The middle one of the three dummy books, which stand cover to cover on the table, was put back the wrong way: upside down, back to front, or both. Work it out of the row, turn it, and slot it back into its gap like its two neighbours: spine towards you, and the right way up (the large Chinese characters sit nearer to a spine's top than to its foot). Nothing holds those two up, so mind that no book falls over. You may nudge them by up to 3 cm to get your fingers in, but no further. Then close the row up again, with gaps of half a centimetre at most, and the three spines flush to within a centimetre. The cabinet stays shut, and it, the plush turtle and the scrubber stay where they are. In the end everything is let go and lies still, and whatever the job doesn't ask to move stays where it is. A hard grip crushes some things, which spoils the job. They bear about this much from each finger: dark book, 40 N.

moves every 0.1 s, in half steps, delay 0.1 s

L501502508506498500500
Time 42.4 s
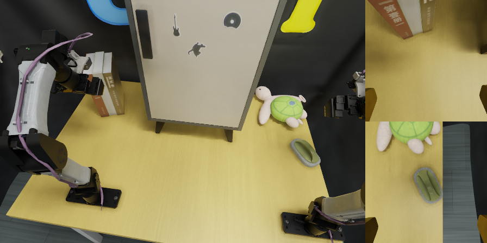C550 R634631364506589544599500487094 L415631394507588547599500486094

L501506514510496501500
L502512530522490500500
L503510544534486502500
L500506556546480501500
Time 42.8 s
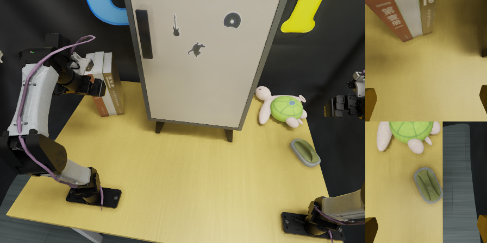C550 R634631364506589544599500487094 L416635397506586551599501488094

L497500566554478500500
L493496571560476500500
L491490569560476500500
L492478557550480501500
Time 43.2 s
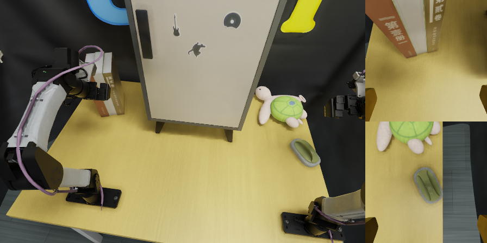C550 R634631364506589544599500487094 L416642403500574568600503497094

L491472551548480501500
L491472545546482499500
L490482535542482499500
L490478527534486500500
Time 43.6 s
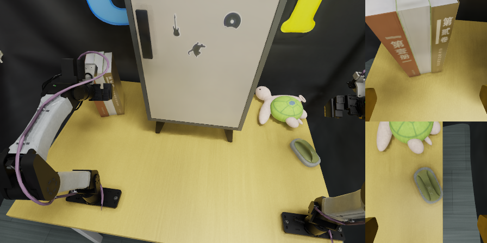C550 R634631364506589544599500487094 L416643409494561579600504504094

L492476525536486500500
L492478523538486499500
L491486519540484499500
L491482515538484497500
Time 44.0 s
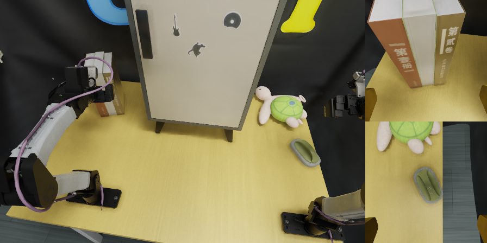C550 R634631364506589544599500487094 L415645411490551585599504510094

L489474515536486498500
L491466511528490498500
L493466509522492498500
L494470506516494499500
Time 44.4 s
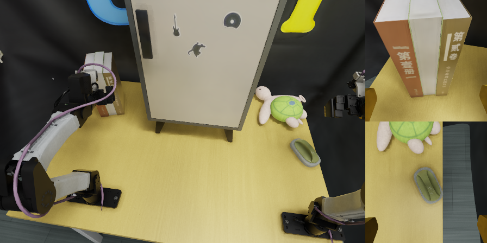C550 R634631364506589544599500487094 L415645412486542590599503514094

L496480502512496497500
L496486500508496497500
L498490500506498498500
L498494500
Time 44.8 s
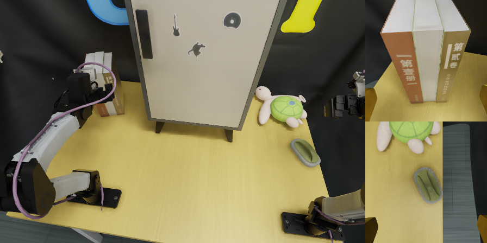C550 R634631364506589544599500487094 L414642413485538591599501516094

hold
hold
hold
L500518506500500502480
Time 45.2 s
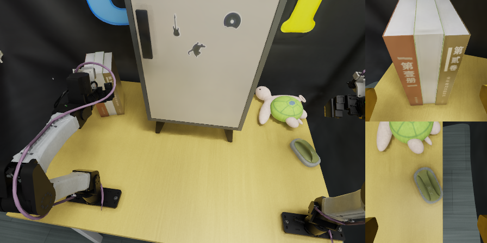C550 R634631364506589544599500487094 L414642413485537592599501516094

L499534514502500502480
L498558524504500502489
L498570536508498501500
L499572542510500503500
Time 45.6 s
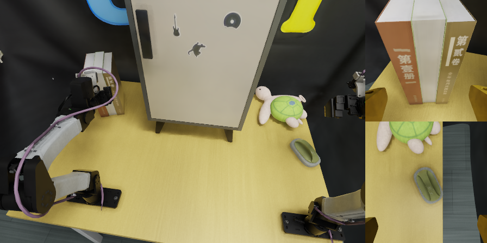C550 R634631364506589544599500487094 L414652415484538591599501517074

L499558544514500503500
L499536542520500503500
L497520538520498503500
L496510532520498503500
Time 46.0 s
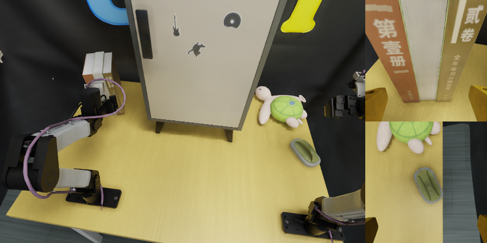C550 R634631364506589544599500487094 L415665419484536592599501517074

L496506528516498503500
L496504522514500503500
L495506518510500503500
L495508514506500504500
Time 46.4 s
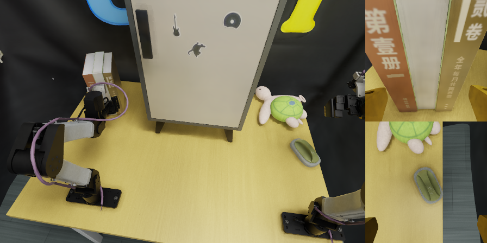C550 R634631364506589544599500487094 L414667423483530594598499518074

L495510512504500504500
L495514512
L495518510502500506500
L495518510
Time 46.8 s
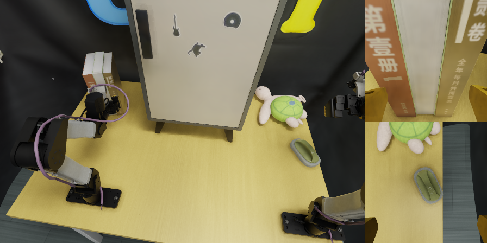C550 R634631364506589544599500487094 L414669424483528595598499518074

L494514506
L494506504
L494504504
L494506502
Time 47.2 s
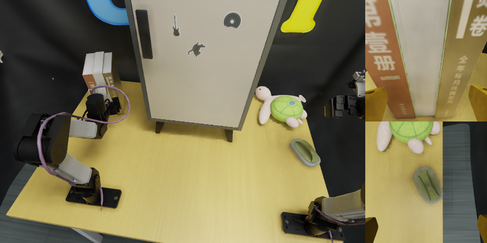C550 R634631364506589544599500487094 L414669425483526595598499518074

L494508502
L494510502
L496510502
L498506502
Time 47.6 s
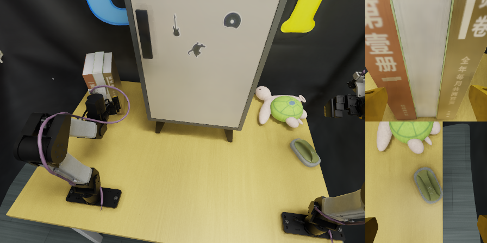C550 R634631364506589544599500487094 L414670425483527595598500518074

hold
hold
hold
L499498508
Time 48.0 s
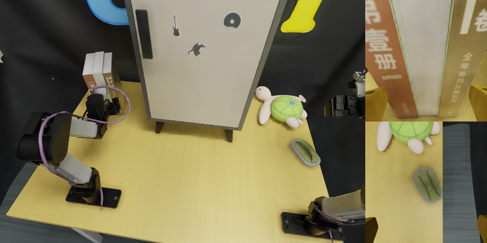C550 R634631364506589544599500487094 L414671425482528594598501518074

L497498516
L494496530
L495490542
L497480546506502498500
L499480542506504498500
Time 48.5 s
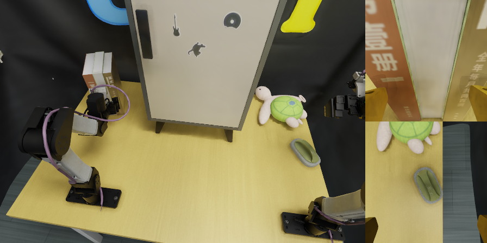C550 R634631364506589544599500487094 L411673429480530593598502520074

L503482538506504498510
L503484538506504498510
L504484536504506498508
L504484534504506498500
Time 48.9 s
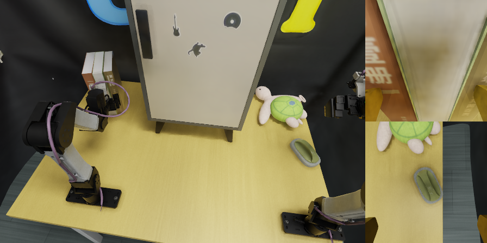C550 R634631364506589544599500487094 L410672434480529594598502520085

L506486526504506498500
L507488520504504498500
L510488505
L512488497
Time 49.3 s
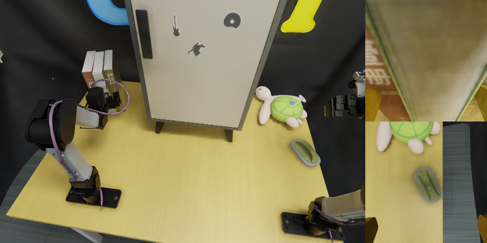C550 R634631364506589544599500487094 L410672435480529594598502520086

L512488495
L512488495
L510488493504504498493
L512488493504506498493
L512488495504506498486
L512486497504504498486
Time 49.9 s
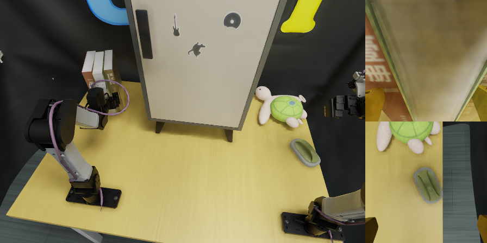C550 R634631364506589544599500487094 L410673435480529594598502520075

L512484497504504498486
L510488497504504498486
L506494498502504498486
L506502498500502498486
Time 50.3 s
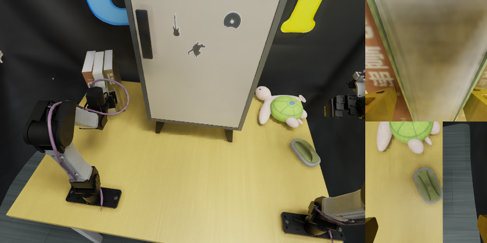C550 R634631364506589544599500487094 L410670435481527594598501519052

L504504500498502500486
L502502500498500500486
L499496492500498500486
L499490486500496500486
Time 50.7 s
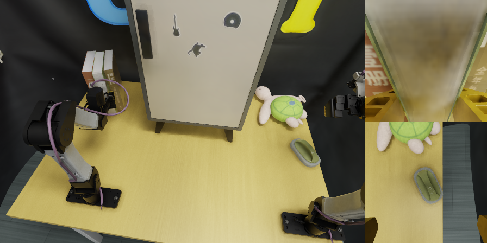C550 R634631364506589544599500487094 L411670434483527595598501518038

L501488460498496500493
L504484440500496500493
L507486421500494500493
L506486417502494500490
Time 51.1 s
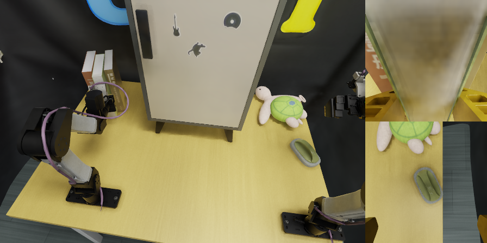C550 R634631364506589544599500487094 L413670425484529594599501517038

L502486444504492500490
L498486446504492500490
L500486444504492500490
L502486436504492500490
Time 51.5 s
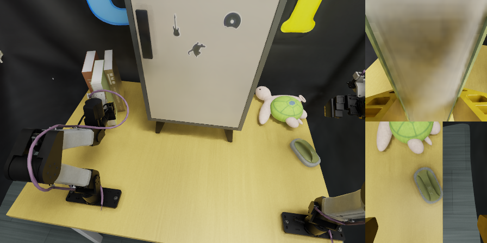C550 R634631364506589544599500487094 L415669414484529594599501517038

L502486438504492500490
L498488446504492500490
L497492450502492500490
L495494454502490500490
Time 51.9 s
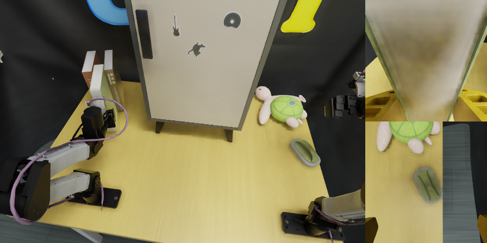C550 R634631364506589544599500487094 L417668404485528595599501516038

L495496460500490502490
L493496462500490502490
L492496464500490500490
L491484463500490500490
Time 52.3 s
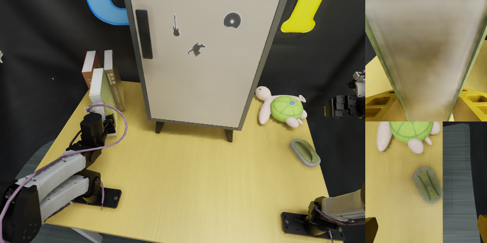C550 R634631364506589544599500487094 L419668397485527595599501516038

L493472462500490500490
L494446468500490500490
L492418476500490500490
L489402487504490500490
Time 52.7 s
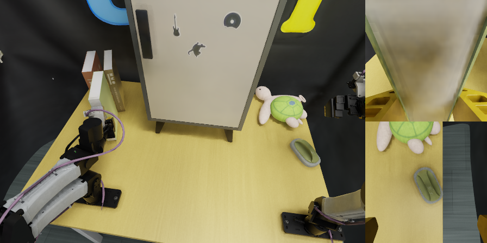C550 R634631364506589544599500487094 L421664391486529595599502515038

L489404491506492500490
L488438495504492500490
L490462497502492500490
L490474499504492500490
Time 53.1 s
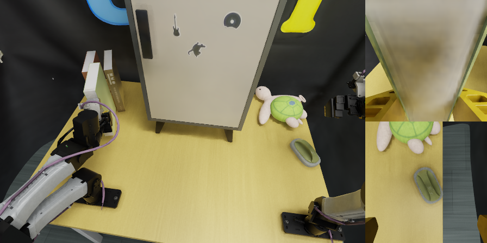C550 R634631364506589544599500487094 L420656390485529595599502515038

L490470501506492500490
L490464505510492497490
L490462505510492497490
L492464505510494497490
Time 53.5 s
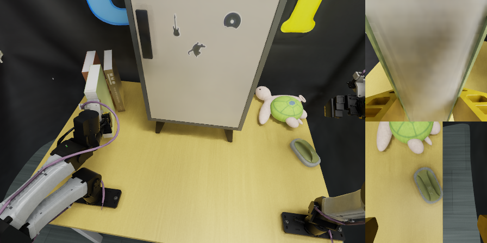C550 R634631364506589544599500487094 L420655390484529594599503516038

L494472504508496497490
L496486502506498498490
L500494502
L502496502
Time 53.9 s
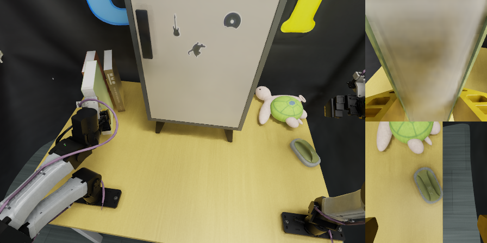C550 R634631364506589544599500487094 L419652390483527595598502518038

hold
hold
hold
hold
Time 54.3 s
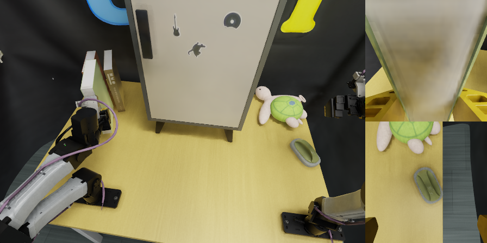C550 R634631364506589544599500487094 L419652390483526595598501518038

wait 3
L500504500
hold
R490496501502494498493 L514502497496504500490
R480494501502490498493 L526502492496508500490
R460486501506478494489 L551496482492518501490
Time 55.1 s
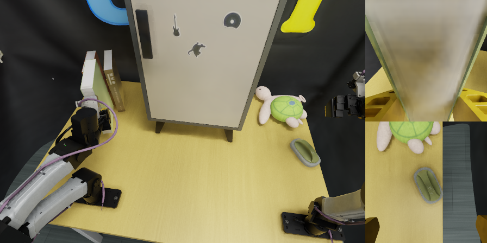C550 R634631365506589544599500488088 L421651390485526595599500516038

R442476498507466489492 L566492471490524501490
R452478495507470489500 L546490475490516501490
R449472491511468489500 L538484467490516503490
R443470490511464487500 L533484460490516507490
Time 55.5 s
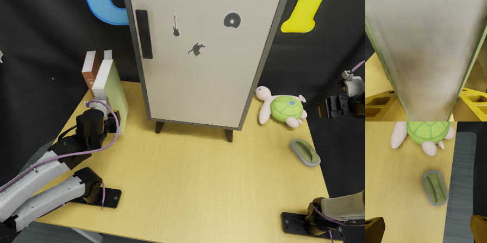C550 R626629365502588547600496503081 L432649386500528596600498501038

R451474491509470489500 L526488464491514509490
R447472488511466487500 L519478455493518509490
R445470486511462487500 L502468448495518508490
R431466483513454485500 L489454435499526508490
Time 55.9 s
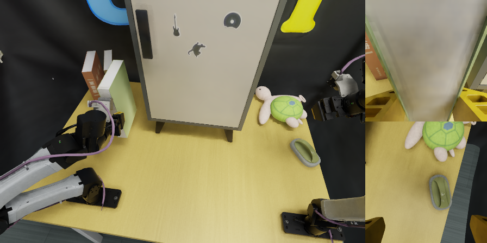C550 R616627364497586551597491521081 L439644380513530595599499487038

R428464479515454485500 L477448431499530508490
R453472481511468487500 L469474452497518512490
R457474481511468487500 L463488452495522518490
R453474481511466487500 L460496449496532522490
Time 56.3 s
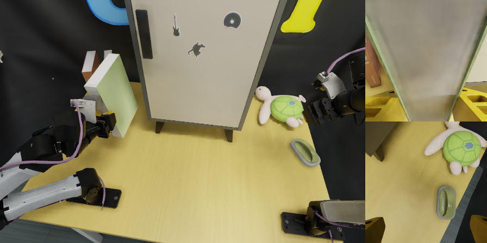C550 R607623362491583554590484539081 L436634371525525593597495475038

R459480483509470489500 L467498452495530520490
R454476477511466489500 L476492438501532518490
R473480482509478491500 L519508449495550516490
R481484487508484493500 L528516468493550513490
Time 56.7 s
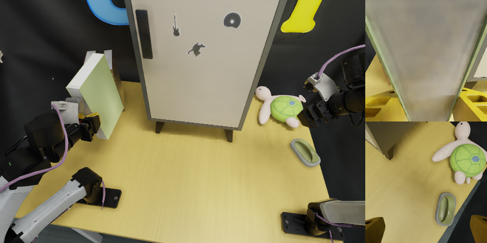C550 R598621360485582555581479554081 L430631364533524591594501466038

R473482486509478491500 L476508478495530512490
R454478479511468489500 L422500497505498518490
R434474474515456487500 L398498501513484519490
R434472472517454487500 L443504484510508525490
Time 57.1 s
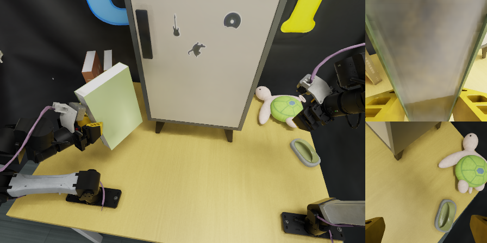C550 R591620358480581555571474565081 L429629359552525582584500446038

R436474472517454487500 L494514470506530534490
R436474474517454487500 L540522471501540540490
R434474476519454487500 L566522473499544544490
R438476480517456487500 L589522480497540544490
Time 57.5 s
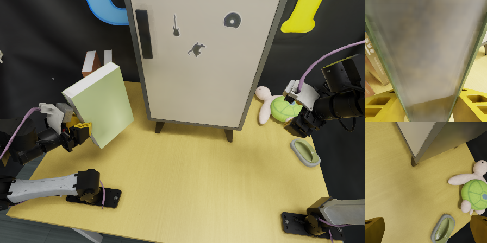C550 R580617352471579554551465579081 L430628356560528575576509436038

R441482484515460487500 L597522483495534542490
R453486489513468489500 L577522487496522534490
R472490496512480493500 L538514495499506520490
R488490501508490495500 L499508508503492510490
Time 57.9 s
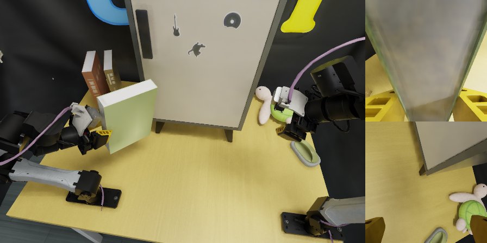C550 R572616349465579551533459585081 L446631351568542560558519421038

R496490504508496499500 L479502515504488504490
R496490504506498500500 L481502513504490506490
R494490502 L481504511504492506490
R496492502 L483504511504492506490
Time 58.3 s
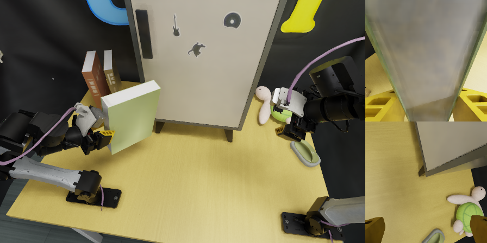C550 R572616349466578552532458585081 L446630352566541562560519423038

R496492502 L485504509502494506490
R498494504 L488502505
R498496502 L494502502
hold
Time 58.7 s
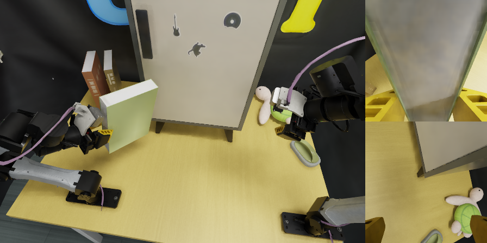C550 R572615350465577553532456584081 L444630353564542564562521425038

hold
hold
hold
R492500495500494498500 L516504497500500504490
R483500491502490498500 L528506496500500506490
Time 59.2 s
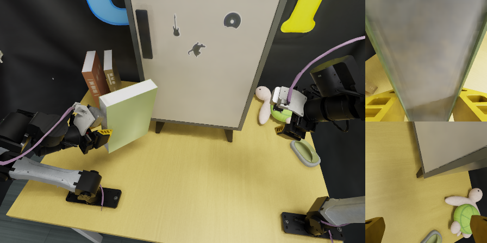C550 R571615350465577553531456584081 L443631353564542565562521425038

R469498482504480494500 L555514490501502512490
R460498477505474492500 L579520485501504518490
R464498478505476492500 L579520485501504516490
R464502476507474491500 L583522480501504514490
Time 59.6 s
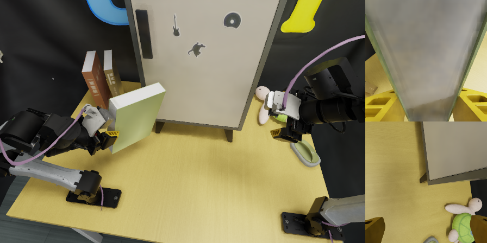C550 R565615346460577550519454587081 L452633352559547565560528425038

R462500475509472491500 L584522474503506512490
R462500475509472491500 L580522472505506510490
R458502477507472491500 L582524468509504509490
R458502477509472489500 L580522466511502509490
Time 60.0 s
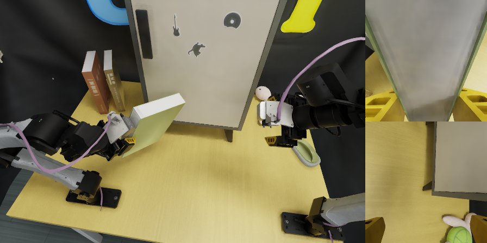C550 R558615341456577546503450586081 L464636348558551563554534423038

R458500477509472491500 L572520469513502507490
R458500475509472491500 L572518467515500507490
R458500475509470491500 L572514465516500503490
R460500477509472491500 L566510465516500501490
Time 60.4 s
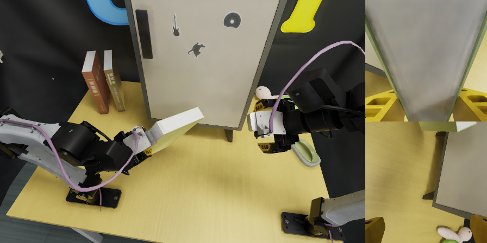C550 R551615337452577542487447583081 L476642341555553565547544424038

R460502475509470491500 L568504467516498499490
R458502471509470491500 L570500467518496499490
R460502473509470491500 L568498469520496499490
R464504476507474491500 L560502470518496499490
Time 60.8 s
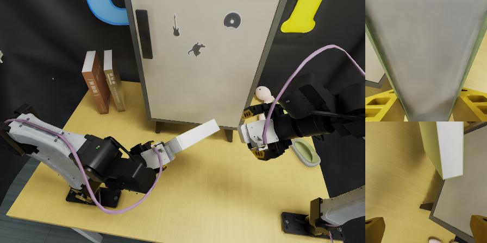C550 R543616332449578537471444577081 L488645335553550568545552427038

R471504482507478491500 L547500477518496497490
R477504482506480494500 L537494481516498497490
R481504483504484496500 L531494484516498497490
R485504487504486496500 L525494488514498497490
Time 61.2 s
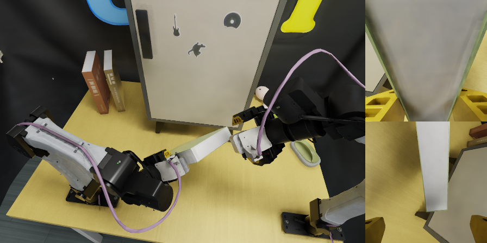C550 R539616329448578534461442572081 L495647331553547571545556430038

R487504491502490496500 L519494491512498499490
R487504491502490496500 L514494493512498499490
R489504493502492498500 L512494493512498499490
R491504491502492498500 L511494491512500501490
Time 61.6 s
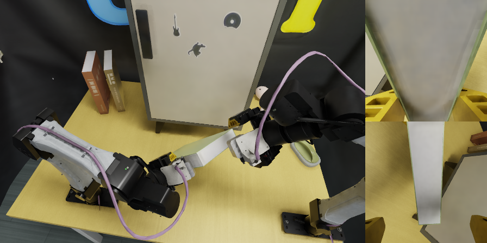C550 R537616328447578533456442569081 L498648329553545572545557432038

R491504491500492498500 L513496491512500501490
R491504491500492496500 L511496491512500501490
R494506494500496496500 L508496495510498501490
R498504496 L502494498510498501490
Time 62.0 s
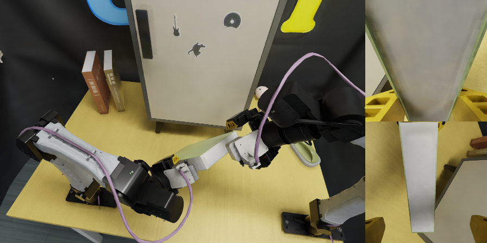C550 R535616327446578532454441566081 L501648328553544573545559432038

R502506498 L500492500508498501490
R504504498 L496492502510500501490
R504504498 L496494502510500501490
R504504498 L494496502510500503490
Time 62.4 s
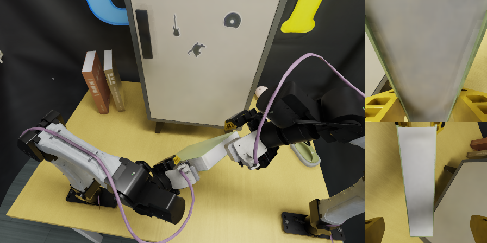C550 R535616327446578532454441566081 L501648328553543573546558433038

R504506498 L496496502508500503490
R504506498 L496500502506500504490
R502504500 L496502502504500504490
R502504500
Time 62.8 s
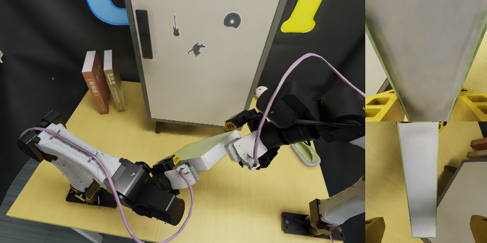C550 R535616327447578532453441566081 L501647328553541574546560435038

hold
hold
hold
hold
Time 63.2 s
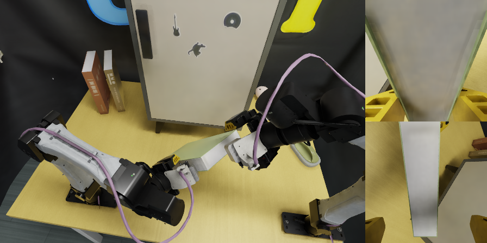C550 R536617327447579532453442566081 L501647328553541575545561435038

R492514505
R483530509
R467552516500498502500
R457562523
R459542521501498510500
R459528523501498514500
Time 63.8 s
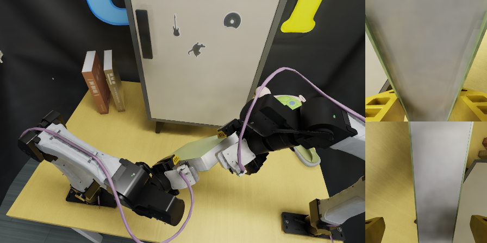C550 R532629328452582530449446567081 L501647328553541575545561435038

R455524523501498516500
R459526519501498512493
R467522516501498510493
R475510512501500508486
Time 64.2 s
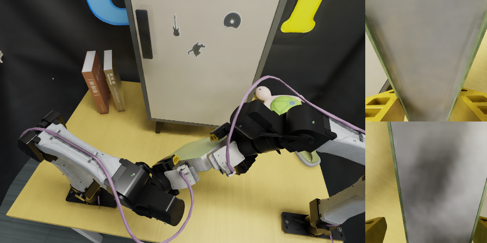C550 R527633331448580530451443566074 L501647328553541575545561435038

R483506509500500506486
R488504507500500504486
R492504507500500504486
R494506506498500502486
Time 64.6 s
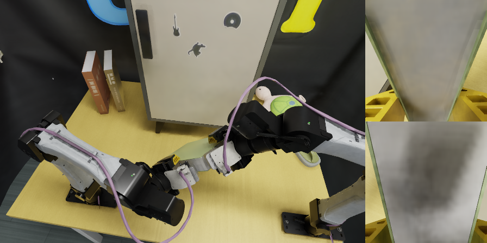C550 R525633331447579531452442566052 L501647328553541575545561435038

R494508506498500502486
R496506504498500502486
R496504502500500502486
R498504500500500500486 L500500500500500500540
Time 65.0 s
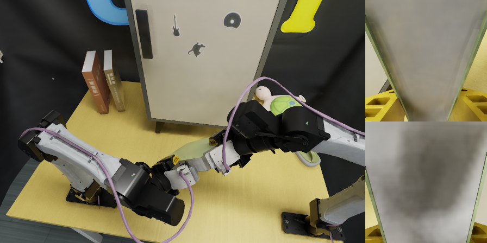C550 R525634332446579531452442566039 L500647328552541575545561435038

R500502498500500500493 L502498500500500500540
R500498500500500500493 L502500498500500500527
R498488500500500504493 L502502498
R498484502 L502504498
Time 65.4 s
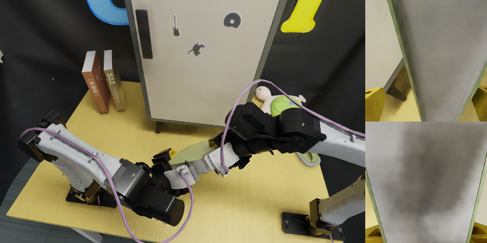C550 R525636332448580529450444566039 L500647328552539576546562436079

R498484502 L502504498
R498484502 L502504498
R498486502 L502504498
R498486502 L500502496
R498486502 L498500494
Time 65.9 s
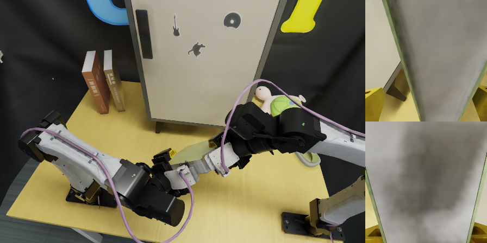C550 R525636332448580529451444566039 L500647328552539576546562436079

R498488502 L485496483
R498492502 L472492472
R502496504498504502490 L471478464496498500500
R507498508494508502490 L474468466496494498500
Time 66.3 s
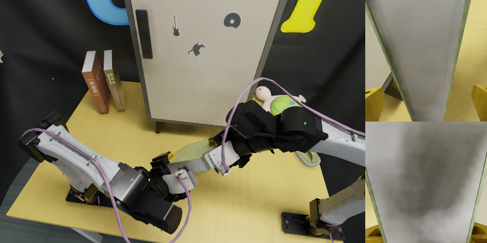C550 R525635332447579529451443566039 L499646323555540573544561434079

R513500517484518503490 L498452478494490498500
R520502523474526504490 L517444491492490499500
R526504524468532502490 L532440498492490497500
R525512518466530500490 L530450504492492499500
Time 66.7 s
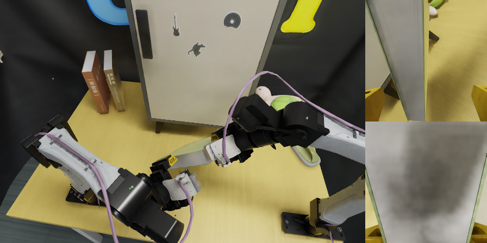C550 R527632337447579530462446575039 L503636317555541573548555432079

R519520509468524498490 L524466504494494502500
R516526503470520496490 L520476503494496504500
R512524499474516496490 L516482501494498506500
R510522499476514496490 L514486503494498506500
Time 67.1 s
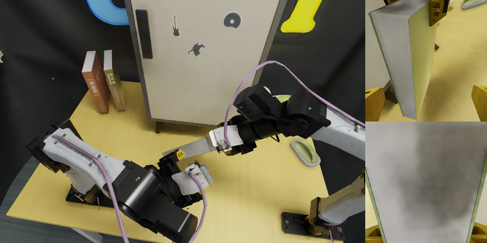C550 R530633339449582526472455585039 L509629317555541573553551432079

R508518499480512495490 L510490503496498506500
R508518499482510495490 L508494503496500506500
R506518498484508495490 L506496504496500506500
R508518497484508495490 L506496504496500506500
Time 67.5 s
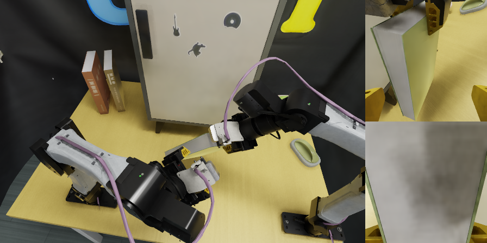C550 R532633341450583524477460589038 L511627316555542573553550431079

R506518498484508497490 L508494503496500506500
R508518497484510497490 L508496501496500506500
R504518496472528502490 L502502504498500506500
R502518494462546507490 L498506504498500506500
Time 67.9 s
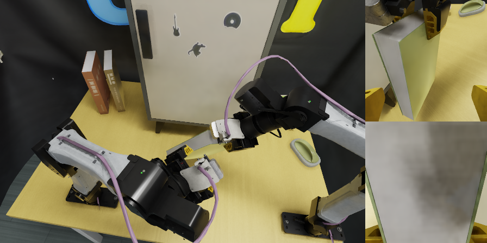C550 R533633341450584523484465592038 L513624316555542572554548431079

R501516492445576514490 L496508504499500508500
R500516494433598521490 L496508504498500506500
R500516494424614525490 L496508504498500506500
R500516494420622528490 L496508504498500506500
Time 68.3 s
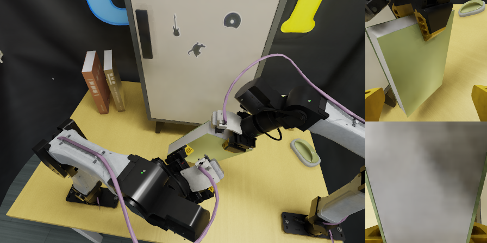C550 R533633341450584522525489596038 L513625316555542572553549431079

R500516494418626528490 L496508504498498506500
R500516496416628528490 L498506504
R500516496416630528490
R500516496416630528490
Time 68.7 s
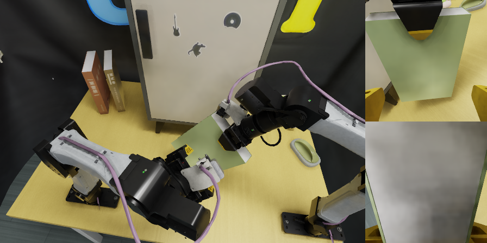C550 R532633341450584521573529562038 L513626317553544572552551431079

R500516496416630528490
R500516496416630528490
R502516498416632528490
R502516498416632526490
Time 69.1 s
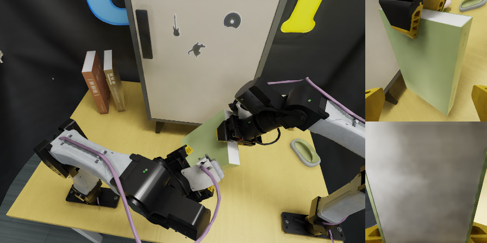C550 R532633341449583520584553494038 L512626317553544572552550431079

R502518500425618523490
R502518500435602518490
R502518500455570511490
R502518498472542504490
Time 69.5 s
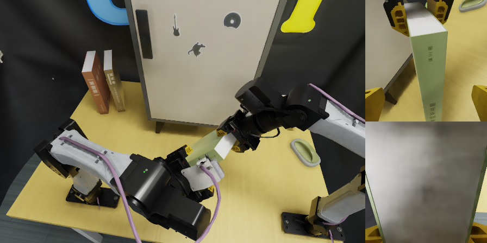C550 R532632341448583520560552439038 L513626316553544572552550431079

R502518500484522499490
R502518500490510497490
R502518498494506494490
R502518500496504494490
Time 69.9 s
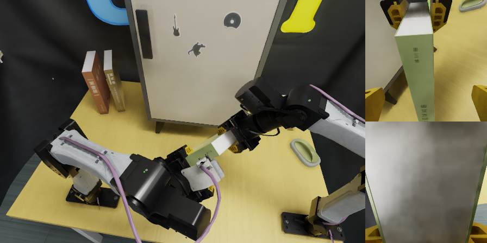C550 R532632341448583520553550431038 L513626316553544572552550431079

R502518498496502494490
R504516500498500494490
R504514498498500494490
R504512498
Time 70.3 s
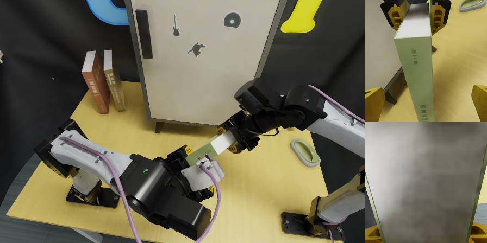C550 R532633341449584520552548430038 L513626316553544572552550431079

R504510498
R504508500
R502504500
hold
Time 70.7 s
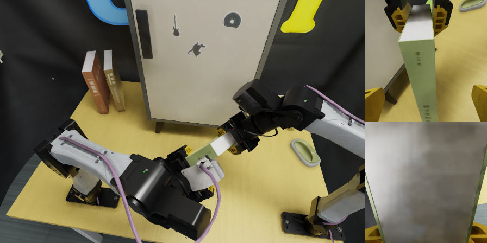C550 R532635341451585519553547429038 L513626316553544572552550431079

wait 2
R498500500504498502490 L500500498498500494500
R492502499508498503490 L502502494495500490500
R484506495517498507490 L501508490487500481500
R471498492525496514490 L499514486482500471500
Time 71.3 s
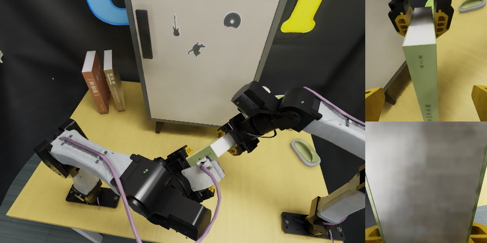C550 R532639341453586520554546430038 L513627316554544572553548430079

R465488488532496522490 L497510482475502460500
R461474491536496530490 L498502478468502450500
R462466495538498533490 L500494474464502446500
R460464495539500535490 L502494472462502444500
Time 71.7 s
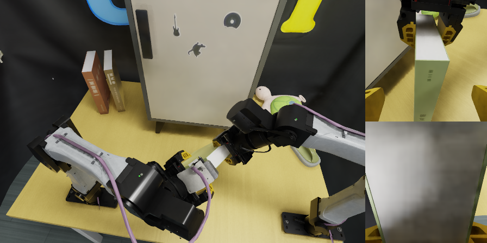C550 R529644337449582527556555438038 L512631315560542568560532427079

R462464495541500535490 L500498474462502446500
R464464494541500535490 L498500474462502446500
R468460494541500535490 L496496476462502444500
R470454496541500537490 L494494476462502444500
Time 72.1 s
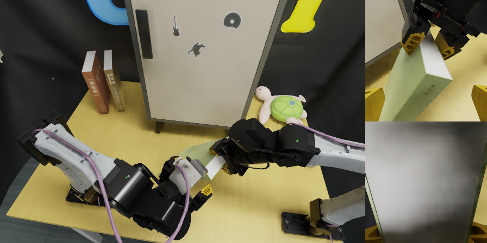C550 R525647333442573537553568449038 L511633313569537562565507424079

R474452496541502537490 L489490481462502444500
R478450496541502537490 L485486483464502444500
R484448495543502537490 L481484487464500442500
R488444495543502539490 L477480490464500442500
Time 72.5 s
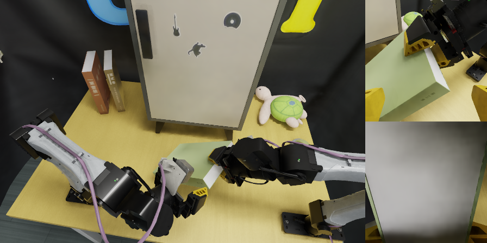C550 R524649330435561546548579462038 L509636311577530556562481424079

R494440494543504539490 L476478494464498442500
R496436496541506539490 L472476498462498442500
R500432496541506539490 L466474502462498444500
R506430496539506539490 L462472505462498444500
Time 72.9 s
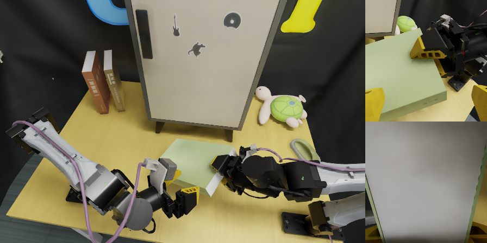C550 R525650326430547554541588476038 L505636310583520552555456429079

R510424493539506539490 L460470507462500444500
R513420491539506541490 L459470511462500444500
R515414489539506541490 L455470515462500446500
R519412487537506542490 L453468517462500446500
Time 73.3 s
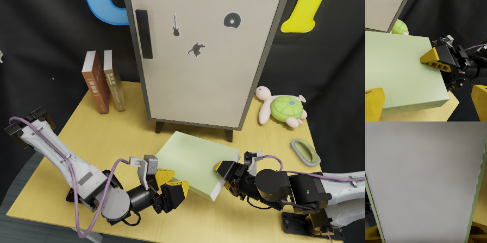C550 R527649323425531559533594492038 L499635312586508551542434438079

R523406484537506542490 L449466520462500448500
R527402482535506542490 L448468524463500450500
R533400480533506540490 L446468528465502452500
R535402482529506538490 L448472530467502454500
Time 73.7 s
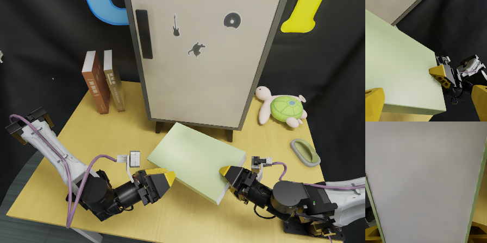C550 R530643319422512562522597509038 L491631316586497551525416452079

R531414488522506533490 L459476523475502464500
R530424492518506529490 L465480516480504469500
R526434492514506525490 L469484514484504475500
R525442490512504523490 L469488514487504479500
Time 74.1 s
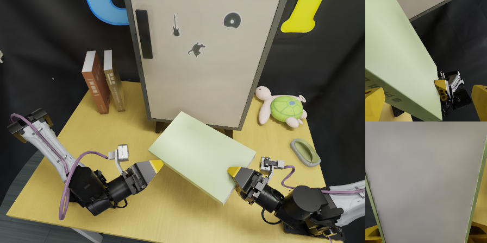C550 R534636317423499564514597519038 L486629320584490553512408464079

R521446491509502521490 L473490512489504483500
R521450491509500519490 L477492510491504485500
R518456493505500518490 L484498505495506490500
R515460491505498518490 L484500505497506490500
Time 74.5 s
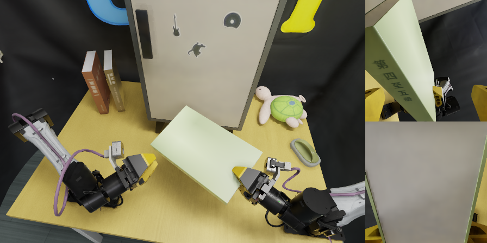C550 R536633316425493565511597523038 L483628322583487555505405470079

R515460491505498518490 L484500505497506490500
R515462489505498516490 L484502505497506490500
R513464491505498516490 L488502501499506492500
R512466493503496514490 L492502499502506496500
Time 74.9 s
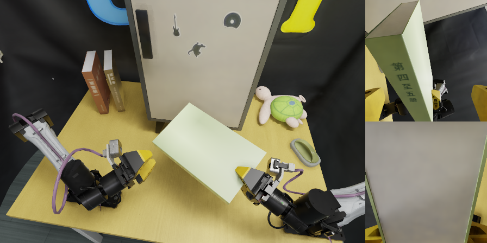C550 R537631315425489566508596525038 L481627324582486555501403474079

R508470495501496512490 L494502496504506498500
R506472494501496512490 L496502494506506500500
R506474494501496510490 L496504494506506500500
R504476494501496510490 L498504494506506500500
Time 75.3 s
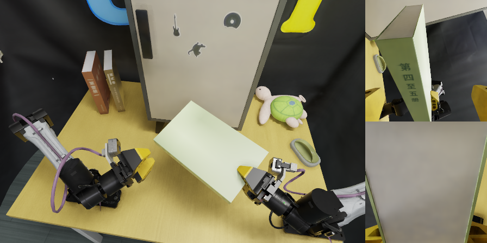C550 R538630315426488566507596526038 L480627324582485555499403475079

R504480494501496508490 L498502494504504500500
R502484496500496506490 L500498494
R500490496 L502498494
R498494496 L502500496
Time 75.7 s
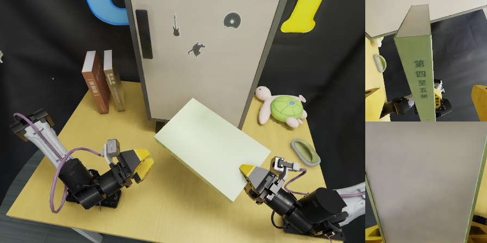C550 R539628315426485565504597526038 L480627324583485554499403474079

R496498496 L502500496
R496498496
R498498496
hold
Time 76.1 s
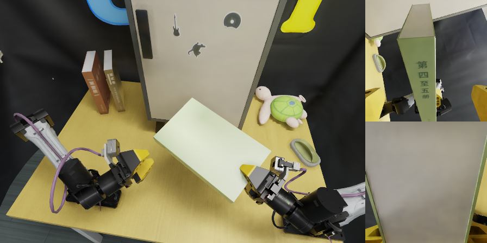C550 R539628315425485565503596526038 L480627323583484554499404473079

hold
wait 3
L511500513
L522500527498502498500
L537496546496504496500
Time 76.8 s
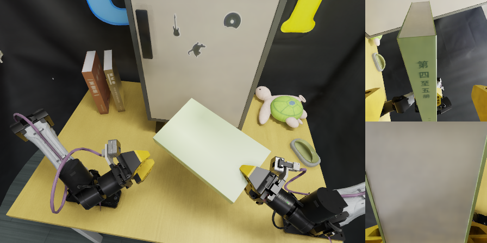C550 R538628315425485564503596526038 L481628325583484554500404471079

L550492555492508495500
L544490533492512497500
L548492521492516499500
L547490517492516497500
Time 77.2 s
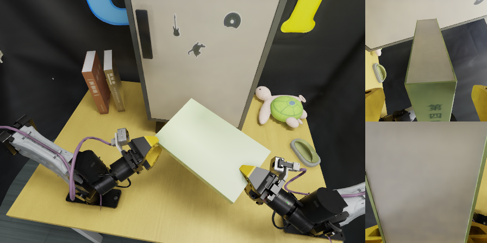C550 R538628315425485564503596526038 L487628334582484554499404473079

L542484523492510495493
L533478520492508495493
L518474505493508492486
L506470504493504490486
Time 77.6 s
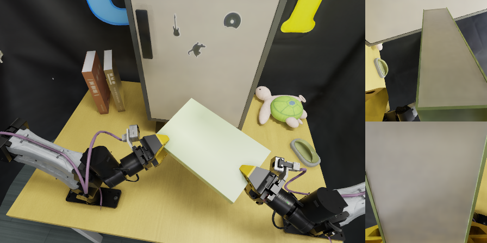C550 R538628315425485564503596526038 L493629337584486552501404474068

L500474502493502490486
L498476506493500490486
L497476508493498490486
R500494502 L497478508495496492486
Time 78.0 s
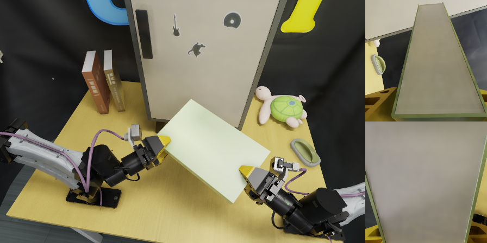C550 R538628315425486564505596527038 L493628336586485550498403474046

R500494500498500506490 L497482508496496494486
R500494500 L497486508496496496486
R500496500498500504540 L495494508498496498486
R500502500500500500540 L497504508500496502486
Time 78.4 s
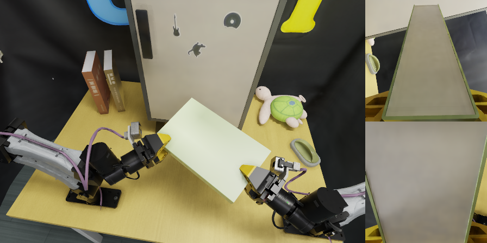C550 R539627315425484564502597526053 L494626337585484550496403476038

R498506500500500498527 L496504506500496500493
R496516500501500492500 L496496502500498496493
R496518500501500492500 L496496502500498496493
R496518500501500492500 L498496500
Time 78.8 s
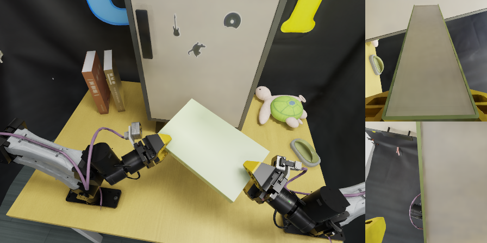C550 R539625315426483565499597525080 L494627337585486550498403476038

R496518500501500492500 L498496500
R496516500501500492500 L498496500
R500516498502500494500 L496494500
R502512498 L498492498
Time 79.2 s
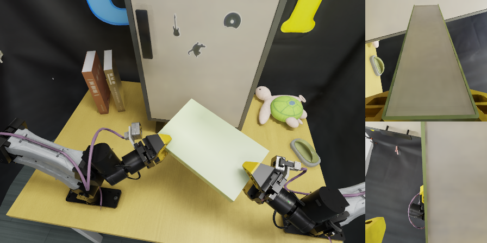C550 R539626315425484564501597526080 L493627338584486552498403476038

R519514485 L498492498
R534516472 L500492496
R555520458 L500496498498502498490
R571518459500508498500 L500498500498502502490
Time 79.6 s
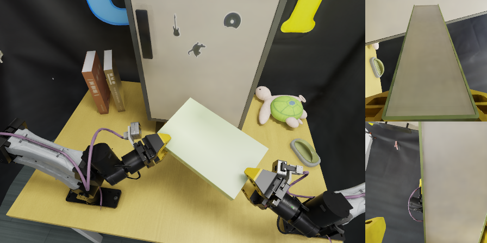C550 R541627308422484560500597526080 L493627338584485552498403476038

R561514480500512498500
R554512496500516498500 L497508508497500512490
R548510503500518498500 L493518519496498522490
R536512502500514496500 L484528529492496535490
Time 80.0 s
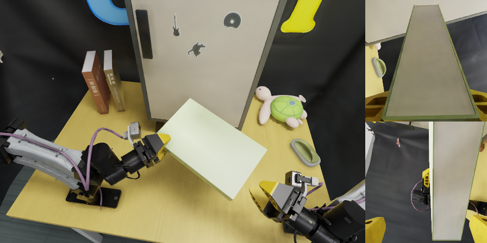C550 R549628303422483560499597526080 L492629339584489553503403475038

R527508508500512498500 L478530534491496543490
R517508517500512496500 L466536528487498549490
R513510513500508496500 L458548525486498555490
R511510509502506494500 L445556520484500559490
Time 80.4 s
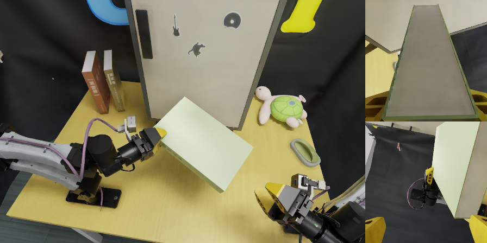C550 R550628303424483563499597525080 L487631346581506558521404480038

R509512507502504494500 L435560518482500561490
R506510504502504494500 L421556517480498562490
R502508502 L411550512480496562490
R500506498 L400540509480496560490
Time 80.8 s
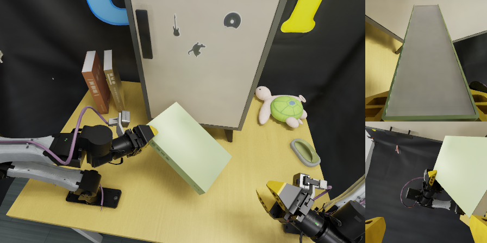C550 R552629304425484565502597525080 L477635349576530558545412487038

R498504498 L394538507480494558490
R498504498 L416534504485496545490
L412526502487494545490
L406518500487494547490
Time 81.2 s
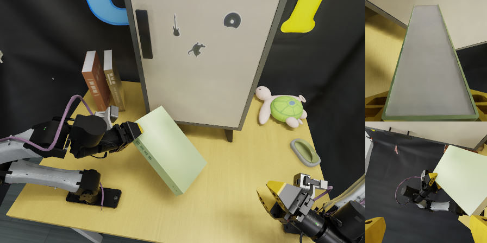C550 R552630304425485565502597525080 L465638351565549557564423493038

L418508504489492539490
L412502508493490543490
L408504510495490550490
L424506507497494544490
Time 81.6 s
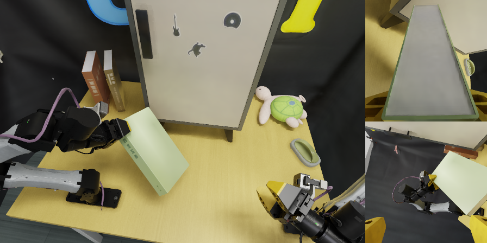C550 R552630304425485565502597525080 L454636353553560559575434500038

L427498515503492546490
L427494523505492550490
L429482543514486553490
L438476556518486555490
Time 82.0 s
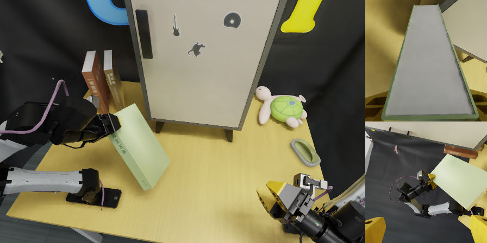C550 R552630304425485565502597525080 L445633358536566566585448506038

L448482566522490553490
L451484576526490552490
L464486555523496539490
L468488558525496536490
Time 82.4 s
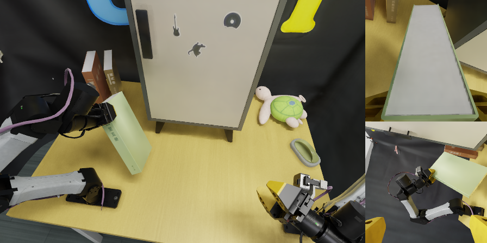C550 R552630304425485565502597525080 L438631369516564575594466509038

L464494567525494536490
L464496563520490533490
L458494565524490534490
L458494563524492532490
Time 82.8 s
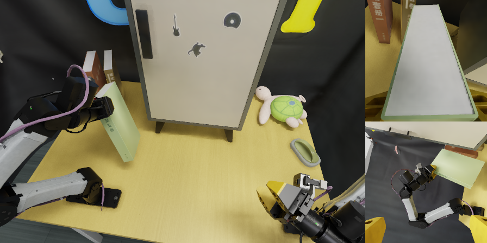C550 R552630304425485565502597525080 L434631378505558581597478510038

L456496559522490531490
L455492549522492529490
L465486539520496523490
L466488532517494521490
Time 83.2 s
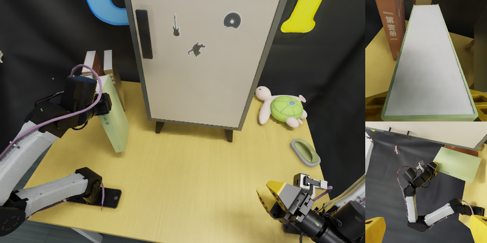C550 R552630304425485565502597525080 L427633386493551586599490514038

L472490526515496517490
L477490522513498515490
L479492515511498511490
L483492513509498509490
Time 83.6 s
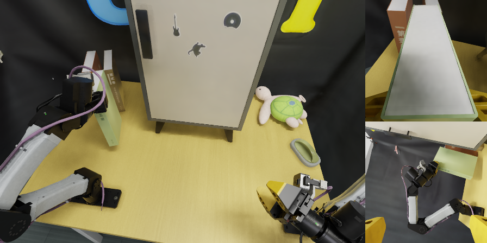C550 R552630304425485565502597525080 L423632390487544589599496516038

L487494511507498510490
L485496511507498510490
L485496511507498510490
L486496507504498506490
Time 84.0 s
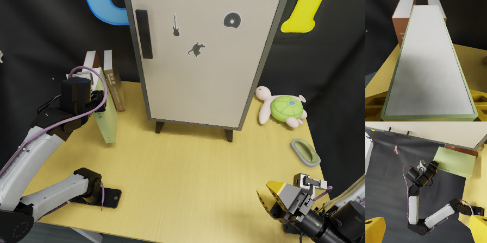C550 R552630304425485565502597525080 L420633391485541590599500517038

L494496504
L498494502
L498496500
L498498500
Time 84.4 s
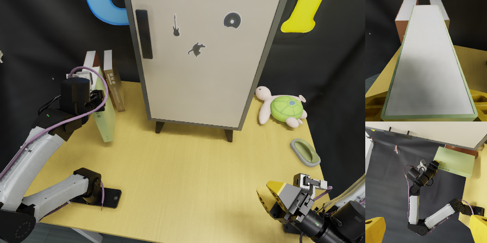C550 R552630304425485565502597525080 L420632392484540590599500517038

hold
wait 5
L500506502
L500512506
L499522512
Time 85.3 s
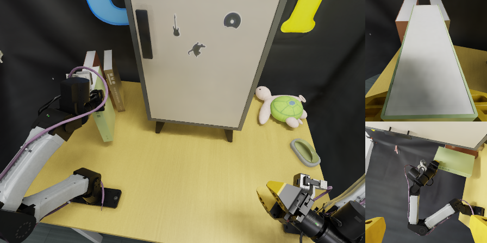C550 R552630304425485565502597525080 L420633392484540590598501517038

L497530516502500500490
L497530518
L499530518
L501522520506502500490
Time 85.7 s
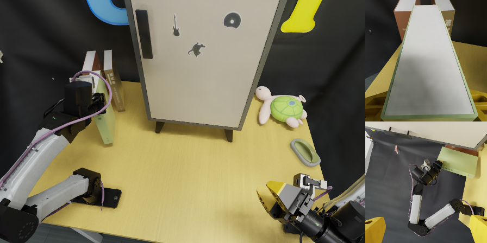C550 R552630304425485565502597525080 L419640394483542589598502518038

L502518522508502497490
L501508520506502498490
L501500518506502498490
L502494522
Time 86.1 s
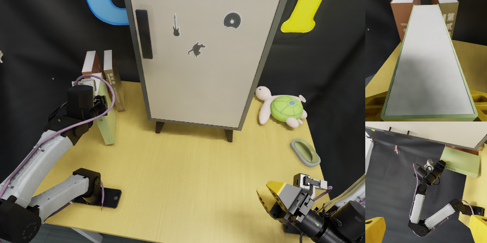C550 R552630304425485565502597525080 L418642397483540590598501518038

L502496528
L500502534
L501502540
L499498542
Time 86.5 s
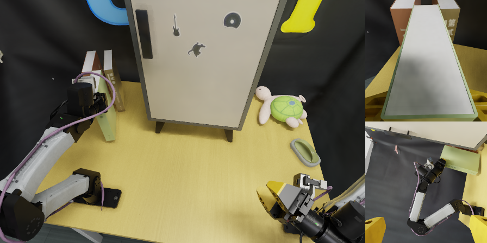C550 R552630304425485565502597525080 L417644401482540590598501519038

L499492542506504500490
L499490546506504500490
L500492552506504500490
L498494562506504500490
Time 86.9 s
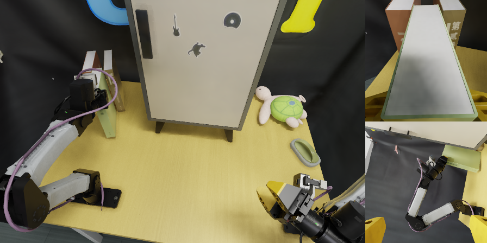C550 R552630304425485565502597525080 L416645408482539590598500519038

L497494566506504502490
L495496569506504502490
L495496569506504502490
L495496571508504501490
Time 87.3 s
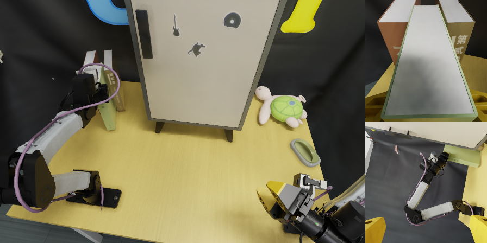C550 R552630304425485565502597525080 L414646418482536591598501519038

L495498571506504500490
L494498565506504500490
L494500559506502500490
L497502546506502502490
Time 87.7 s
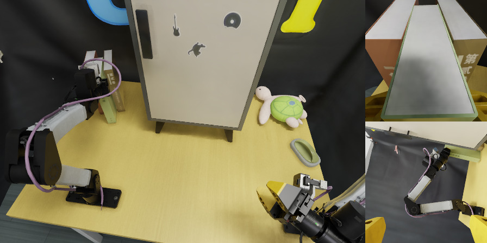C550 R552630304425485565502597525080 L412647428482533593598500519038

L499504538
L500506524
L499506516
L501506510
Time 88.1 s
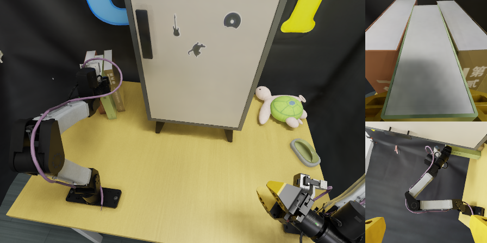C550 R552630304425485565502597525080 L412648432482531593598500519038

L501504508
L500504506
L500504506
L502504506498500500524
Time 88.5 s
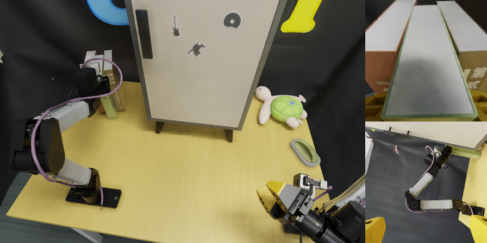C550 R552630304425485565502597525080 L411648432482530594598500519038

L502504506498500500524
L502506504498500498516
L502508502
L502508500
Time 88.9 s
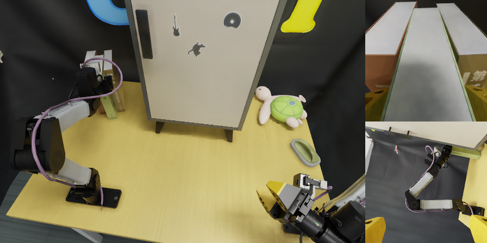C550 R552630304425485565502597525080 L411648433482530594598500519061

L502506500
L502508498
L502508496
L504516476
L509524457
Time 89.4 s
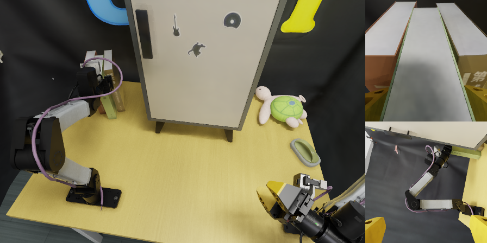C550 R552630304425485565502597525080 L412648433482530594598500519061

L513536433
L514546417
L510534437
L501548458504498502500
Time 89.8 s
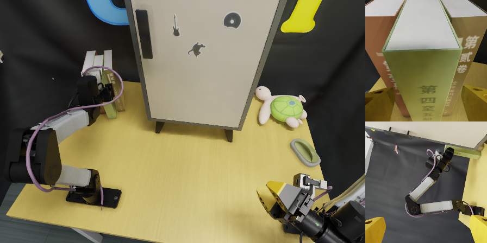C550 R552630304425485565502597525080 L414653423484532593599500517061

L498564472508496503500
L500576474508496503500
L499574484508498503493
L498564498512498501493
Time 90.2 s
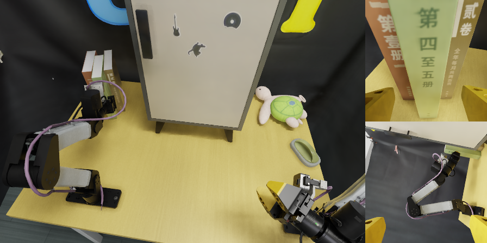C550 R552630304425485565502597525080 L414666419483533593599501517058

L496554502514498501486
L498558502514498501486
L496556504516498501486
L496544504516498501486
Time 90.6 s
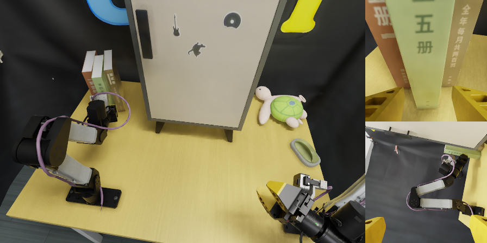C550 R552630304425485565502597525080 L414681420483534593599502517038

L493530515516498501486
L492510527518498501489
L489496537518498501495
L489488545516500501500
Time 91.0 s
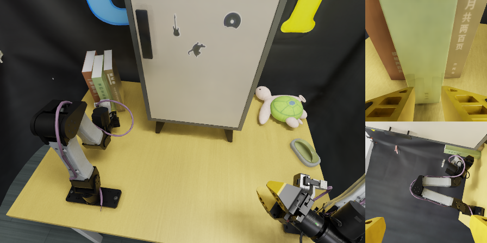C550 R552630304425485565502597525080 L414690422482534592598501518022

L491476547516500501500
L493478545512502501500
L493484541506502504500
L491490539
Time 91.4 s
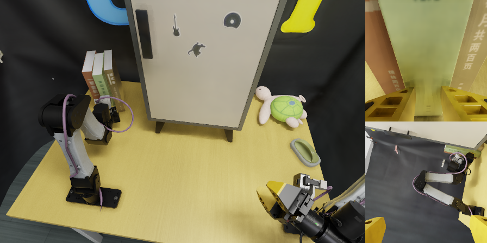C550 R552630304425485565502597525080 L412687431482528594598500519022

L491498537
L492506533
L493512521
L497514510
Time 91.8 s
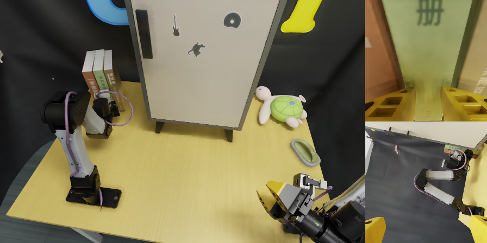C550 R552630304425485565502597525080 L411685437482525595598500519022

L498514498
L498514494
L501512480
L504510468
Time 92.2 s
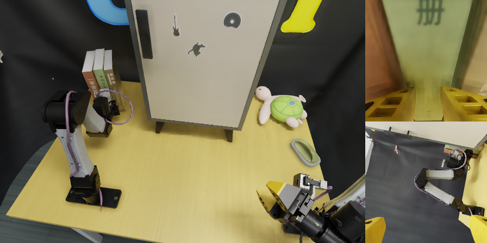C550 R552630304425485565502597525080 L411685438482526595598500519022

L505510460
L505504458
L506492466
L506486470
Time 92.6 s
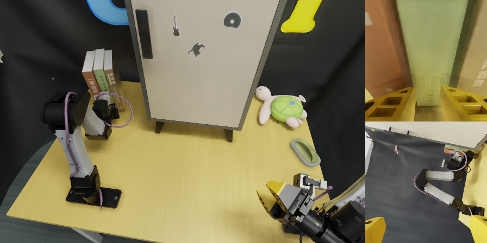C550 R552630304425485565502597525080 L411688433482529594598501519022

L506488470
L506490470
L506490470
L504490474
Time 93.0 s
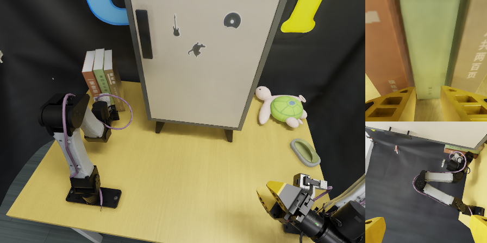C550 R552630304425485565502597525080 L412688430483529594598501518022

L501488480
L499490486
L499490486
L499492486
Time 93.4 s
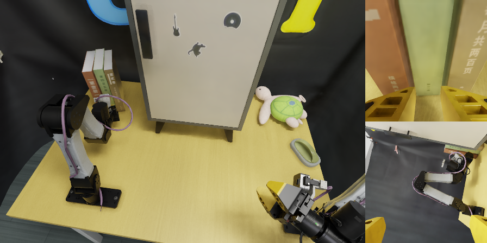C550 R552630304425485565502597525080 L412687430483529594598501518022

L499492486
L497492490
L498492496
L498494498
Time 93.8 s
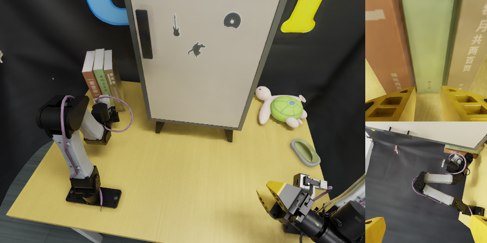C550 R552630304425485565502597525080 L412686428482528594598501518022

hold
hold
hold
hold
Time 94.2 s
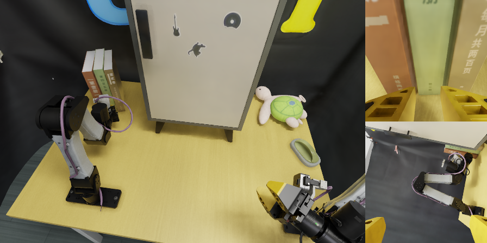C550 R552630304425485565502597525080 L412686428482527595598501518022

L486506501498506500540
L470510502496514498540
L446514506492526499540
L434520509490538499533
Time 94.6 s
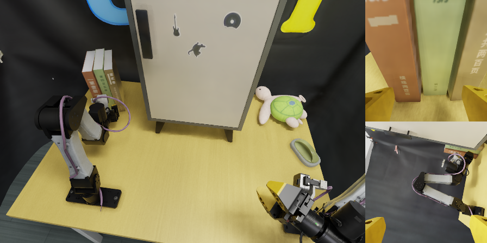C550 R552630304425485565502597525080 L406686428483528594598502517072

L457520511488540499522
L469522516488550499507
L471530518484556497500
L475536512484552497500
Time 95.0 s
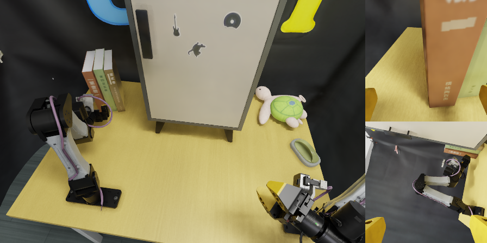C550 R552630304425485565502597525080 L393686430496530595600503503094

L464544506480550495500
L470548504478554494500
L476546504479550493500
L475554512481546491500
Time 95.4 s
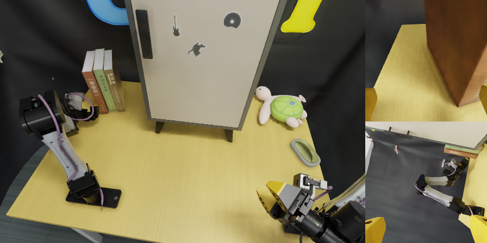C550 R552630304425485565502597525080 L381688433511535593599506486094

L481566519481544489500
L495574542483536487500
L504572554487524489500
L517556539489516489500
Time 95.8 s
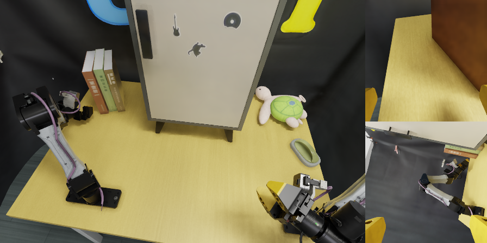C550 R552630304425485565502597525080 L375695440523540589596505473094

L519542543493512488500
L518530551493510490500
L517524547495506490500
L522526533493504490500
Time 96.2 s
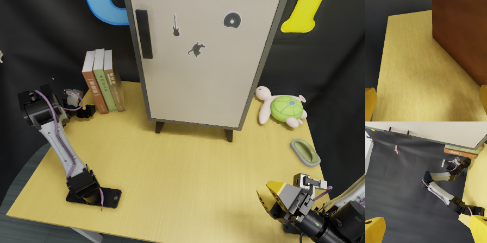C550 R552630304425485565502597525080 L377697448528540588595505468094

L527530512491502489500
L523528508491500489500
L524526506493500490500
L526526506493500490500
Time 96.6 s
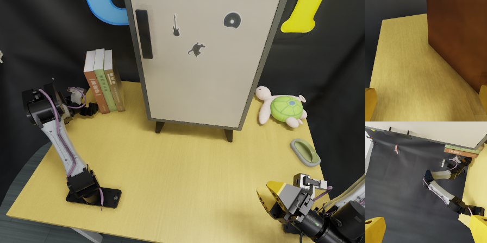C550 R552630304425485565502597525080 L380698450528540587595504468094

L526526502493500490500
L522528498491502491500
L512528493491502491500
L505526492491502491500
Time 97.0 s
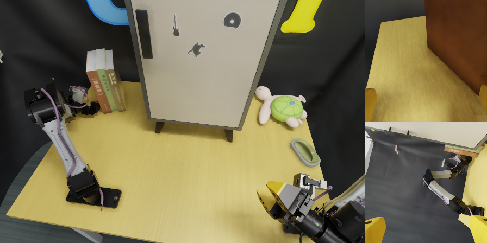C550 R552630304425485565502597525080 L381698451527540588595504468094

L493520482491502491500
L480514473491502491500
L486494447491504489500
L493474422493504490500
L510446407495506490500
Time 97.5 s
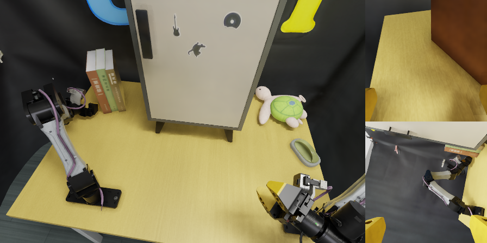C550 R552630304425485565502597525080 L378698444526543587596501471094

L522426410500506494500
L543414425502498494500
L564416433499490492500
L578414444499480488500
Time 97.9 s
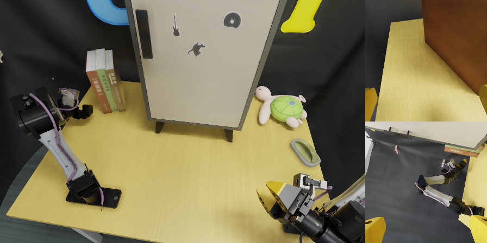C550 R552630304425485565502597525080 L382683431523540589596505473094

L581410458497470488500
L578410463497464486500
L570414463495458486500
L561424460491452485500
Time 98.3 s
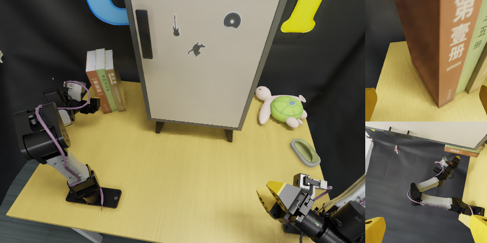C550 R552630304425485565502597525080 L398663425513533593598507483094

L557434456487450483500
L553440454485448483500
L547438457483446485500
L528444466487450489500
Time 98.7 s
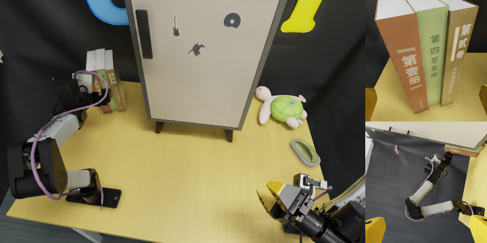C550 R552630304425485565502597525080 L414647419500532595600503498094

L508456471487454493500
L485490479488462495500
L475508488488472495500
L478510494490482497500
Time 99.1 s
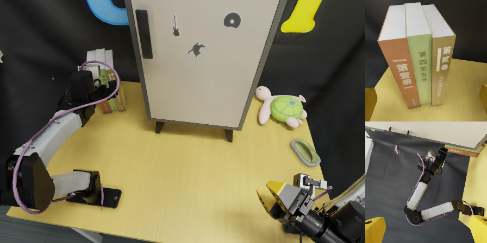C550 R552630304425485565502597525080 L417641416487534593599502513094

L486504497494490496500
L492498501496494496500
L494496500498496496500
L496494502
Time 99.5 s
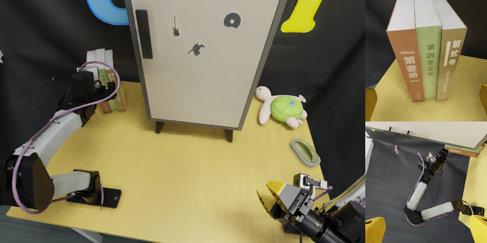C550 R552630304425485565502597525080 L416642415484536592599502517094

L496498502
hold
hold
hold
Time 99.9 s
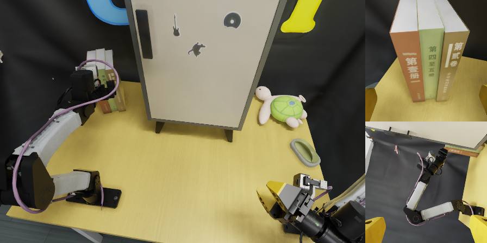C550 R552630304425485565502597525080 L415642416483537591598501518094

hold
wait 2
L503518508500500500493
L503540514500498500493
L501566520500498500486
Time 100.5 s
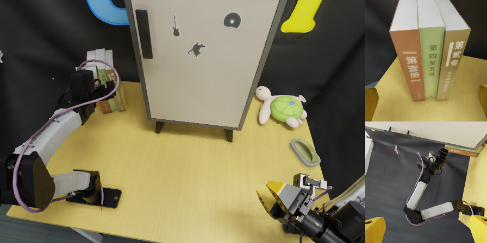C550 R552630304425485565502597525080 L415643417483537591598501518087

L502590522500496500487
L502596524502496500492
L501562518506496500500
L501550520510496499500
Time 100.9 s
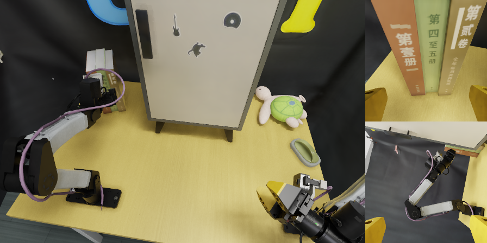C550 R552630304425485565502597525080 L415659419481542589598503519075

L502548524514496499500
L502572526512496499500
L501562516508498499500
L503556516510498499500
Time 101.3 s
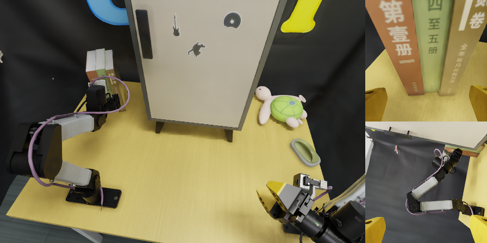C550 R552630304425485565502597525080 L415671423480542588598503521075

L504546522514496499500
L504566524512496499500
L501558514508496499500
L503548514510498499500
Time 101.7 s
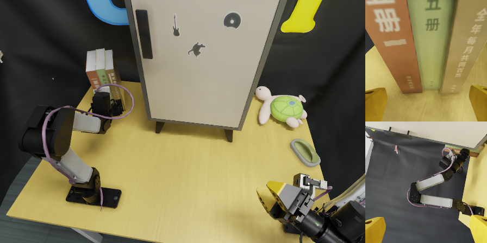C550 R552630304425485565502597525080 L415682426478542588597503523075

L503532518514498499500
L501538520512498499500
L501536512508498499500
L499518516508498499500
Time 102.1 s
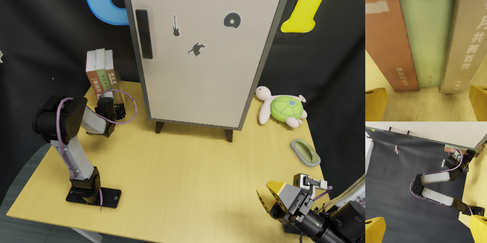C550 R552630304425485565502597525080 L415690430478541589597503523075

L499504518510498499500
L498500522508498499500
L497502518506498500500
L495502516
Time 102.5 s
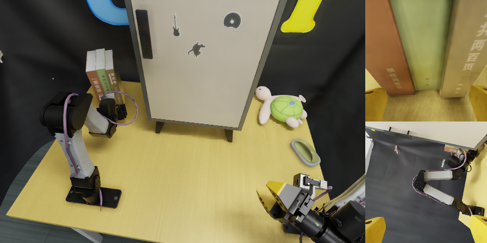C550 R552630304425485565502597525080 L415691433478538590597502524075

L495502514
L495504512
L495504510
L497506508
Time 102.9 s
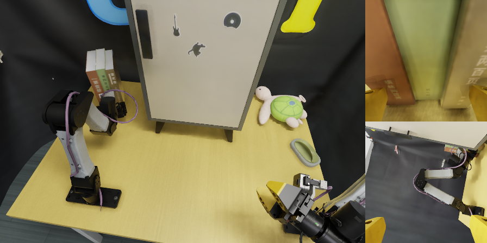C550 R552630304425485565502597525080 L414691436477537590597501525075

L498506504
L500506502
L502506498
L502506498
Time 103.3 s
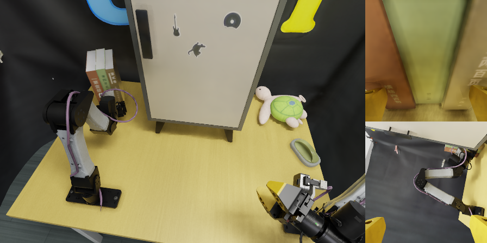C550 R552630304425485565502597525080 L414691436476537590597501525075

L502506498
L502506498
L502506498
hold
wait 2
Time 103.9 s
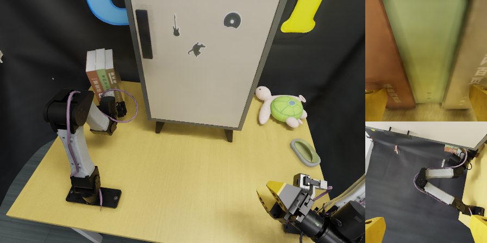C550 R552630304425485565502597525080 L414691436476537590597501525075

L503498488
L504494478
L509478457500502500519
L516456445502502500519
L518414447504500500511
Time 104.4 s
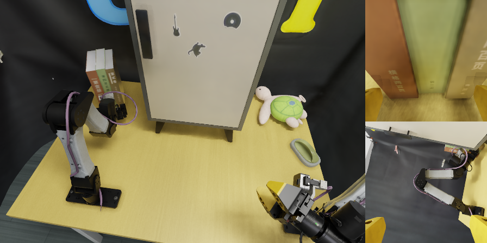C550 R552630304425485565502597525080 L414691431477538590597501524093

L519394453
L511388453
L503398450490496501500
L503404452484496501500
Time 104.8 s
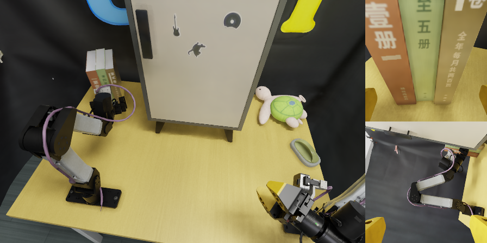C550 R552630304425485565502597525080 L417668426479530593597498522094

L505406452482496503500
L507410449480496503500
L504414448480494503500
L499436452480494503500
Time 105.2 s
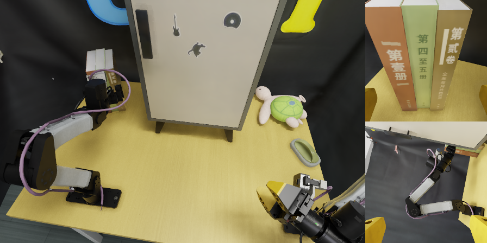C550 R552630304425485565502597525080 L419648421480530593598498522094

L497456456482494503500
L494488466484494503500
L494504474486494503500
L495506480490496503500
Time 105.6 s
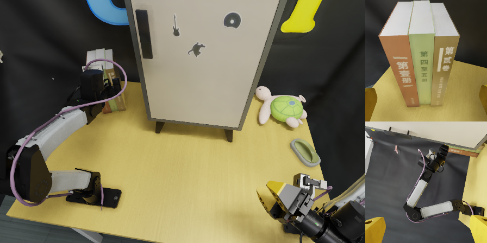C550 R552630304425485565502597525080 L420643418479535591597500523094

L495496486496496500500
L495490488
L497486490
L497486490
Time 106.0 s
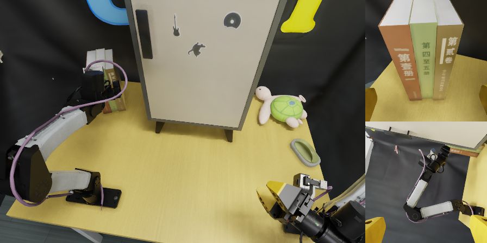C550 R552630304425485565502597525080 L419644417478538590597502523094

L498486494
L498492496
hold
hold
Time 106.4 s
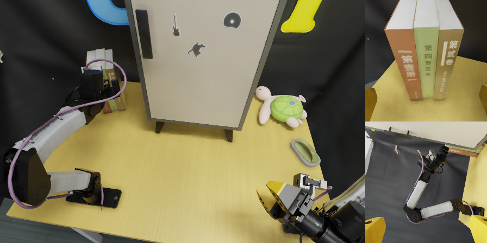C550 R552630304425485565502597525080 L419642416477537590597501525094

hold
hold
hold
hold
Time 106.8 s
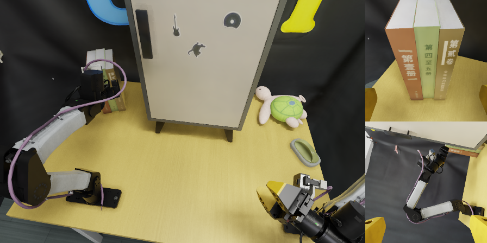C550 R552630304425485565502597525080 L419642416477537590597501525094

hold
hold
hold
hold
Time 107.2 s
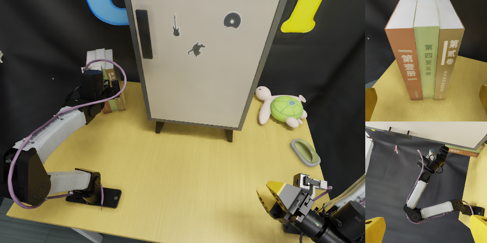C550 R552630304425485565502597525080 L419642416477537590597501525094

hold
hold
hold
hold
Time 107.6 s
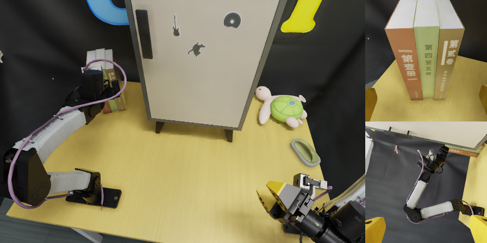C550 R552630304425485565502597525080 L419642416477537590597501525094

done
